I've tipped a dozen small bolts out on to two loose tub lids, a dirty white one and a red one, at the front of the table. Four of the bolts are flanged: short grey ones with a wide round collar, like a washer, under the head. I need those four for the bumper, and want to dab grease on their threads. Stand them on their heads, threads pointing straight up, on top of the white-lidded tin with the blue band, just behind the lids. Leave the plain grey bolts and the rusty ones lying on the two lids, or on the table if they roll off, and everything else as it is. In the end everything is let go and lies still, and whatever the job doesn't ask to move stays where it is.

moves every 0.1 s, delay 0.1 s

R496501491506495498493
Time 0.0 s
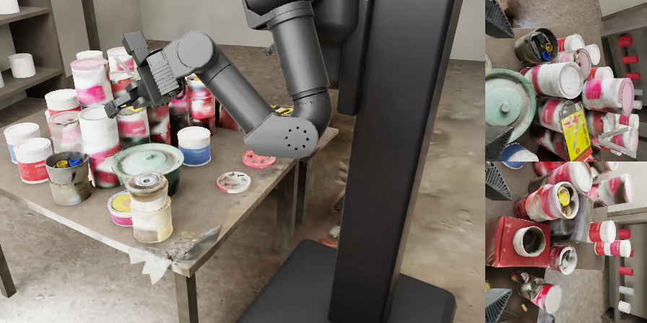C528 R522605652424558528534499594108e622591577 L429606514448559561576499565108e531594451

R491501482513490495493
R490506475514488493486
R490507474514488494489
R491509474514488494486e531475510
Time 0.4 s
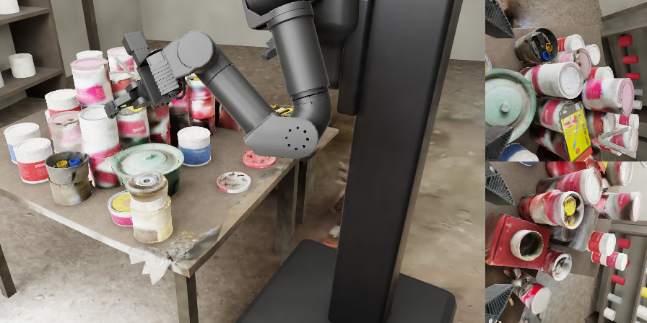C528 R518604646424557530520476595095e630585578 L429606514448559561576499565108e531594451

R491511474513488493490e528475516
R491512474512487491486
R490512474511487491490
R490511476509488489486
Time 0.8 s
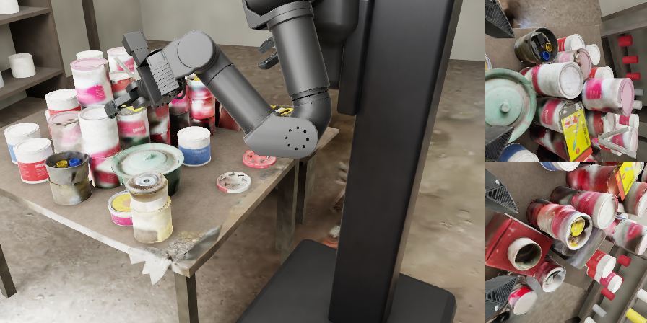C528 R514608637425560529500457590080e637577588 L429606514448559561576499565108e531594451

R491512477508488486490
R488508478508487487486
R488508478508487487490
R488509479508487487486
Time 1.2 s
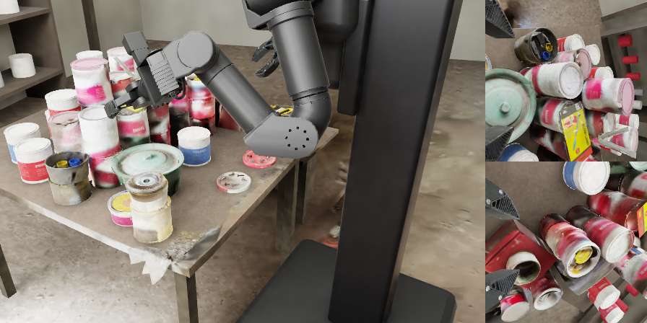C528 R511614629435572525477450583065e631573609 L429606514448559561576499565108e531594451

R487509478507485487490
R488510479507485487486
R488510483507486488491e452491539
R487511484506485488487e452491531
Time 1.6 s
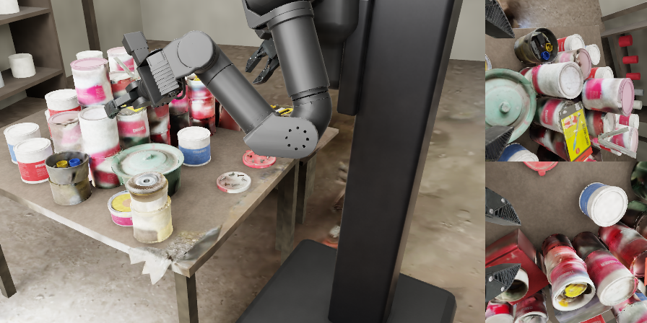C528 R507619621445581520452450572050e613568629 L429606514448559561576499565108e531594451

R489514482506485487490
R489512484506485488486
R488512484505484489490
R487513484505485489486
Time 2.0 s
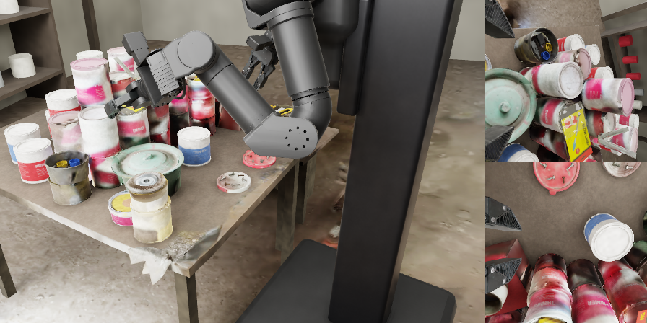C528 R504626613458589515429457556035e595564638 L429606514448559561576499565108e531594451

R488514484504485489490
R488514484503484489492e471496503
R490515485503484489500e476500500
R491518483502484489500
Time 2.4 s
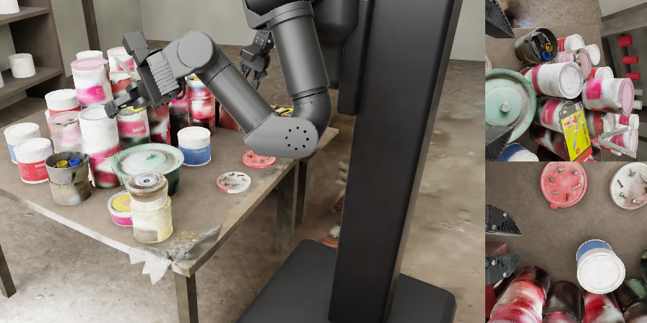C528 R500632605471595510412469535024e581561641 L429606514448559561576499565108e531594451

R490517484501484490500
R490516484500484490500
R491517484500484489500
R490515485500486491500
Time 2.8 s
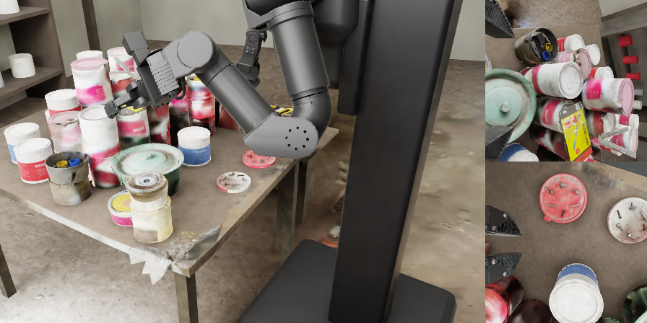C528 R497639598485599505402484512024e573560640 L429606514448559561576499565108e531594451

R492513488500488493500
R494511490499490494500
R497506495500495496500
R497505496500496497500
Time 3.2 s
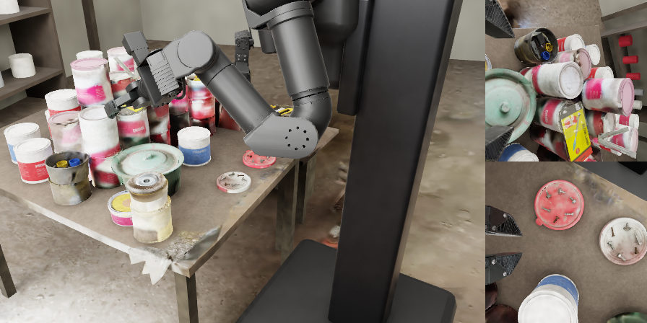C528 R495644594492600503400492499024e566560639 L429606514448559561576499565108e531594451

R497506494499495497500
R497506495499495497500
R498504496499496497500
R498504496499496498500
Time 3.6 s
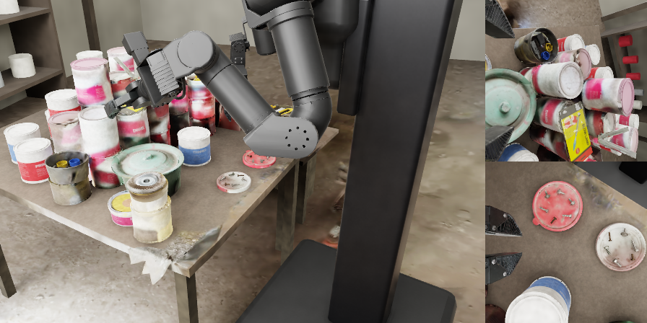C528 R494646591497600501400497492024e563560638 L429606514448559561576499565108e531594451

R497504496500496498500
R497504496500496498500
R498503496499497498500
R500502498
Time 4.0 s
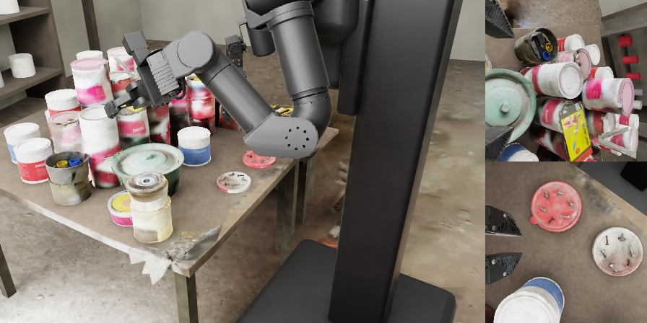C528 R493647590499600500401499487024e561560637 L429606514448559561576499565108e531594451

hold
hold
hold
R502501490501492502500
R504501480502484505500
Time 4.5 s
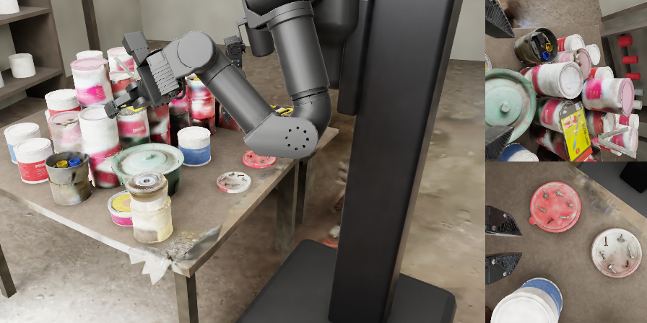C528 R493648589498600500401498483024e561560637 L429606514448559561576499565108e531594451

R506503474502481506500
R506505475502481506500
R506507475502481505500
R507508475503481505500
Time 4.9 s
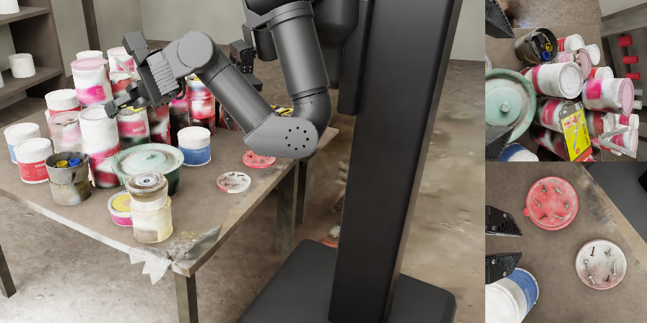C528 R494649579489599502410491456024e559560636 L429606514448559561576499565108e531594451

R506509475504482505500
R507511475504482505500
R507512475504481505500
R508513475505481504500
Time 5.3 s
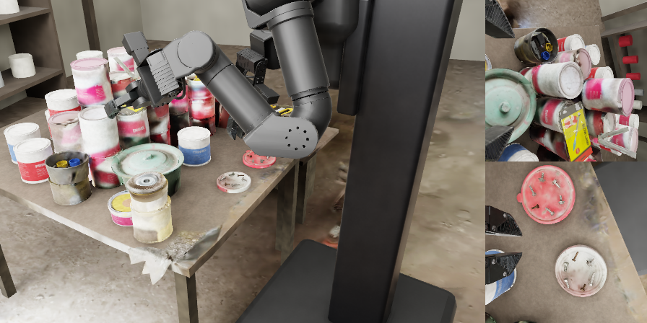C528 R496653569480598504426487434024e555561634 L429606514448559561576499565108e531594451

R506514476505482505500
R506514476505482505500e490510488
R508516476506482504500e489511486
R509517475507482504500
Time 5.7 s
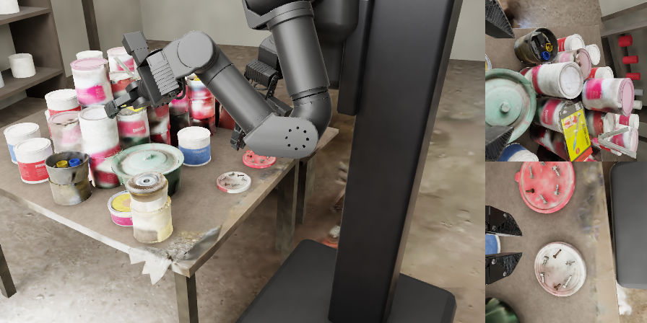C528 R498658559470595505448489416024e550564629 L429606514448559561576499565108e531594451

R508516478507484503500
R507514482506487502500
R505512485504489502500
R504507491502494501500
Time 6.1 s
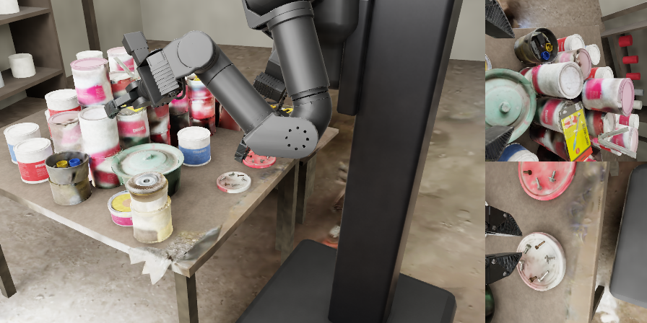C528 R500664551465593507466494406024e545567623 L429606514448559561576499565108e531594451

R503506493502495501500
R503506493503494502500
R504506493503494501500e502509494
R504506494502496500500e504509495
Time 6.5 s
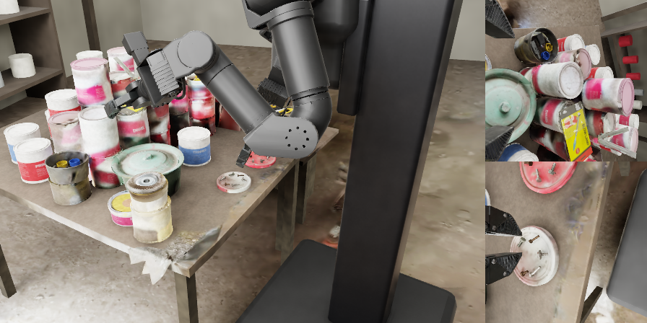C528 R500665548462592507474497403024e543568621 L429606514448559561576499565108e531594451

R502505495501497501500
R501504495502497501500
R503504494502496500500
R503504494502496501500
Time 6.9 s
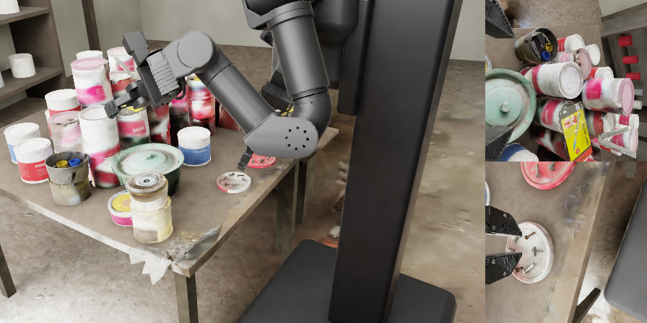C528 R501667546461592508478499402024e544570619 L429606514448559561576499565108e531594451

R502503497e505506498
R502502499e506505500
hold
hold
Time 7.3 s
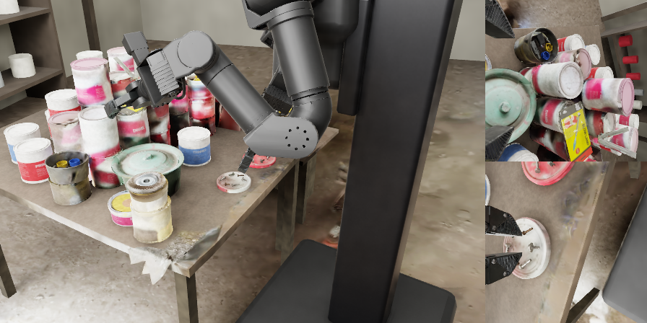C528 R501667545460591508480500402024e544572618 L429606514448559561576499565108e531594451

hold
hold
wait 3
R506510499
R511519497500498500500
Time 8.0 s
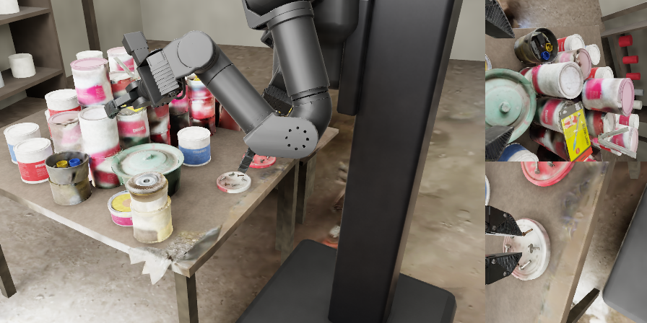C528 R501669546459591509480500402024e545572618 L429606514448559561576499565108e531594451

R509520496
R501514497
R497508498e507507498
R499505498e509507499
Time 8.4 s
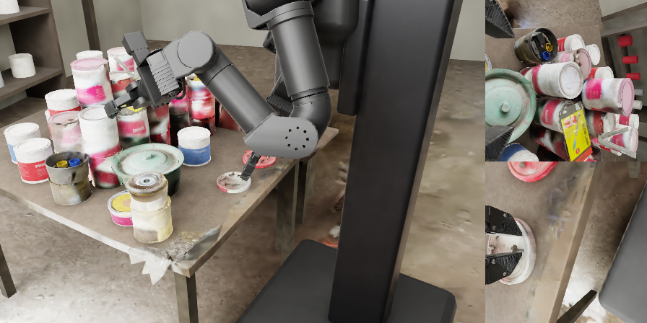C528 R503675545459591508482501402024e546575616 L429606514448559561576499565108e531594451

R500502499
hold
hold
hold
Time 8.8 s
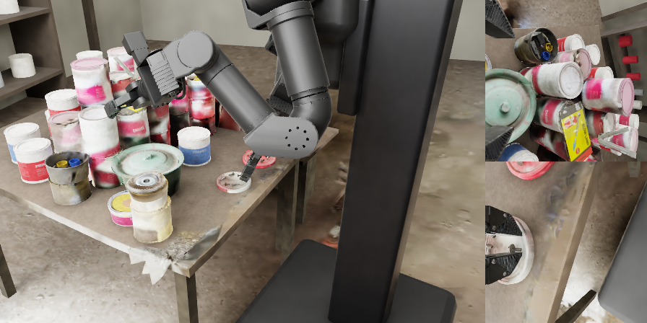C528 R503675545460591508482500402024e548576616 L429606514448559561576499565108e531594451

R500500499499500500486
R500500499499500500486
R500500500500500500490
R501500499500500500495
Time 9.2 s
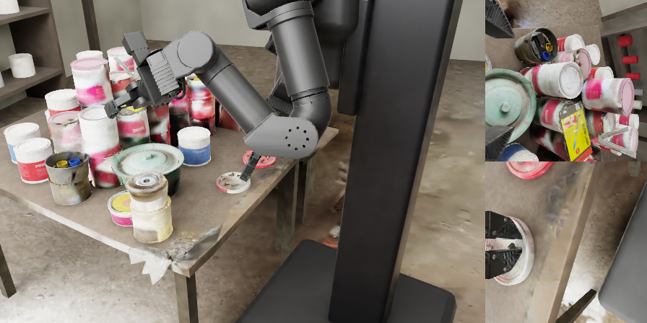C528 R502675545460591507482500402015e548576616 L429606514448559561576499565108e531594451

R501500499500500499495
R501500499500500499495
R500494499500500500505
R500487500
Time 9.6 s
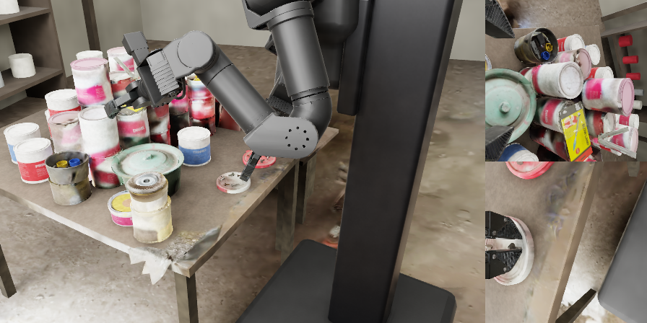C528 R503675545460591507482500402015e548576617 L429606514448559561576499565108e531594451

R499477500
R498471502
R497481501e503496507
R498494501e505501503
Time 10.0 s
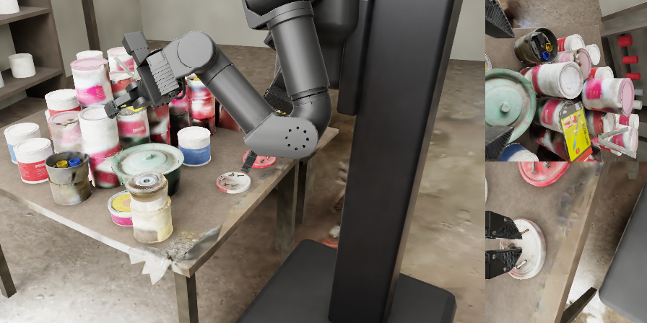C528 R503666545460591507482500402015e547574619 L429606514448559561576499565108e531594451

hold
hold
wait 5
R496495504497507503500
R492490507494514507500
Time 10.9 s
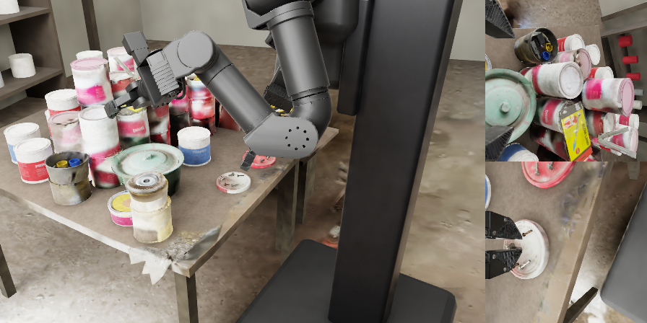C528 R501665546458590507478498403015e550575620 L429606514448559561576499565108e531594451

R493490509492516508500
R495491508491516507500
R494491508490515507500
R493490506490515508500
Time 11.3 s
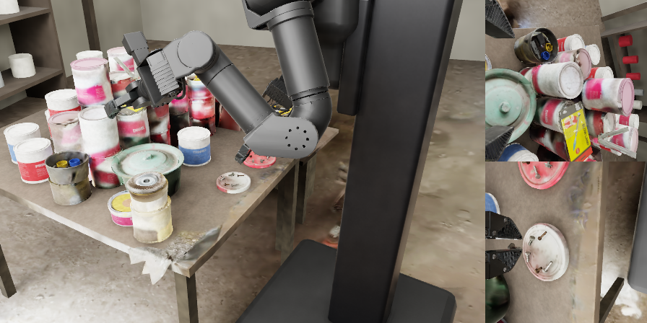C528 R497660550449586507457482412015e559578622 L429606514448559561576499565108e531594451

R494491508490515508500
R494492506489515508500
R494493508489515507500
R493493507489514507500
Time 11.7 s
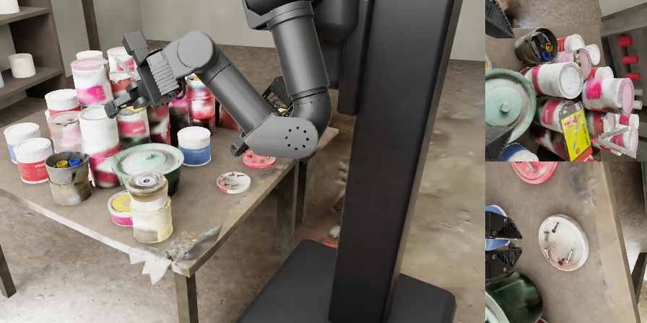C528 R494656553440580507442463427015e568581622 L429606514448559561576499565108e531594451

R493493509489514508500
R493494509489514508500e523511492
R493495509488514508500
R493495509488514508500
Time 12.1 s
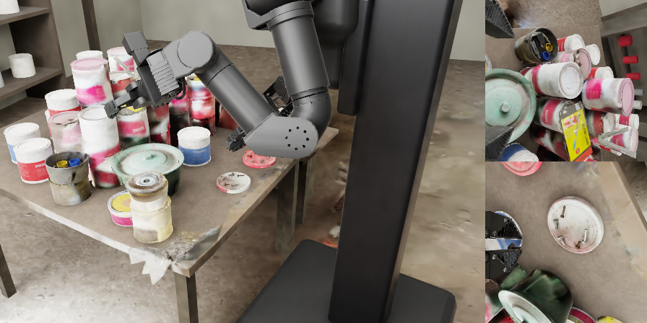C528 R490652557432573507435444448015e576585619 L429606514448559561576499565108e531594451

R494496509488513507500
R493495509487512507500
R493495510487512508500
R493494509486512508500
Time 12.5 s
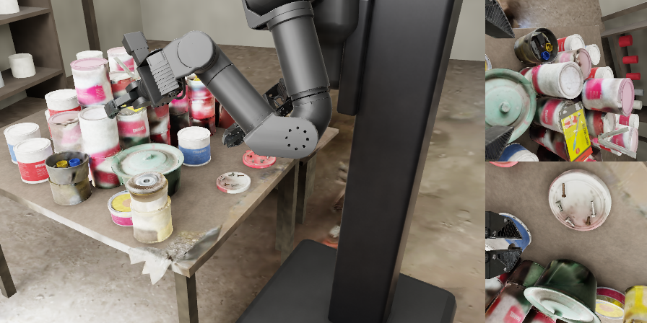C528 R486649561425565507436429472015e583588616 L429606514448559561576499565108e531594451

R493496508486512507500
R492494509486512508500
R492495508485511508500
R493496509485511508500
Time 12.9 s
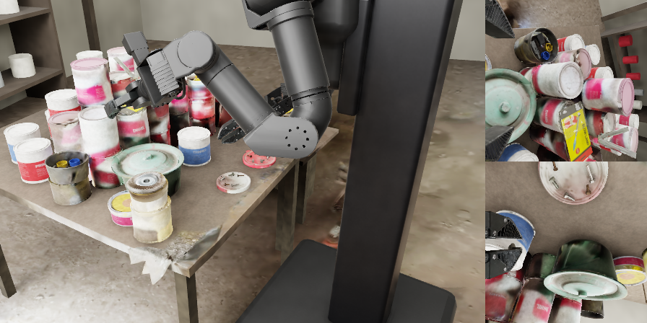C528 R483648564419558506442418499015e589590613 L429606514448559561576499565108e531594451

R492495510485510508500
R492496510485510508500
R492495512485510508500
R492496510484509507500
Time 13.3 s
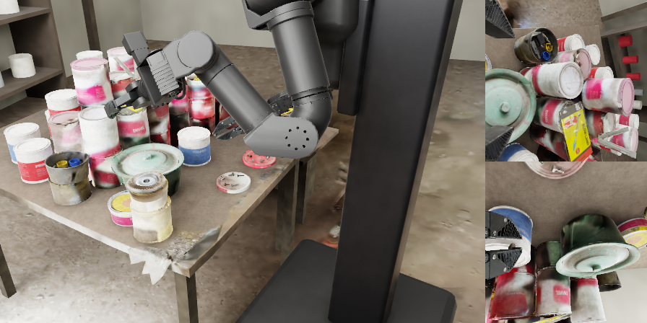C528 R479646567413549506454415525015e597591610 L429606514448559561576499565108e531594451

R492497512484509507500
R492497512484509508500
R493499513484508508500
R492500513484508508500
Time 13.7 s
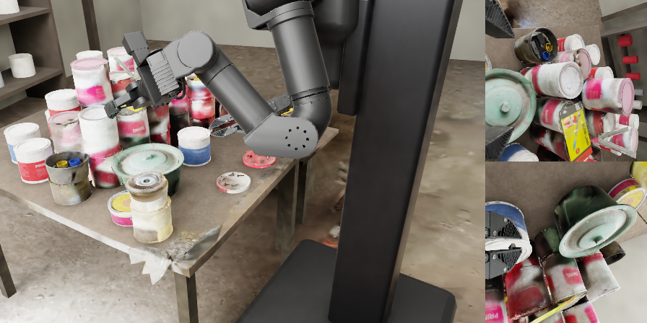C528 R475644570408539505468420551015e602591607 L429606514448559561576499565108e531594451

R492500514484508507500
R492500511484507507500
R491499511484506508500
R491501511483506508500
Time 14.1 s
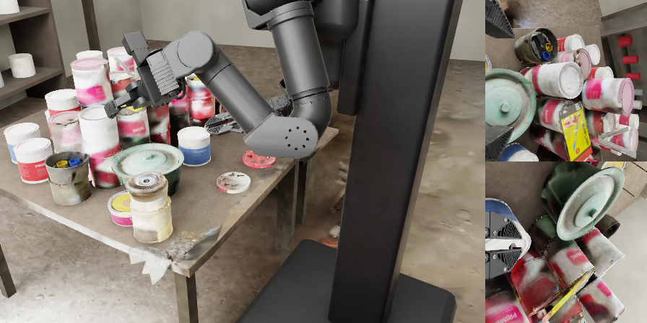C528 R472643574405530505482432572015e605591604 L429606514448559561576499565108e531594451

R491501512483506507500
R491501511483505507500
R491501511483505508500
R491503511483504508500e494507486
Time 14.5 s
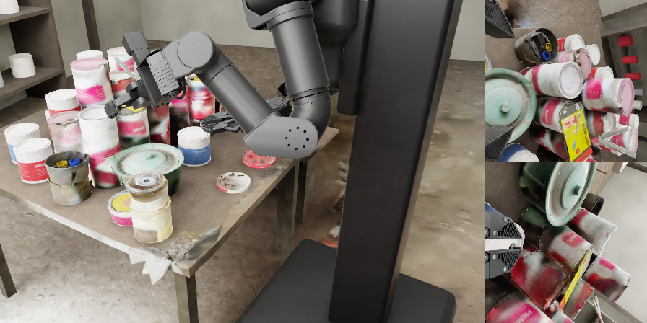C528 R468643578402520505495452588015e603593601 L429606514448559561576499565108e531594451

R491503511483503507500
R492504511482504507500
R491504510482503507500
R490504509482502507500
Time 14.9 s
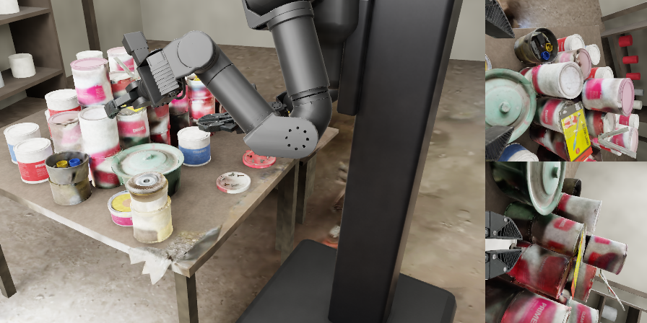C528 R465643582401510504502478597015e599596596 L429606514448559561576499565108e531594451

R489503511483501508500
R489504510483501508500
R488509508490501504500
R487512502
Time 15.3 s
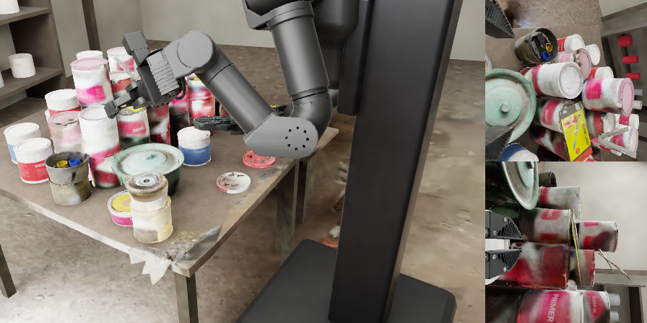C528 R461645585400501504504500600015e591598591 L429606514448559561576499565108e531594451

R488509501
R489507501
R491506501
R493505501
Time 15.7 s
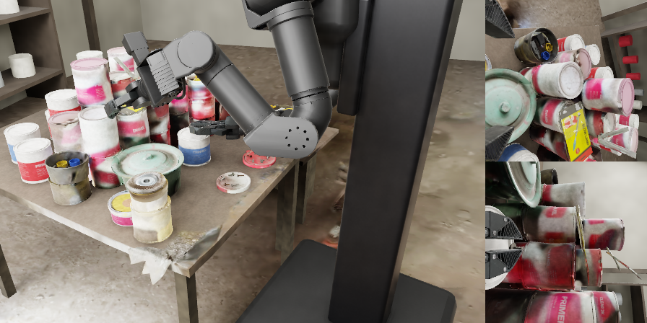C528 R458649586400501504504500600015e584599589 L429606514448559561576499565108e531594451

R495503500
R495503500e490499504
R495504500e488499504
R494504498
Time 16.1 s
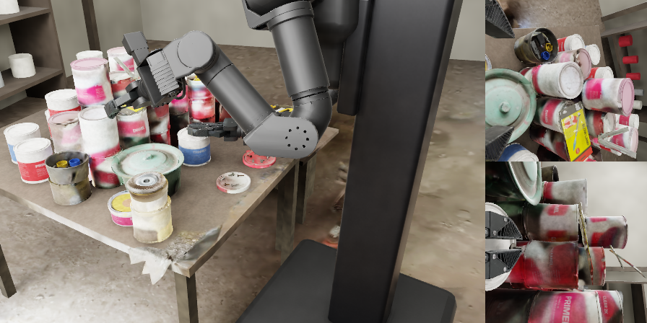C528 R456651586400501504504500600015e580599588 L429606514448559561576499565108e531594451

R495504499
R497501498
hold
hold
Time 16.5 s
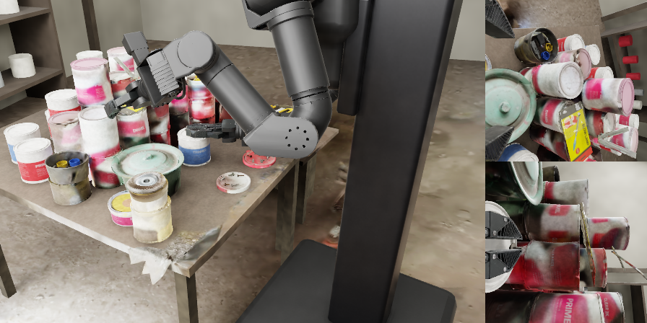C528 R455651586400501504504500600015e578599588 L429606514448559561576499565108e531594451

hold
R499501499500500499514
R499501499500500499509
R501501501500500500506
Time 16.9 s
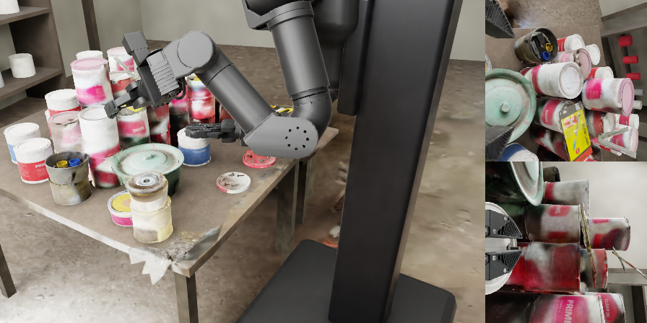C528 R455651585400501504504500600023e578599588 L429606514448559561576499565108e531594451

R501500501
hold
hold
R506496500
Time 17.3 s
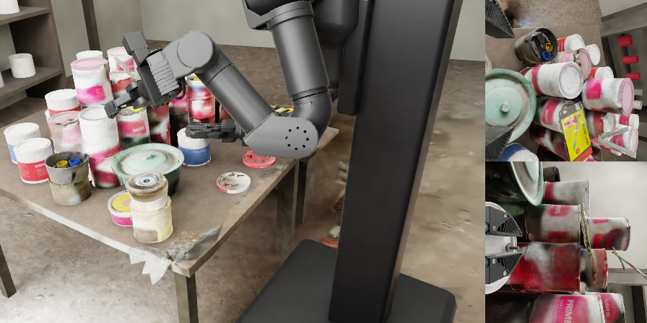C528 R455651586400501504504500600023e580599589 L429606514448559561576499565108e531594451

R511492500
R522479499
R530467497
R527478497505502495500
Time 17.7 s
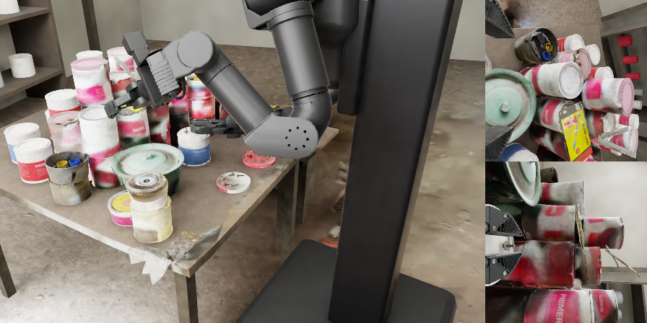C528 R462644586400502505505499600023e590597594 L429606514448559561576499565108e531594451

R519493496510504488500
R515496495511503487500
R515495496511503487500
R515498497511503486500
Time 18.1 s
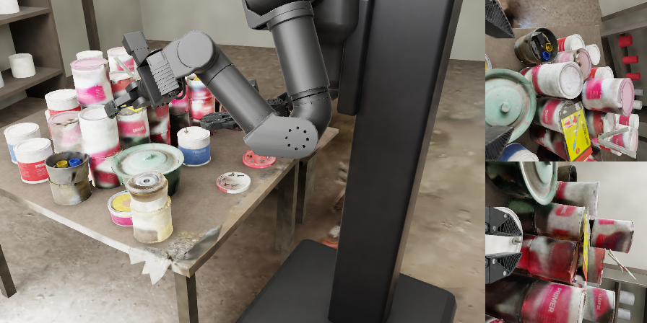C528 R470644586403521513509481598023e603593602 L429606514448559561576499565108e531594451

R514496496510502487500
R513497496510501486500
R513498496510501486500
R512497497510500486500
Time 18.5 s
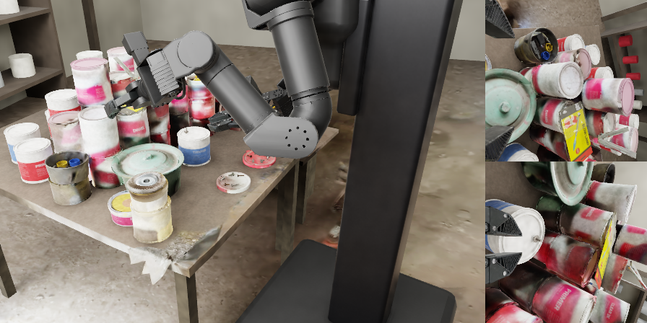C528 R476646586411540521506464593023e606591605 L429606514448559561576499565108e531594451

R511498497509500485500
R510497498509500486500e492506493
R509497496508499486500e488508490
R510499497508499485500
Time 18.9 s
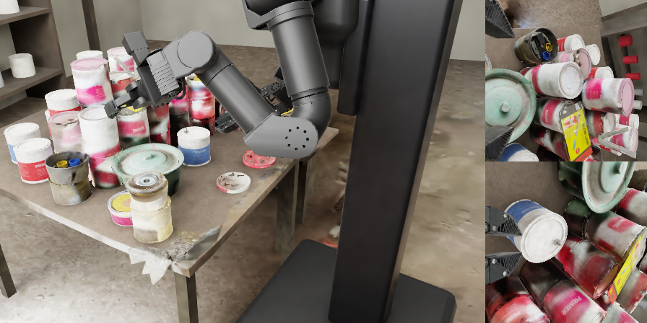C528 R483648586423557528495450587023e602592603 L429606514448559561576499565108e531594451

R509498497508498485500
R508499495507497485500
R508500496506497485500
R508500496506497485500
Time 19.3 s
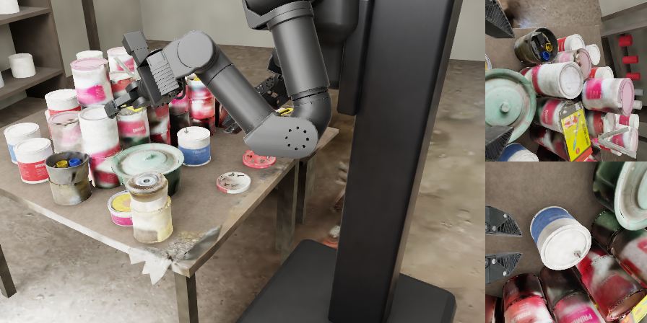C528 R489650586438571534479443580023e593595601 L429606514448559561576499565108e531594451

R508500496506497484500
R506500502507497483500e432482536
R511501506508496479500e433477536
R513502509505492478500e437472538
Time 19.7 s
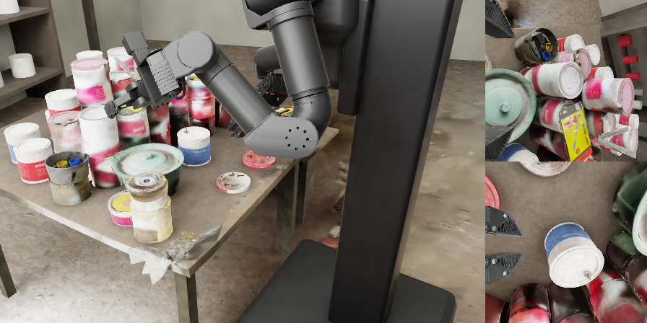C528 R494653582449579534466445576023e580593606 L429606514448559561576499565108e531594451

R508499512504493483500e451476530
R502495516504496490500e468482521
R497495514504499497500e485491510
R498498505
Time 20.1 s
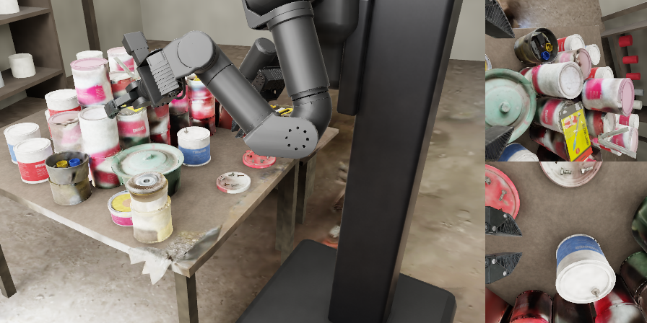C528 R496653585458584534454448572023e568588612 L429606514448559561576499565108e531594451

hold
hold
hold
R507501499503496494500
R515502499505492487500
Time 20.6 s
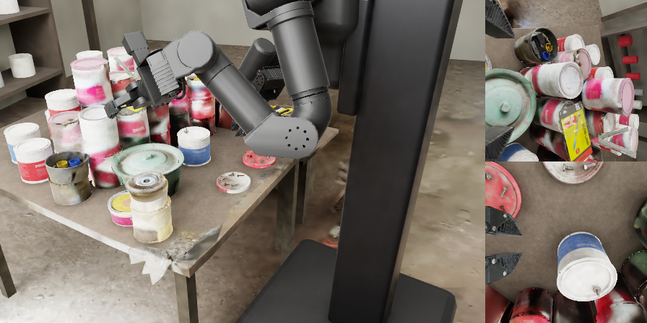C528 R497653580460586531451451573023e562583615 L429606514448559561576499565108e531594451

R518501514511488484500e435440528
R511500517512487487500e454461506
R513504503507488487500
R516507500505489486500
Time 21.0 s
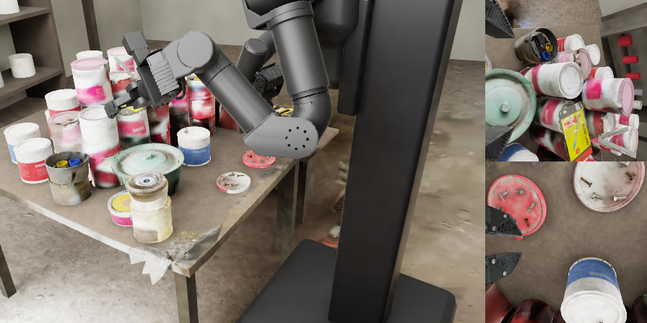C528 R505655584475590537430457557023e543567621 L429606514448559561576499565108e531594451

R517509499504489485500e472484487
R516510498504489485500e471482485
R514509501504488486500
R516511500503488486500
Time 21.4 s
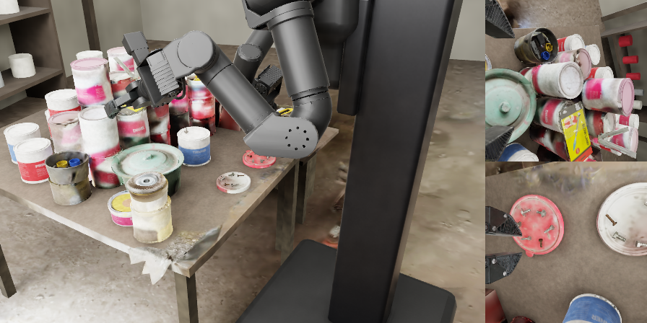C528 R513659583490592539414473542023e534563616 L429606514448559561576499565108e531594451

R516512498501490487500e485496484
R515511496500492488500e486495485
R508506499501492492500
R504504499501496496500
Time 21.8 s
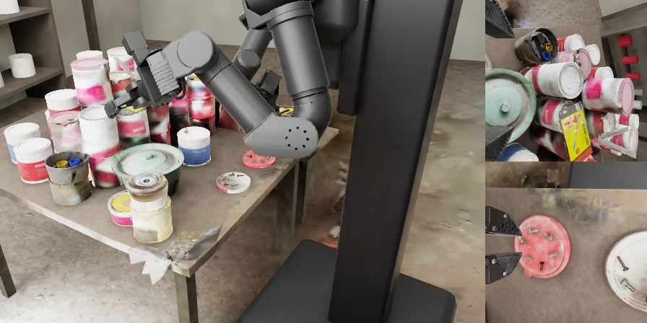C528 R519663583500592539405487530023e529562610 L429606514448559561576499565108e531594451

R506504497500497496500e491493493
R507505498500497494500e489491493
R503503500500496496500
R504503500500496496500
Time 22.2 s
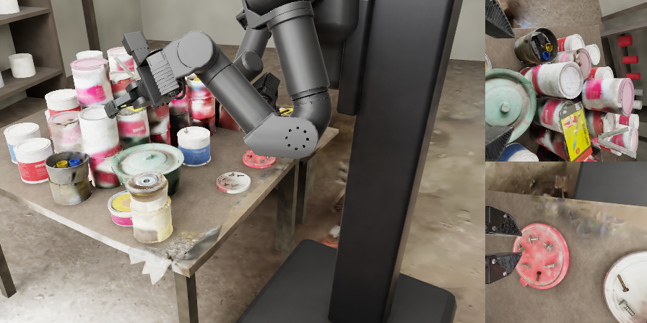C528 R521665583504592540404493526023e526560607 L429606514448559561576499565108e531594451

R506503497499497496500e491491493
R505503497499496496500e489489492
R502502501501496497500
R502501500
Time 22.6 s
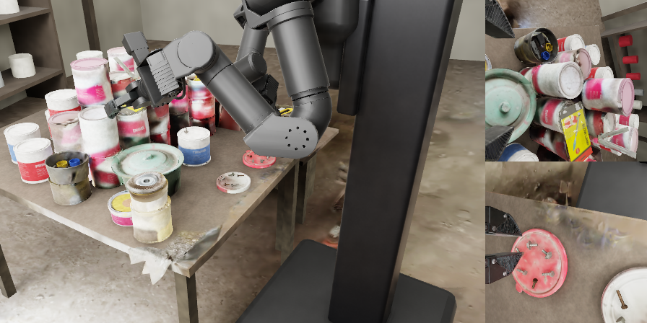C528 R523667583508591540402499522023e524558606 L429606514448559561576499565108e531594451

R502501497
R500500498
R500500498
R500500498
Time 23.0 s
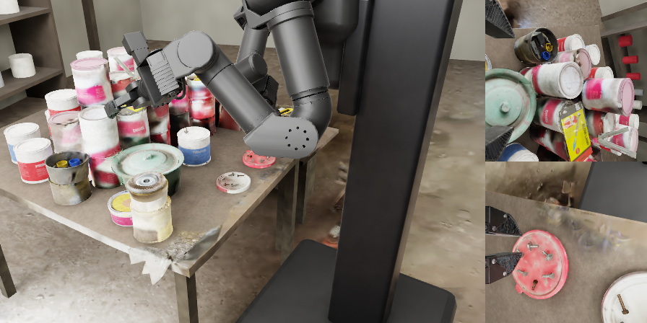C528 R523667582508591540402499522023e525560605 L429606514448559561576499565108e531594451

R500500498
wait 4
R501511496499499499500
R501522493499497499500
R504520495
R506514500
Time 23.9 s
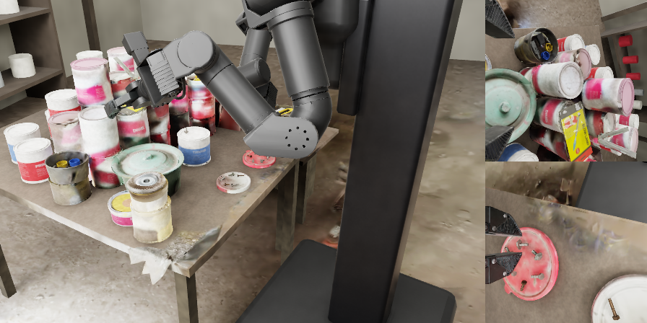C528 R523673581508592539402500519023e526563604 L429606514448559561576499565108e531594451

R502508503
R502505503
R501503502
R501501501
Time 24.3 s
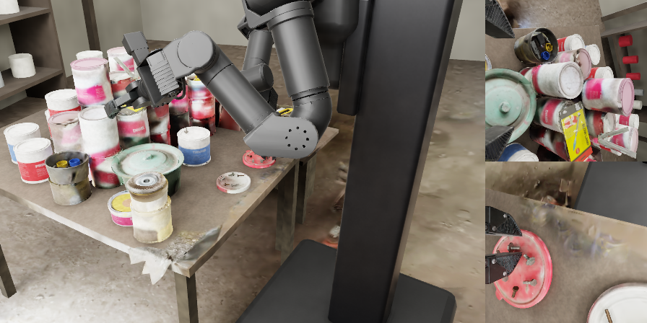C528 R524675581508592539402501519023e527565603 L429606514448559561576499565108e531594451

hold
hold
R501500501500501500486
R500500501500500500486
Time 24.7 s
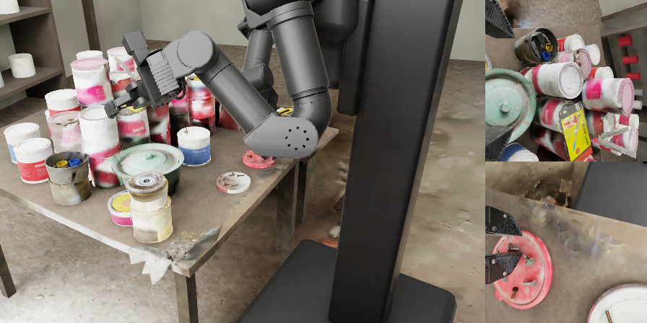C528 R524675581508592539402500519020e527565603 L429606514448559561576499565108e531594451

R501500501500500500490
hold
hold
hold
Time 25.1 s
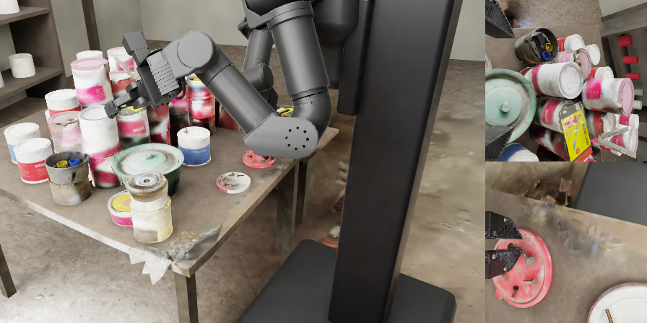C528 R524675582508592539402500519014e527565603 L429606514448559561576499565108e531594451

R501494500500500500505
R500488500
R497478499e490482503
R495471501e487475505
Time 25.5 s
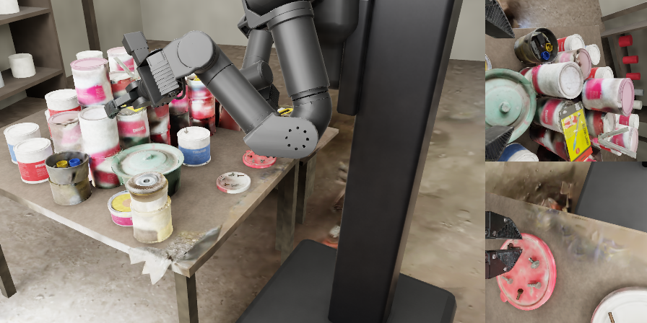C528 R526671581510592539402502520014e527563604 L429606514448559561576499565108e531594451

R492481502
R494494501
R497499499
R498499499
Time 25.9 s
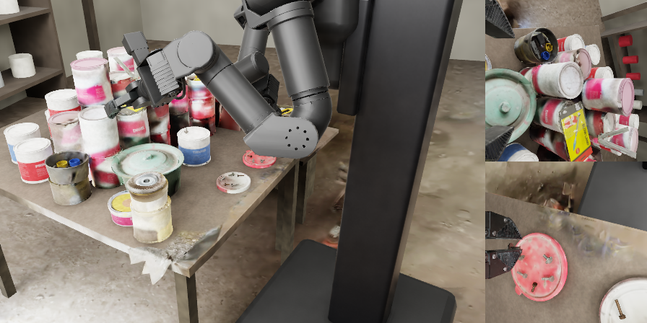C528 R524666582508592539402501520014e524558606 L429606514448559561576499565108e531594451

R498499499
R498500499
R498500499
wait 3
R493496500501504507500
R486491500501507515500
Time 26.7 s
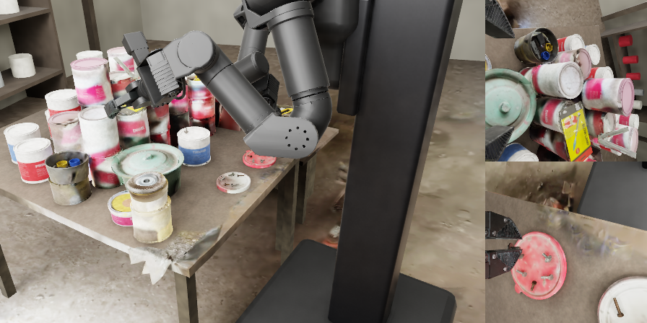C528 R522665581504592540402495520014e524558606 L429606514448559561576499565108e531594451

R485491502500509517500
R486491503500509516500e502490514
R486491503499509516500e505493515
R485490503499508517500
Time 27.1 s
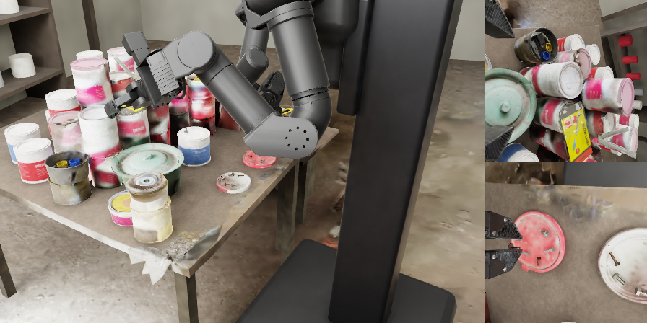C528 R515661581485591539410471533014e526556611 L429606514448559561576499565108e531594451

R487491502498508516500
R488492501497508516500
R487492500496508517500
R488493499495508516500
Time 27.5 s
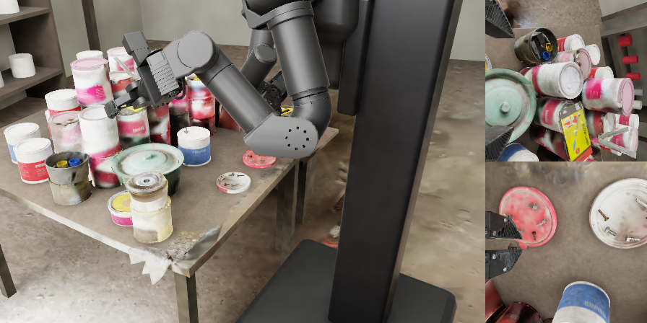C528 R508657581466586539425451544014e531557618 L429606514448559561576499565108e531594451

R488494499494507516500
R488493499494507516500
R489494500493507515500
R488494499492507516500
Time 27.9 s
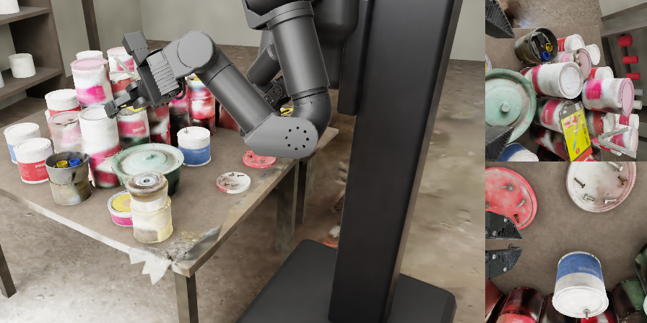C528 R501654581449578536444439555014e539560624 L429606514448559561576499565108e531594451

R489495500492507516500
R489496500492506515500
R489496501492506514500
R490497500491505514500
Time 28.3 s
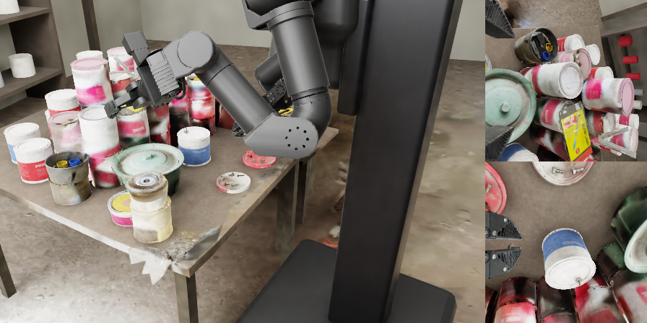C528 R494650580434568532465434567015e547563628 L429606514448559561576499565108e531594451

R490498500490505515500
R490498501490505514500
R490499502490504514500e531515505
R489499502489503514500e534517504
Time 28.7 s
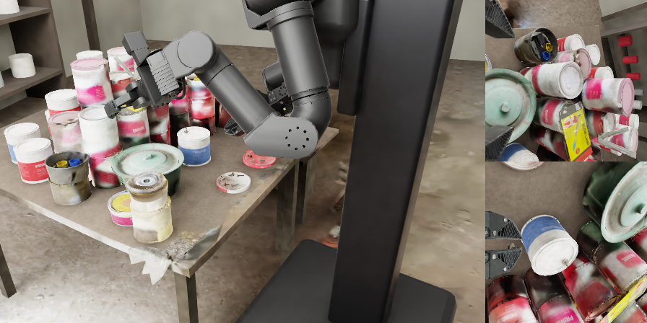C528 R487647579420554526484440578015e555567630 L429606514448559561576499565108e531594451

R491502503488504513500
R488500502488503514500
R488501502489502513500
R489501503489502513500e523515494
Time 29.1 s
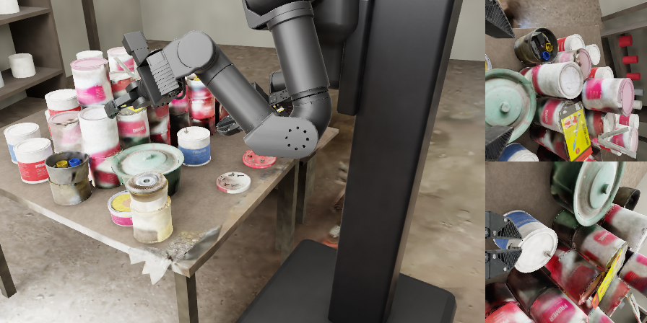C528 R481646579411540520499453588015e565572630 L429606514448559561576499565108e531594451

R488501503488501513500e523517492
R490503505487501512500
R488502504487501512500
R487502502487500513500
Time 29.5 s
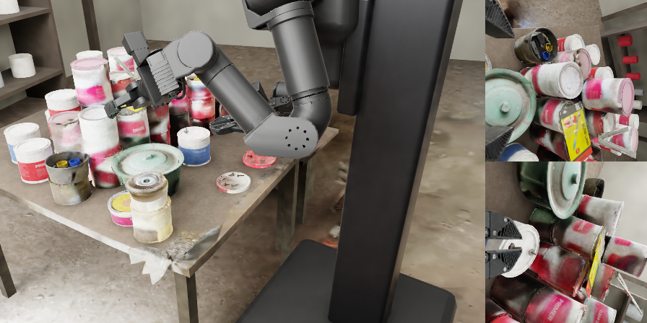C528 R475645579404525514507472596015e571579626 L429606514448559561576499565108e531594451

R486501499487498513500
R487503501487498512500
R486502501487498512500
R486503500487497512500
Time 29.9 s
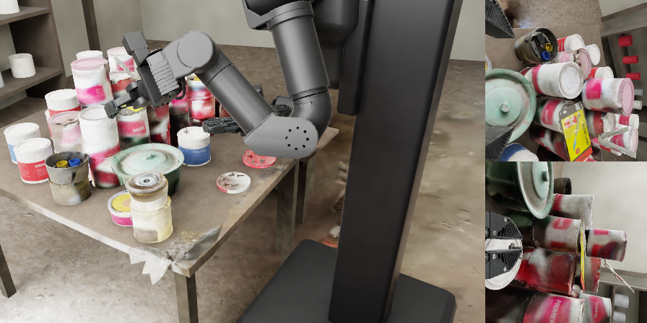C528 R469644578400507506506494600015e571585617 L429606514448559561576499565108e531594451

R487509501493498506500e500518470
R490515502e500512478
R492513504
R493509501
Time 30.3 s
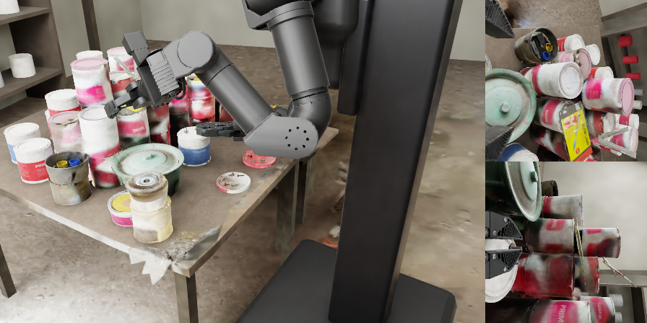C528 R464648578400502504504500600015e570591608 L429606514448559561576499565108e531594451

R494507501
R495506501
R497505501
R497505500
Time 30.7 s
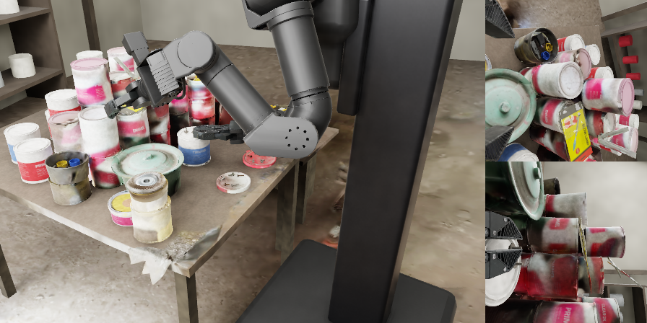C528 R461650579400502504504500600015e568593604 L429606514448559561576499565108e531594451

R497505500
R497506501
R498505501
R500503501
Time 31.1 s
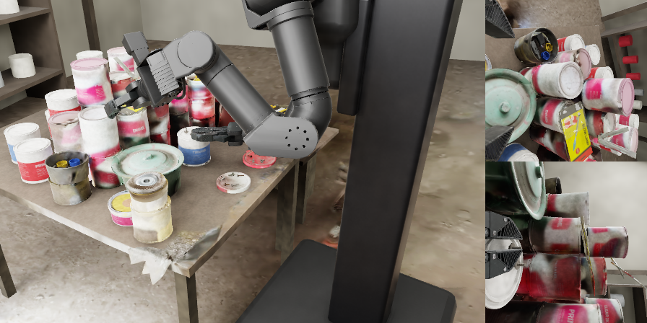C528 R460652579400502504504500600015e567593601 L429606514448559561576499565108e531594451

hold
hold
hold
hold
R500501500500501500514
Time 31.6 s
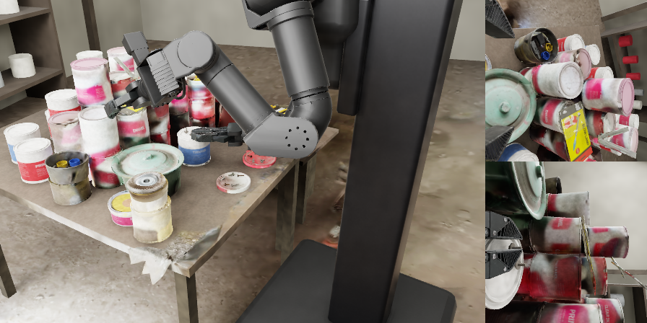C528 R460652579400502504504500600015e567594600 L429606514448559561576499565108e531594451

R500501500500501500509
R501501500500500500506
hold
hold
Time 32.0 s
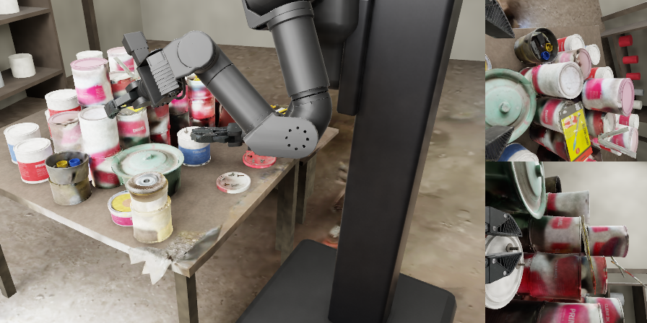C528 R460652579400502505505501600023e568593602 L429606514448559561576499565108e531594451

hold
R506497500
R511493500
R521478500
R527465500
R521476500492499497500
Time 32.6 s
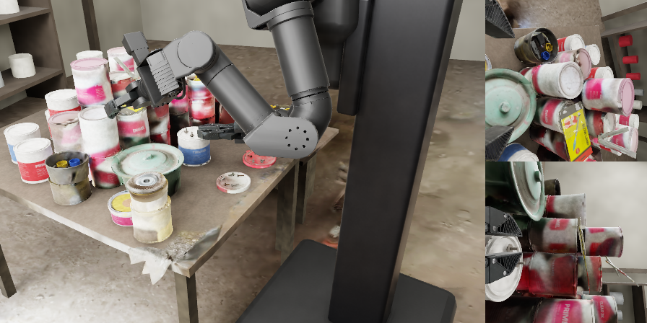C528 R469645578400503505505500600023e573590610 L429606514448559561576499565108e531594451

R513491499485499493500e520489521
R511497498483500492500e519492515
R511498501482502492500
R510498499483501492500
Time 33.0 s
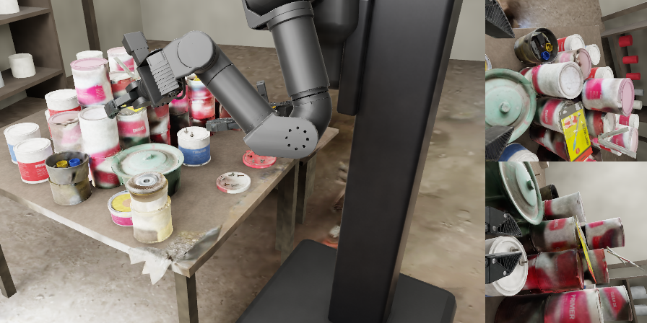C528 R474644578401516503507523597023e580585619 L429606514448559561576499565108e531594451

R511498497484501492500
R510498498484502492500
R510499498483503491500
R510499499484504491500
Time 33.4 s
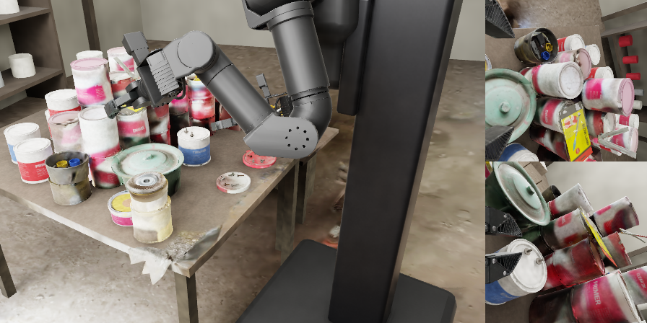C528 R479646577405530501515544588023e585582624 L429606514448559561576499565108e531594451

R509499499484504492500e515493507
R509500498484504492500e515494506
R510500500484506491500
R510500499484506491500
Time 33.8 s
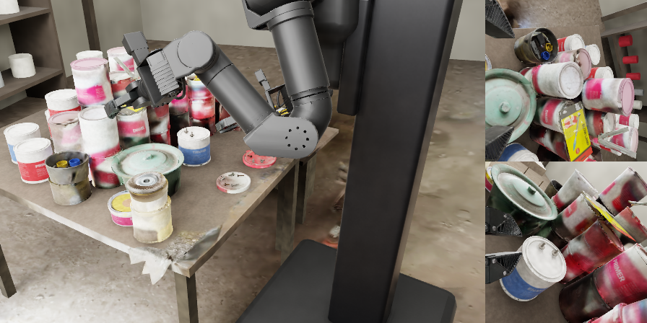C528 R484647577410544499528560574023e589579627 L429606514448559561576499565108e531594451

R509500499485506492500
R509501499486507492500
R509501499486508491500
R509501499486508491500
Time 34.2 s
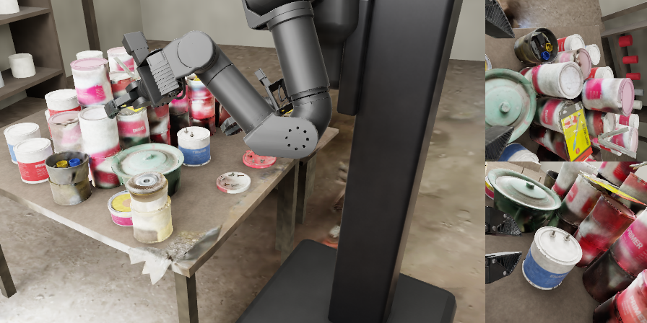C528 R488650576417556497545570556023e592577629 L429606514448559561576499565108e531594451

R509501500486508491500
R509502500486509491500
R508501500487510491500e510501498
R508502500488510491500e510502496
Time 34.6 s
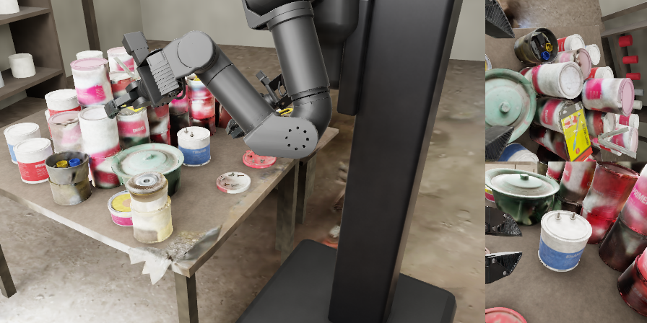C528 R493652575426567495561571535023e595576629 L429606514448559561576499565108e531594451

R510504500488511491500
R510504500488511490500
R509504499488511490500
R507503501489512491500
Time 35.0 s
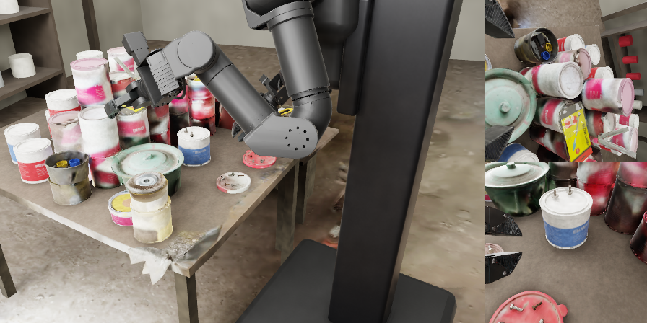C528 R498655575436577493576564512023e597577628 L429606514448559561576499565108e531594451

R508504500490512490500
R508503498490512490500
R507503497490513491500
R508504498491513490500
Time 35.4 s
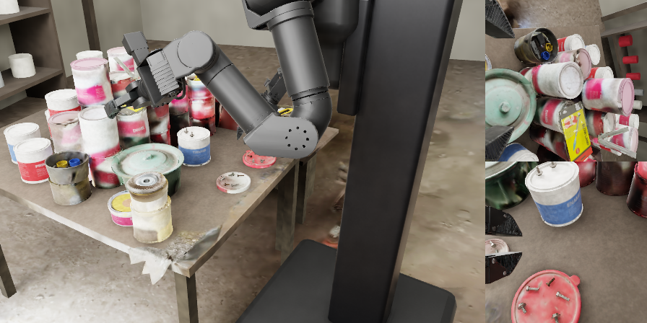C528 R503658575447585492585552489023e597579626 L429606514448559561576499565108e531594451

R509505497491513490500
R507504498492514491500e501512486
R508505498492514490500
R509507497492514489500
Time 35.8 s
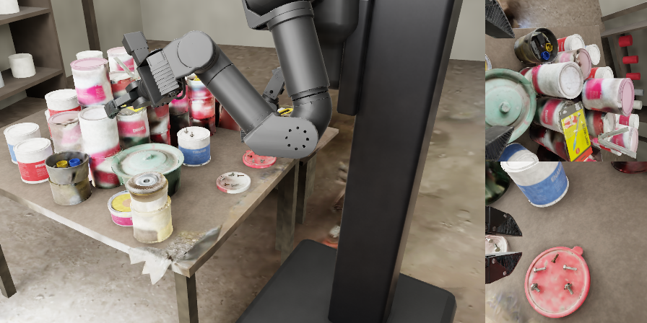C528 R508661574460591490587535466023e596583621 L429606514448559561576499565108e531594451

R508507499493514489500
R508506498494515490500
R508506499495515490500
R508506497495513490500
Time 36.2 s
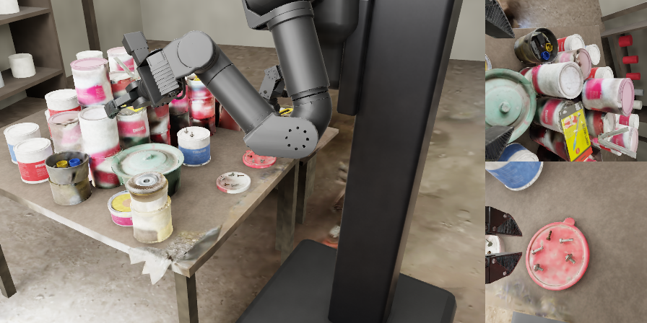C528 R513665573473596489582517446023e594588615 L429606514448559561576499565108e531594451

R505505499496512492500e494511483
R504504499497510493500e497510483
R503503498498505496500
R501502499499504497500
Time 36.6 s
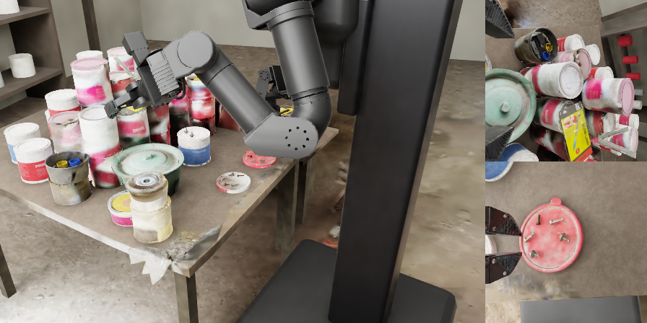C528 R515667573481597488576506435023e592591610 L429606514448559561576499565108e531594451

R503502500499506496500
R502502500499507496500
R503502500499507495500e497507487
R502501500499506496500e498506487
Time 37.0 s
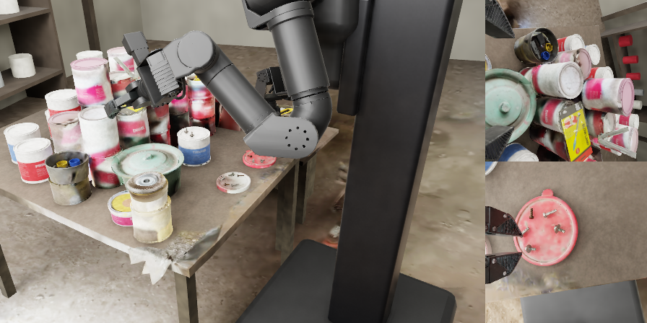C528 R517668573487598488570501429023e590593608 L429606514448559561576499565108e531594451

R501502498499504498500
hold
hold
hold
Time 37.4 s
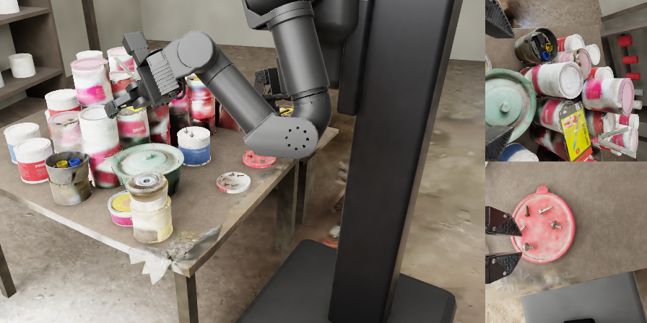C528 R517668573488599488568499426023e591594605 L429606514448559561576499565108e531594451

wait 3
R504508504
R509517509
R511519506
R506515502e512504485
R501509499e508505485
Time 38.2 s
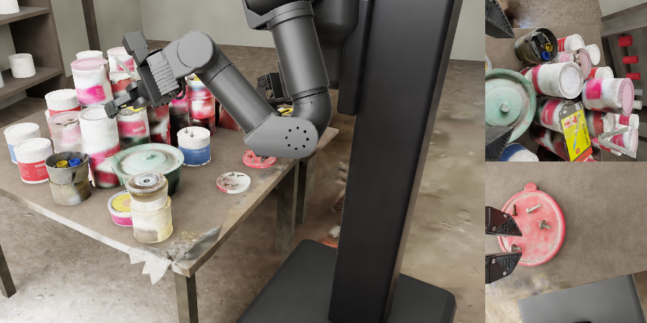C528 R519674575487599488568500427023e595594602 L429606514448559561576499565108e531594451

R503507497
R501503499
hold
hold
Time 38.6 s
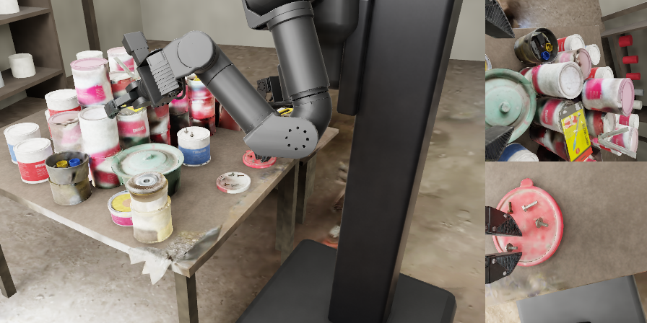C528 R519675575488599488568499426023e596595599 L429606514448559561576499565108e531594451

hold
R500501500500500500487
R500501500500500500487
R500500500500500500490
hold
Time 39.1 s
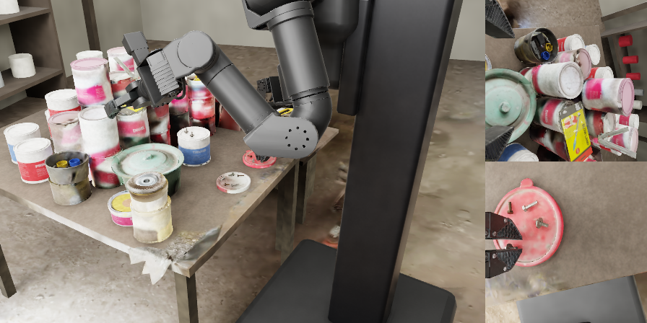C528 R519676575488599488568499426013e596595599 L429606514448559561576499565108e531594451

hold
hold
R500494500500500500506
R500487500
R499478501
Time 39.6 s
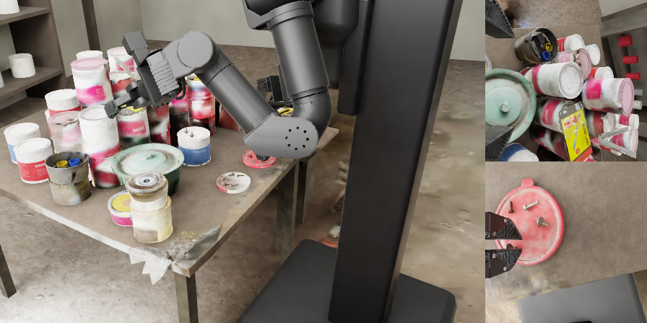C528 R519673574488599487567499426013e595595600 L429606514448559561576499565108e531594451

R499472501e497498507
R498482501e500499502
R500496499
hold
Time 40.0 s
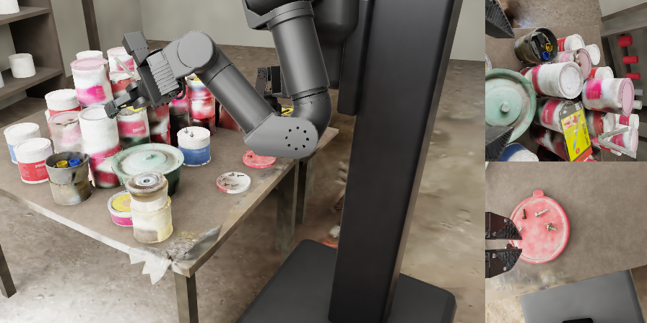C528 R519666575488599488568499426013e595594602 L429606514448559561576499565108e531594451

hold
R495495501501493505500
R489491503502486509500
R490491506504485510500
R489491507505485511500
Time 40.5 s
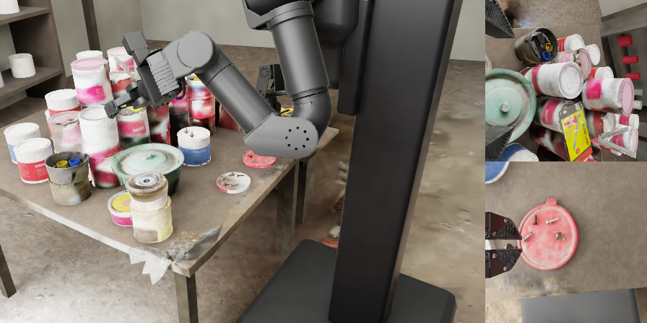C528 R515663575479597489578510438013e598592605 L429606514448559561576499565108e531594451

R490491505505485511500
R489491507505485510500
R489492506506485510500
R488492508507486511500e512490510
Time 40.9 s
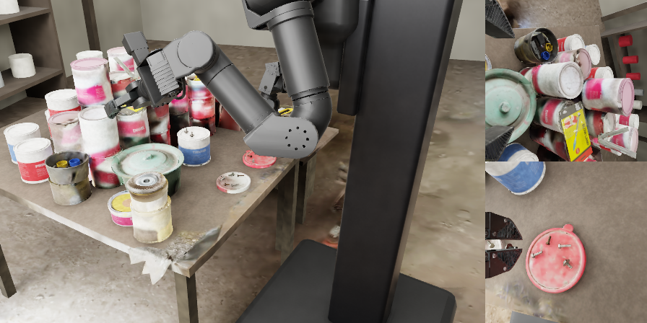C528 R509660577466593489587527458013e604588611 L429606514448559561576499565108e531594451

R489493506508485510500e511490510
R490494506508486509500
R489493506508486510500
R488492507509486510500
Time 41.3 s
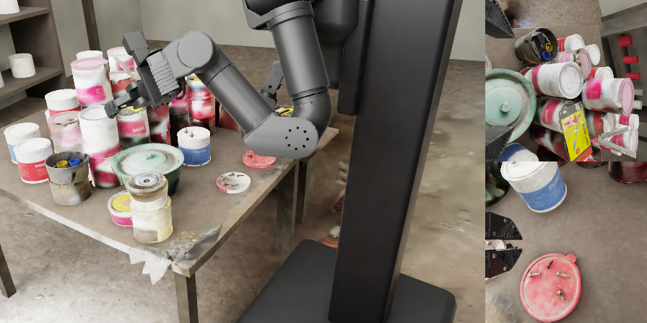C528 R504656579454588491588544481013e607584615 L429606514448559561576499565108e531594451

R489493507510486510500
R488494506510487510500
R490496507511487509500
R489495507511487510500
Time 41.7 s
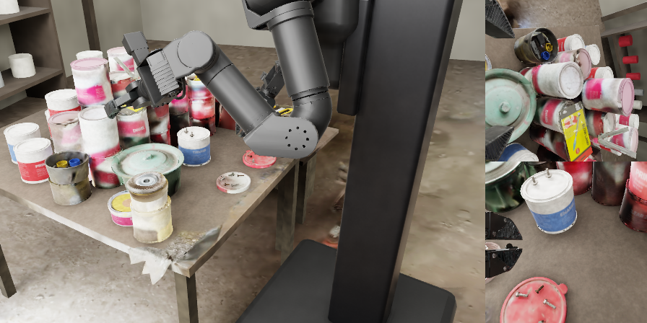C528 R499653580442581493581558506013e608580620 L429606514448559561576499565108e531594451

R489496507512488509500
R489497507512488509500
R488496505512488509500
R489497508513489509500e501498502
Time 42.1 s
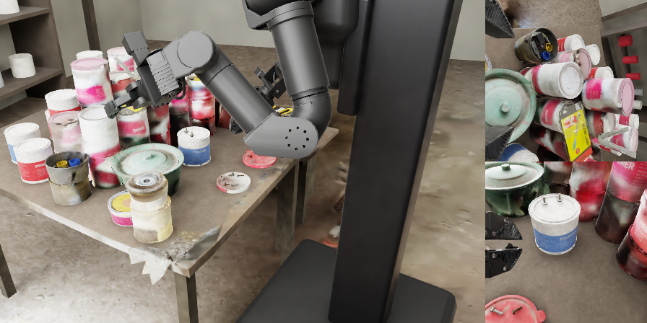C528 R493651582432573495569566530013e607578623 L429606514448559561576499565108e531594451

R488497506513489509500e501499500
R490498507514490509500
R489497506514490509500
R489499506514490508500
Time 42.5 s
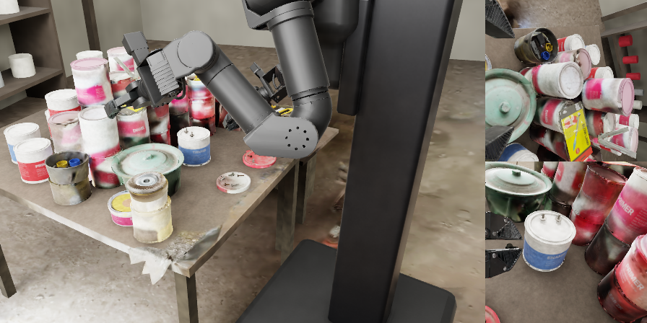C528 R488648584423563496552567554013e607578624 L429606514448559561576499565108e531594451

R488498507515491509500
R488498506515492509500
R488499503514492508500
R487498504515492509500
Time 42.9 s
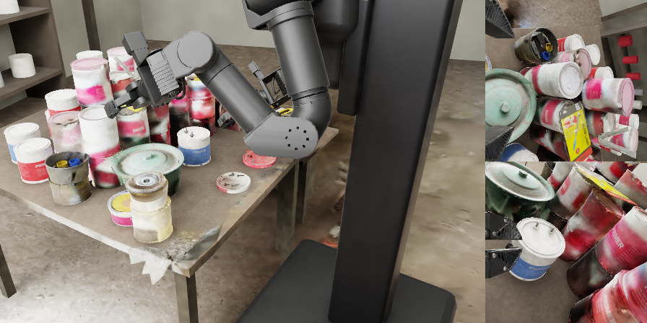C528 R483647586415553499535558573013e605579624 L429606514448559561576499565108e531594451

R487498505516493509500
R488500505516493508500
R487499504516494508500
R487499505516495508500e495509491
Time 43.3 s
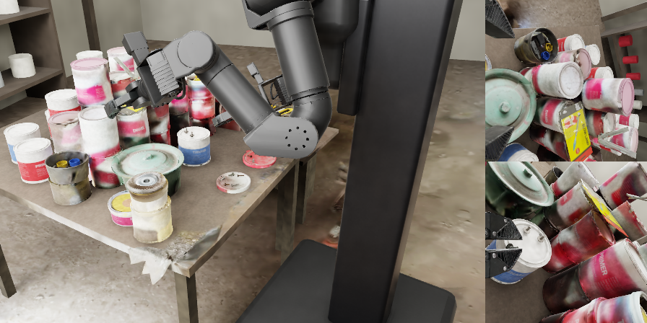C528 R477646588409541501520542588013e602581622 L429606514448559561576499565108e531594451

R488500504516495508500e495510490
R488501505516495508500
R488500505516496508500
R487500505517497508500
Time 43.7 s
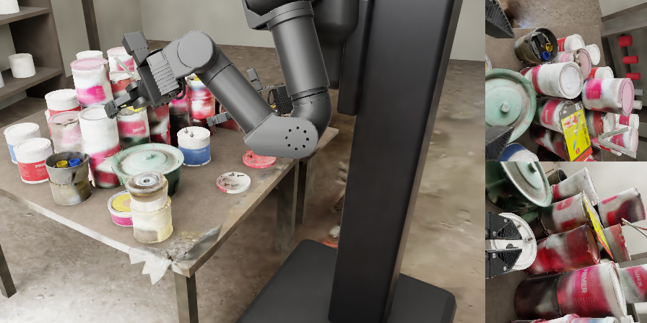C528 R472645590404528502509521597013e599585618 L429606514448559561576499565108e531594451

R487501505517497508500
R487501505517498508500
R487507505510499504500
R487511502
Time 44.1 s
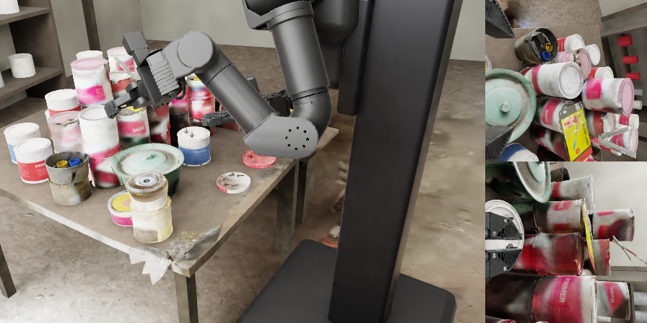C528 R467646591402518504504501600013e594588615 L429606514448559561576499565108e531594451

R489509501
R491507501e493507489
R493506502e495506490
R495506502
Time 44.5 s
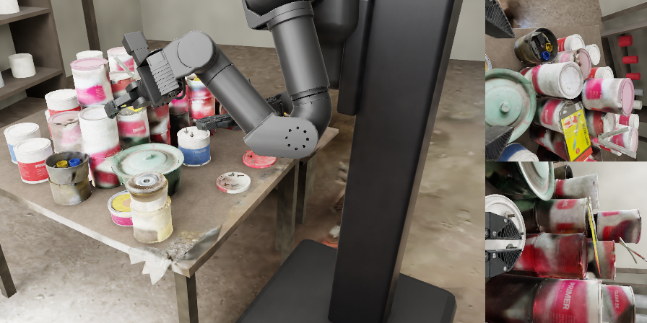C528 R463649591402518504504501600013e590590612 L429606514448559561576499565108e531594451

R496504501
R496504500
R496504501
R495504501
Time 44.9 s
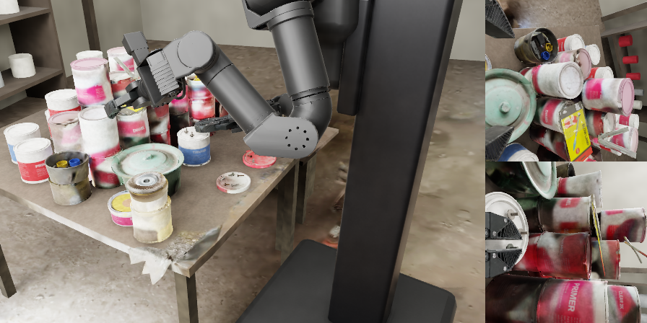C528 R462651591402518504504501600013e589592610 L429606514448559561576499565108e531594451

R496503501
R498502501
R500502502
R500502502
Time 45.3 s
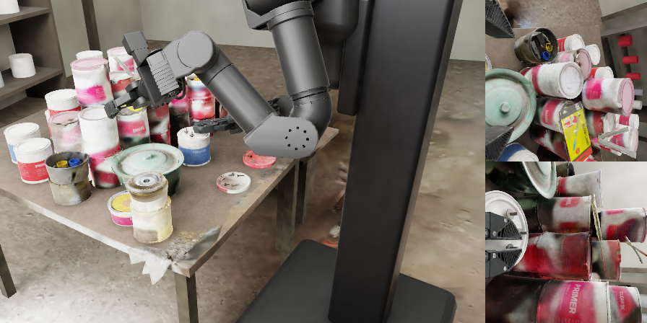C528 R461652591402518504504501600013e588592609 L429606514448559561576499565108e531594451

R500502501
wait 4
R501501501500500500514
R501501501500500500511
R501501500500500500507
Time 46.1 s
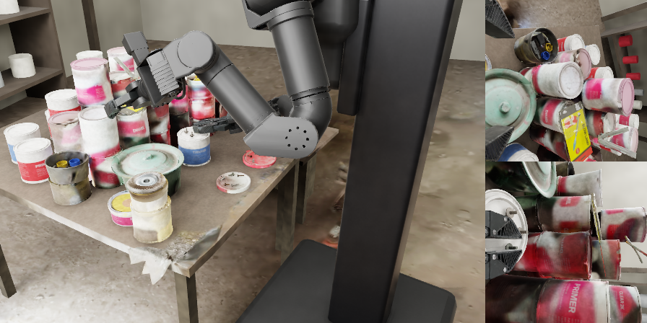C528 R461652592402518504504501600022e588592609 L429606514448559561576499565108e531594451

hold
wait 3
R506497499
R511493499
R521478500
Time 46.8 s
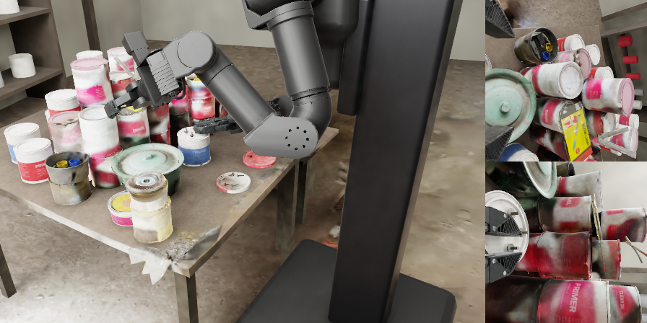C528 R463651591402519504504501600023e591590611 L429606514448559561576499565108e531594451

R528464500
R523474499493501498500
R514490498485502495500
R510495498483503494500
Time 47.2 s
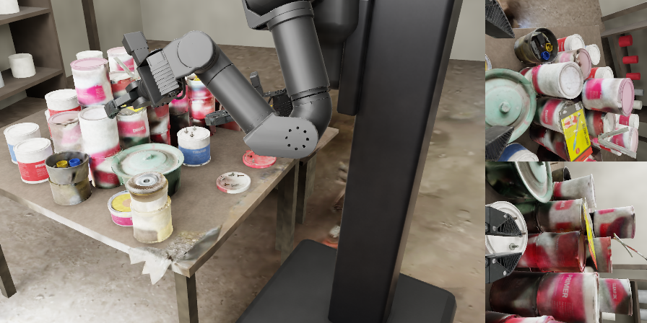C528 R473644591403524504507511599023e600585617 L429606514448559561576499565108e531594451

R509495501483504494500e516493503
R509495500483504495500e516494502
R510495501483505494500
R510496501484506494500
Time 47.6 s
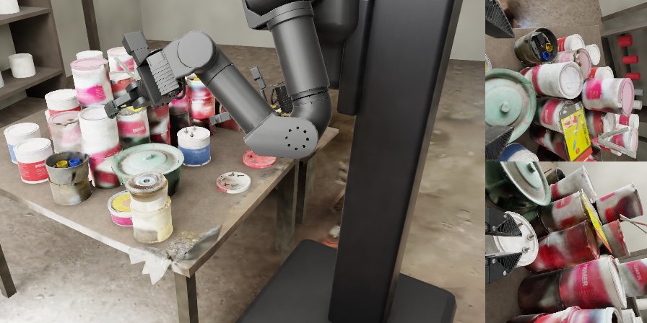C528 R478645590407536502515535592023e605583619 L429606514448559561576499565108e531594451

R508495501484506495500
R509498500484507494500
R509497501484507494500
R508497501484507494500
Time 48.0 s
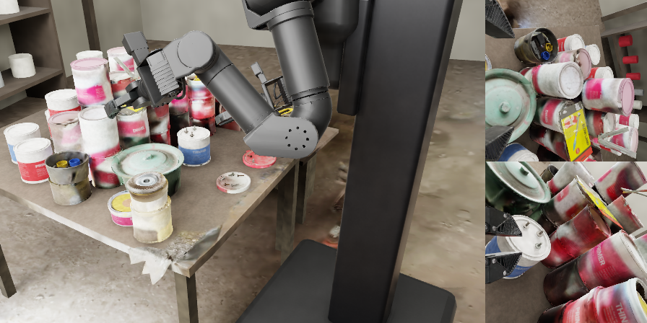C528 R482646590411546501529554579023e609580620 L429606514448559561576499565108e531594451

R508498502485508493500
R508498502486508493500
R508498501486508494500
R509499502486509494500e509498496
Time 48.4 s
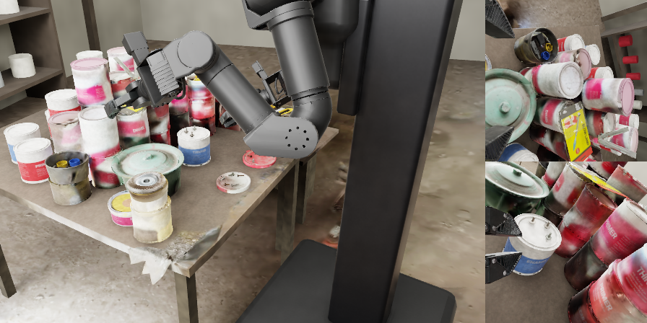C528 R487648589417556499544566561023e611578621 L429606514448559561576499565108e531594451

R509499502486510493500e509500495
R509500502486511493500
R507499500486511494500
R507500500487511494500
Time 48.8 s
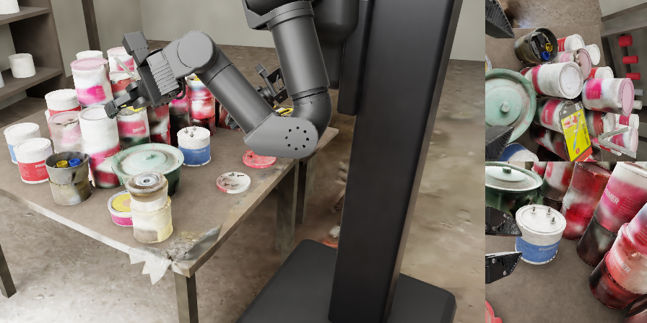C528 R492650589424566499560570539023e614578619 L429606514448559561576499565108e531594451

R507500501487511493500
R508500501487512493500
R507500502488513494500
R507502500488513493500
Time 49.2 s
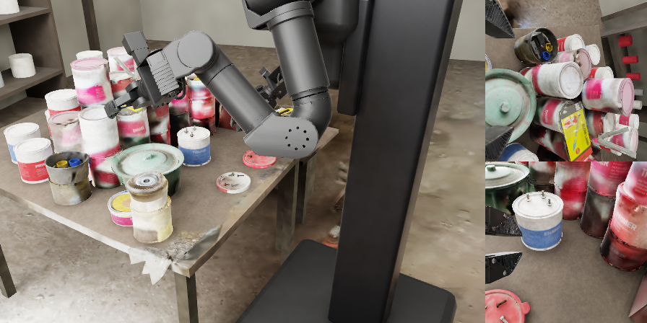C528 R497653589432574498573567514023e616579617 L429606514448559561576499565108e531594451

R507502500488513493500
R507501500489513493500
R508502501489513493500
R507501500489514493500
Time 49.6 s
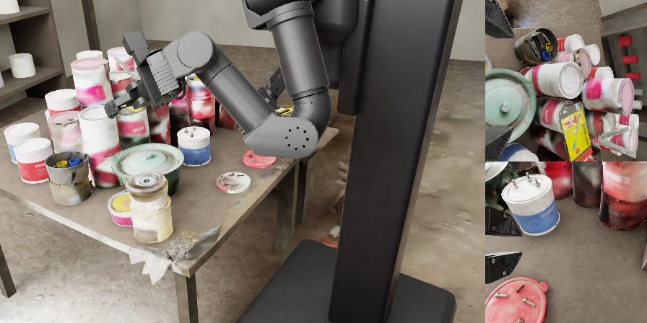C528 R502656588442581496581558488023e616582613 L429606514448559561576499565108e531594451

R508502501490514493500e501511482
R507502500490514493500e500512480
R508504501491515492500
R507503501491516493500
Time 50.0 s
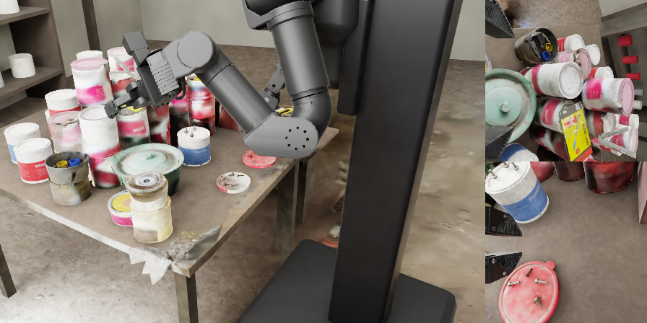C528 R507659588452588495583544464023e616585606 L429606514448559561576499565108e531594451

R507503499491516493500
R508504500492515492500
R507504500492515492500
R507504502493516492500
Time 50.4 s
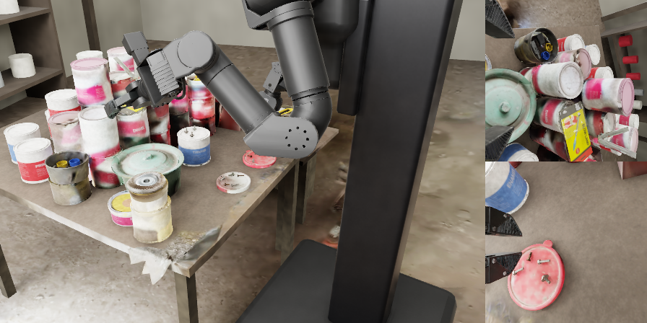C528 R512662587463592493577527442023e614590599 L429606514448559561576499565108e531594451

R506504503494517492500
R507505502495517492500
R507505501495516493500e487510482
R506504499495515493500e487509484
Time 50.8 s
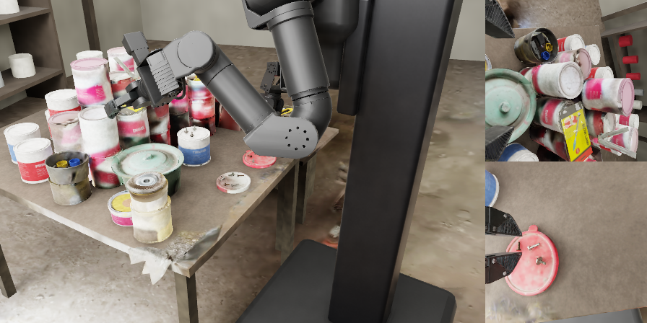C528 R516665587473596493563512424023e609594593 L429606514448559561576499565108e531594451

R505504501496514494500
R502502502497510496500
R500500502499506498500
R500500503500506498500
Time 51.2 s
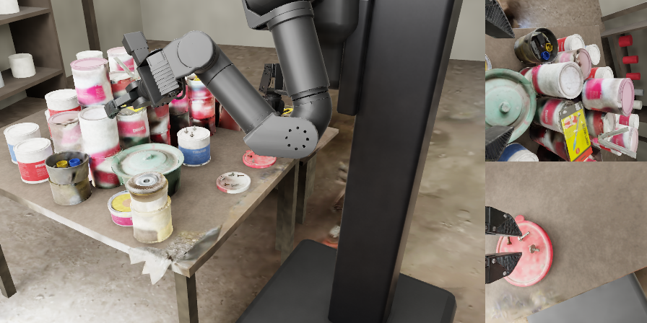C528 R519667587479598493552505415023e605596589 L429606514448559561576499565108e531594451

R502501500498507497500
R502501501498507497500
R501501502499508497500
R500501501499506497500
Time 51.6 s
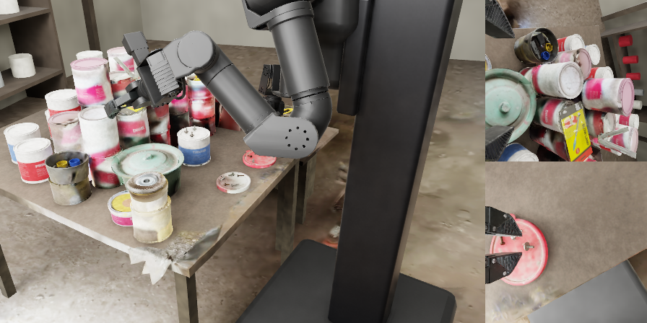C528 R521668587484598492543500410023e603597588 L429606514448559561576499565108e531594451

R498499500499503499500
R497497503
R497497502
R497497502
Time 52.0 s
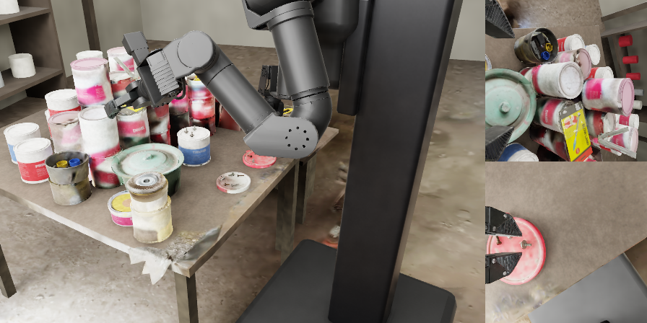C528 R521668587486599492541498409023e601597588 L429606514448559561576499565108e531594451

R497497502
R498498502
R499499501
hold
hold
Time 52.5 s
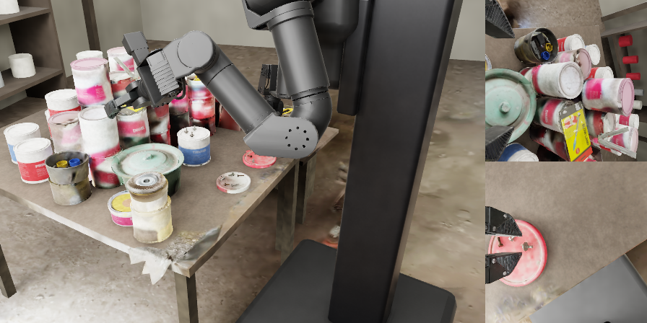C528 R521668588485599492541499409023e602597588 L429606514448559561576499565108e531594451

hold
R505508502
R510517505
R509518503
R505515501
R501509500
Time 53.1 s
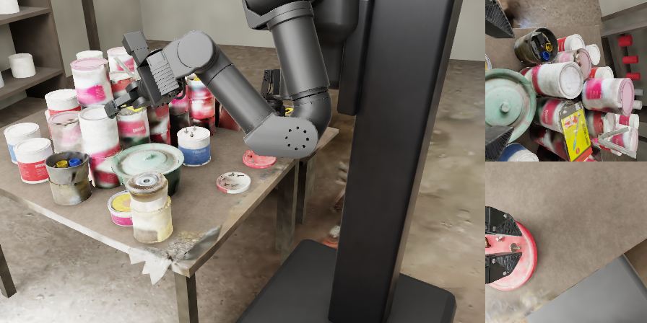C528 R522674589484598492541499409023e604597585 L429606514448559561576499565108e531594451

R501506500
R501503500
hold
hold
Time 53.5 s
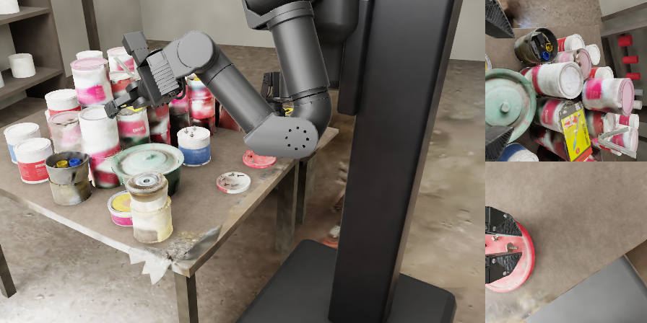C528 R523675588485598492541499409023e604597584 L429606514448559561576499565108e531594451

hold
R501501501500500500487
R501501501500500500487
R501500500501500500491
R500500500
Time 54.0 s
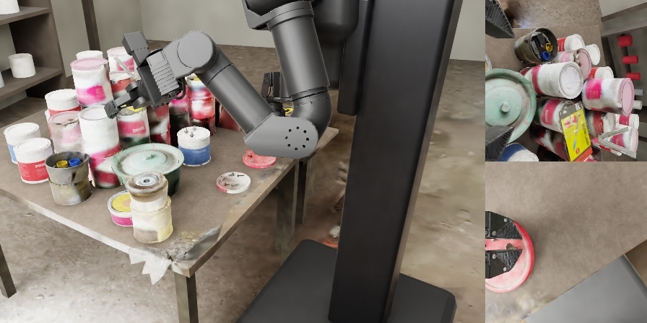C528 R523675589485599492541499409014e604597584 L429606514448559561576499565108e531594451

hold
hold
R500494499500500500505
R500487500
R498477502
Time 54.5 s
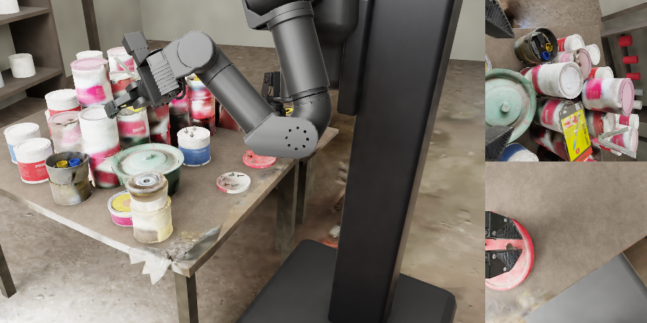C528 R523673588485599492540499408014e604597586 L429606514448559561576499565108e531594451

R498471502
R497482501
R497494501
hold
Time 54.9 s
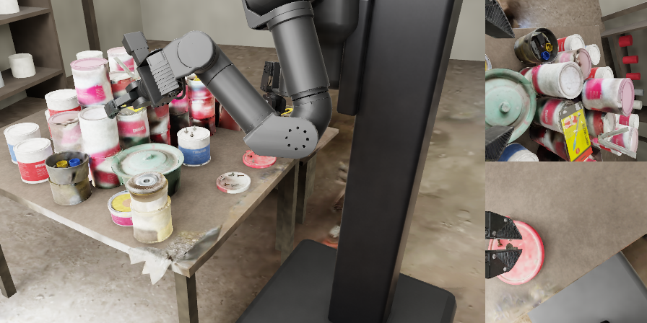C528 R523666588485599492541499409014e603596590 L429606514448559561576499565108e531594451

hold
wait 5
R500500500503476502500
R500500500507453503500
R503501504510446504500
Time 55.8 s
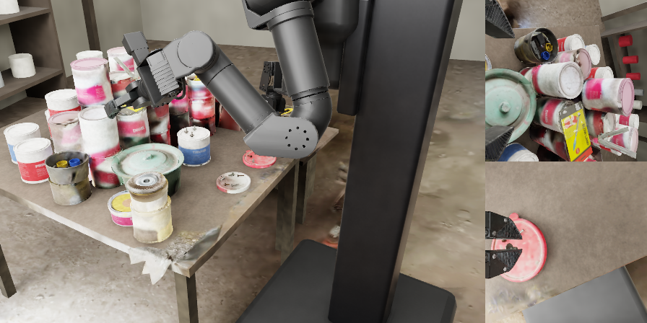C528 R522666588485598491569504428014e606593598 L429606514448559561576499565108e531594451

R502500503509446505500
R502500504509446504500
R501500504510446504500
R500500505510446505500
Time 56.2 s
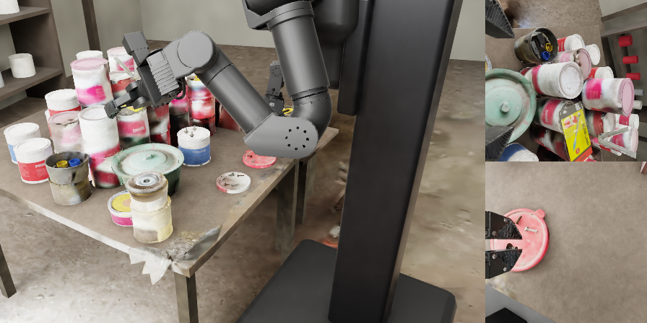C528 R523666587485598492599516503014e609582617 L429606514448559561576499565108e531594451

R501501505509446504500
R491494506508466508500e496486517
R480487505505485513500e505492505
R481486497503490515500
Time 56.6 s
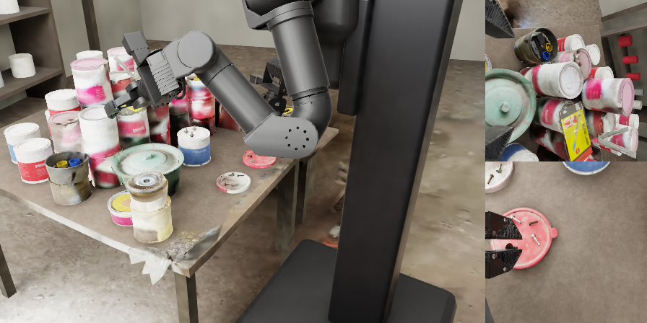C528 R519663588476597493581524554014e607575627 L429606514448559561576499565108e531594451

R482487498504490514500
R484488496504490513500
R482488496505490514500
R483489496506490514500
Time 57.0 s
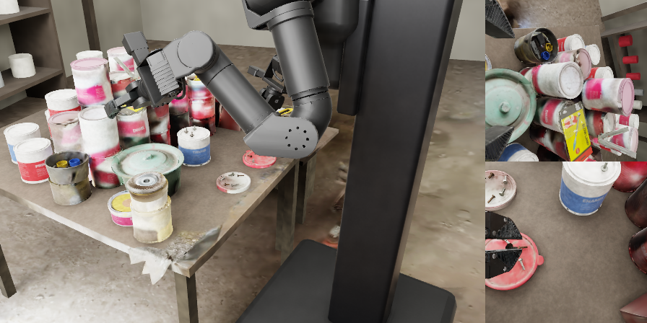C528 R510657588456590496565535567014e609572628 L429606514448559561576499565108e531594451

R483490495506490513500
R484491495506491513500
R483491496507491514500
R484493496507492513500
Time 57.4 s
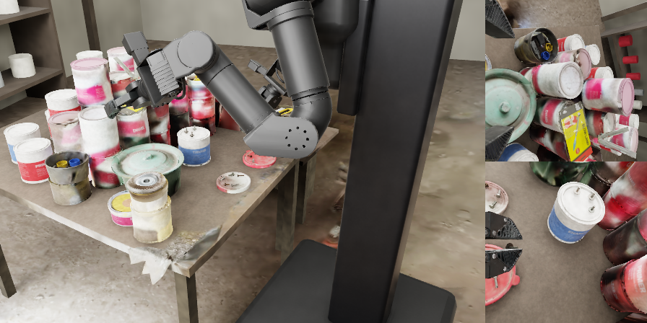C528 R502652587438579497546539580014e611572628 L429606514448559561576499565108e531594451

R484495497508493513500
R483495496508493513500
R483496494508493512500
R482496495509493513500e502512487
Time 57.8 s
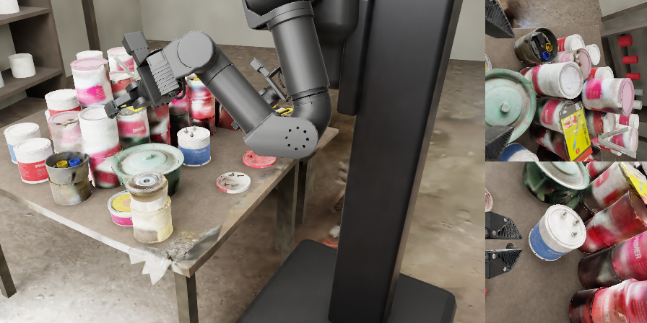C528 R494649587424565500530535589014e611574625 L429606514448559561576499565108e531594451

R482496495509494513500e502514485
R483498497509495512500
R482498497510495513500
R483500496510496513500
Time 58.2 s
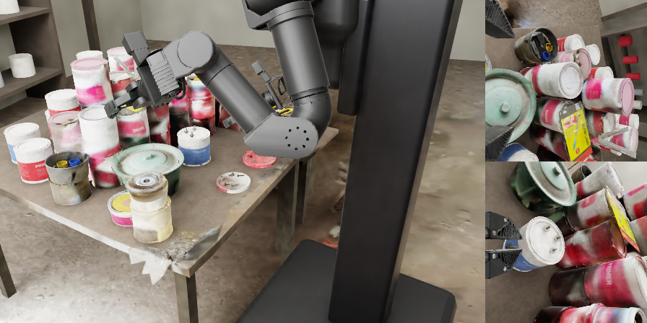C528 R485646586412547501515525596014e610579620 L429606514448559561576499565108e531594451

R483501495510496512500
R482501495511497512500
R481500496511498513500
R481501496511498513500
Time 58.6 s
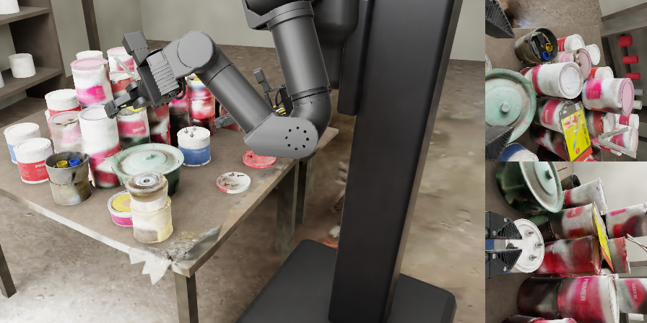C528 R478644585404528504507510599014e606585614 L429606514448559561576499565108e531594451

R481503497512498512500
R483509498507499506500
R486513499e489511484
R489510500e492508487
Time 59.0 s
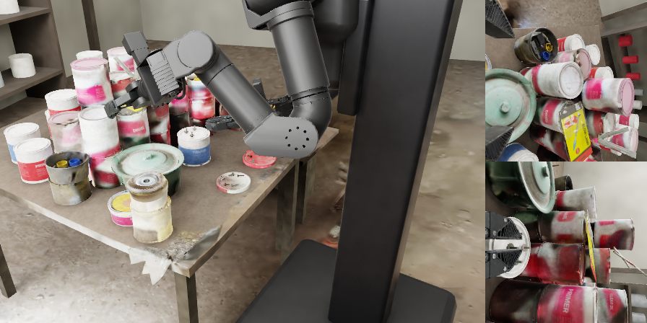C528 R471646584402518504504500600014e600591608 L429606514448559561576499565108e531594451

R492509501
R493508500
R493505500
R495504500
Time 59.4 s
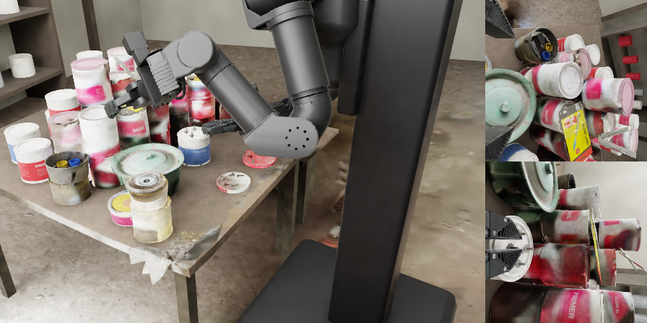C528 R468650584402518504504500600014e597593604 L429606514448559561576499565108e531594451

R496504500
R495505500
R495505500
R496504500
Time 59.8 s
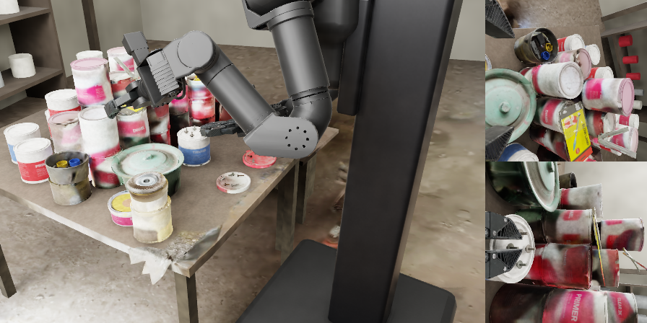C528 R467652584402518504504500600014e596594603 L429606514448559561576499565108e531594451

R498502500
hold
hold
hold
R499501500500500500514
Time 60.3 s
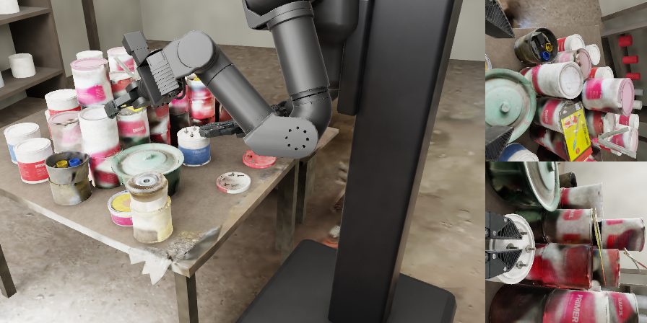C528 R466652584402518504504500600014e595594603 L429606514448559561576499565108e531594451

R500501500500500500510
R500501500500500500507
hold
hold
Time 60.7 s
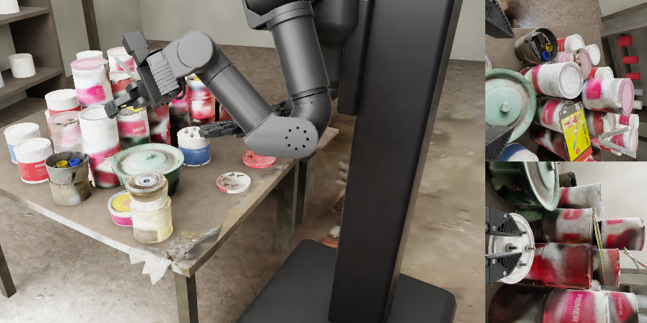C528 R466652584402517505505500600023e596594603 L429606514448559561576499565108e531594451

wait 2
R506496499
R511492499
R522479500
R530467499
R527472498499500494510
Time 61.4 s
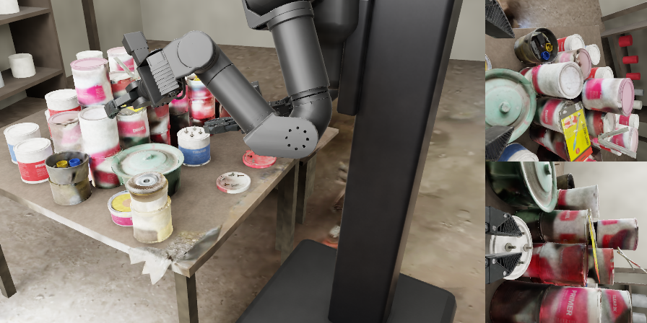C528 R474644585402518505505500600023e602590608 L429606514448559561576499565108e531594451

R520483498499499488510
R515485498499499489518
R512488500499500491514e513486512
R508491500499500493509e509490508
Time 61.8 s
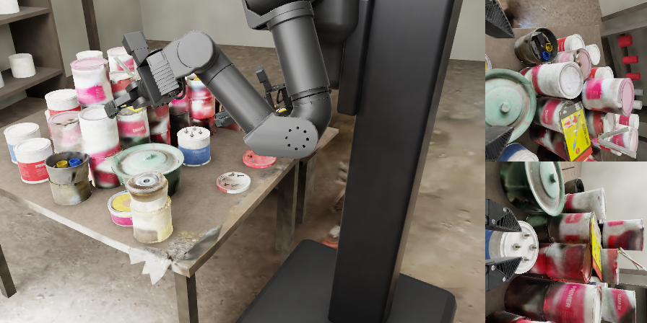C528 R481641584406535504504500600041e610583616 L429606514448559561576499565108e531594451

R505493501500500497500
R504494502500500497500
R505496502500501495500
R504493502500501496500
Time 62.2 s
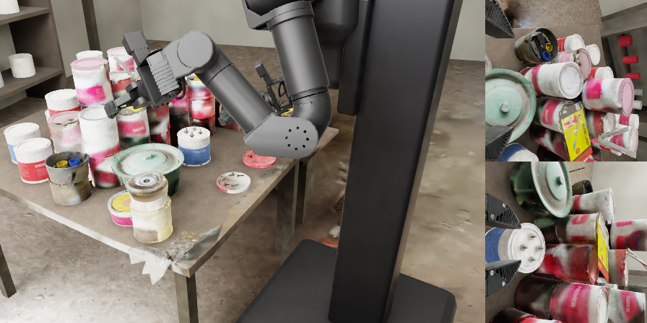C528 R484640584409542504504500600044e612580619 L429606514448559561576499565108e531594451

R504493501500500496500
R504494502500500496500
R502494502
R500495501
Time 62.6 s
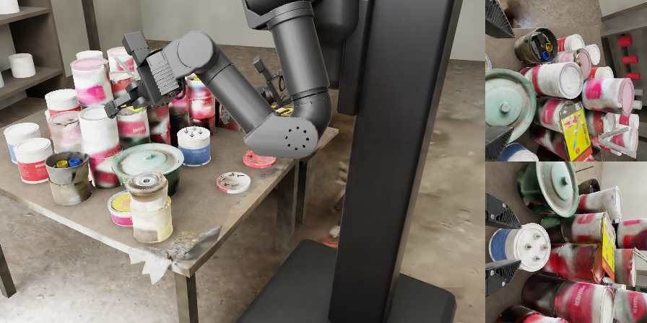C528 R485638584412547503504501600044e612578621 L429606514448559561576499565108e531594451

R500497501
R500498501
R500498501
R500498501
R500498501
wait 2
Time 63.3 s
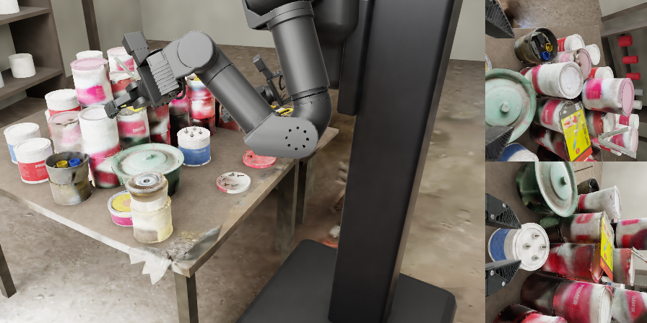C528 R486638584412547504504500600044e612578621 L429606514448559561576499565108e531594451

hold
hold
hold
hold
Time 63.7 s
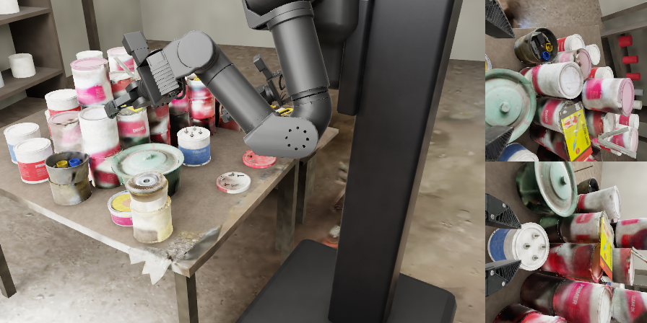C528 R485638584412547504504501600044e612578621 L429606514448559561576499565108e531594451

hold
hold
hold
hold
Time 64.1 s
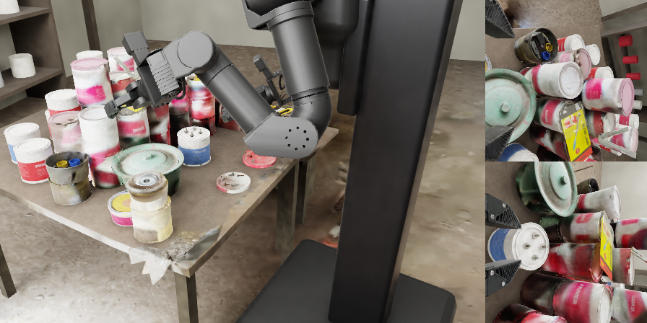C528 R485638584412547504505501600044e612578621 L429606514448559561576499565108e531594451

hold
hold
hold
hold
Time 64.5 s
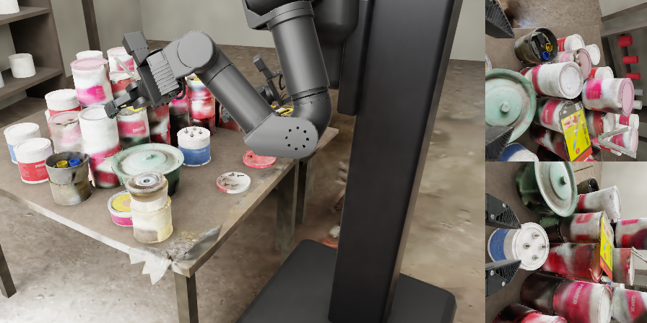C528 R485638584412547504505501600044e612578621 L429606514448559561576499565108e531594451

done
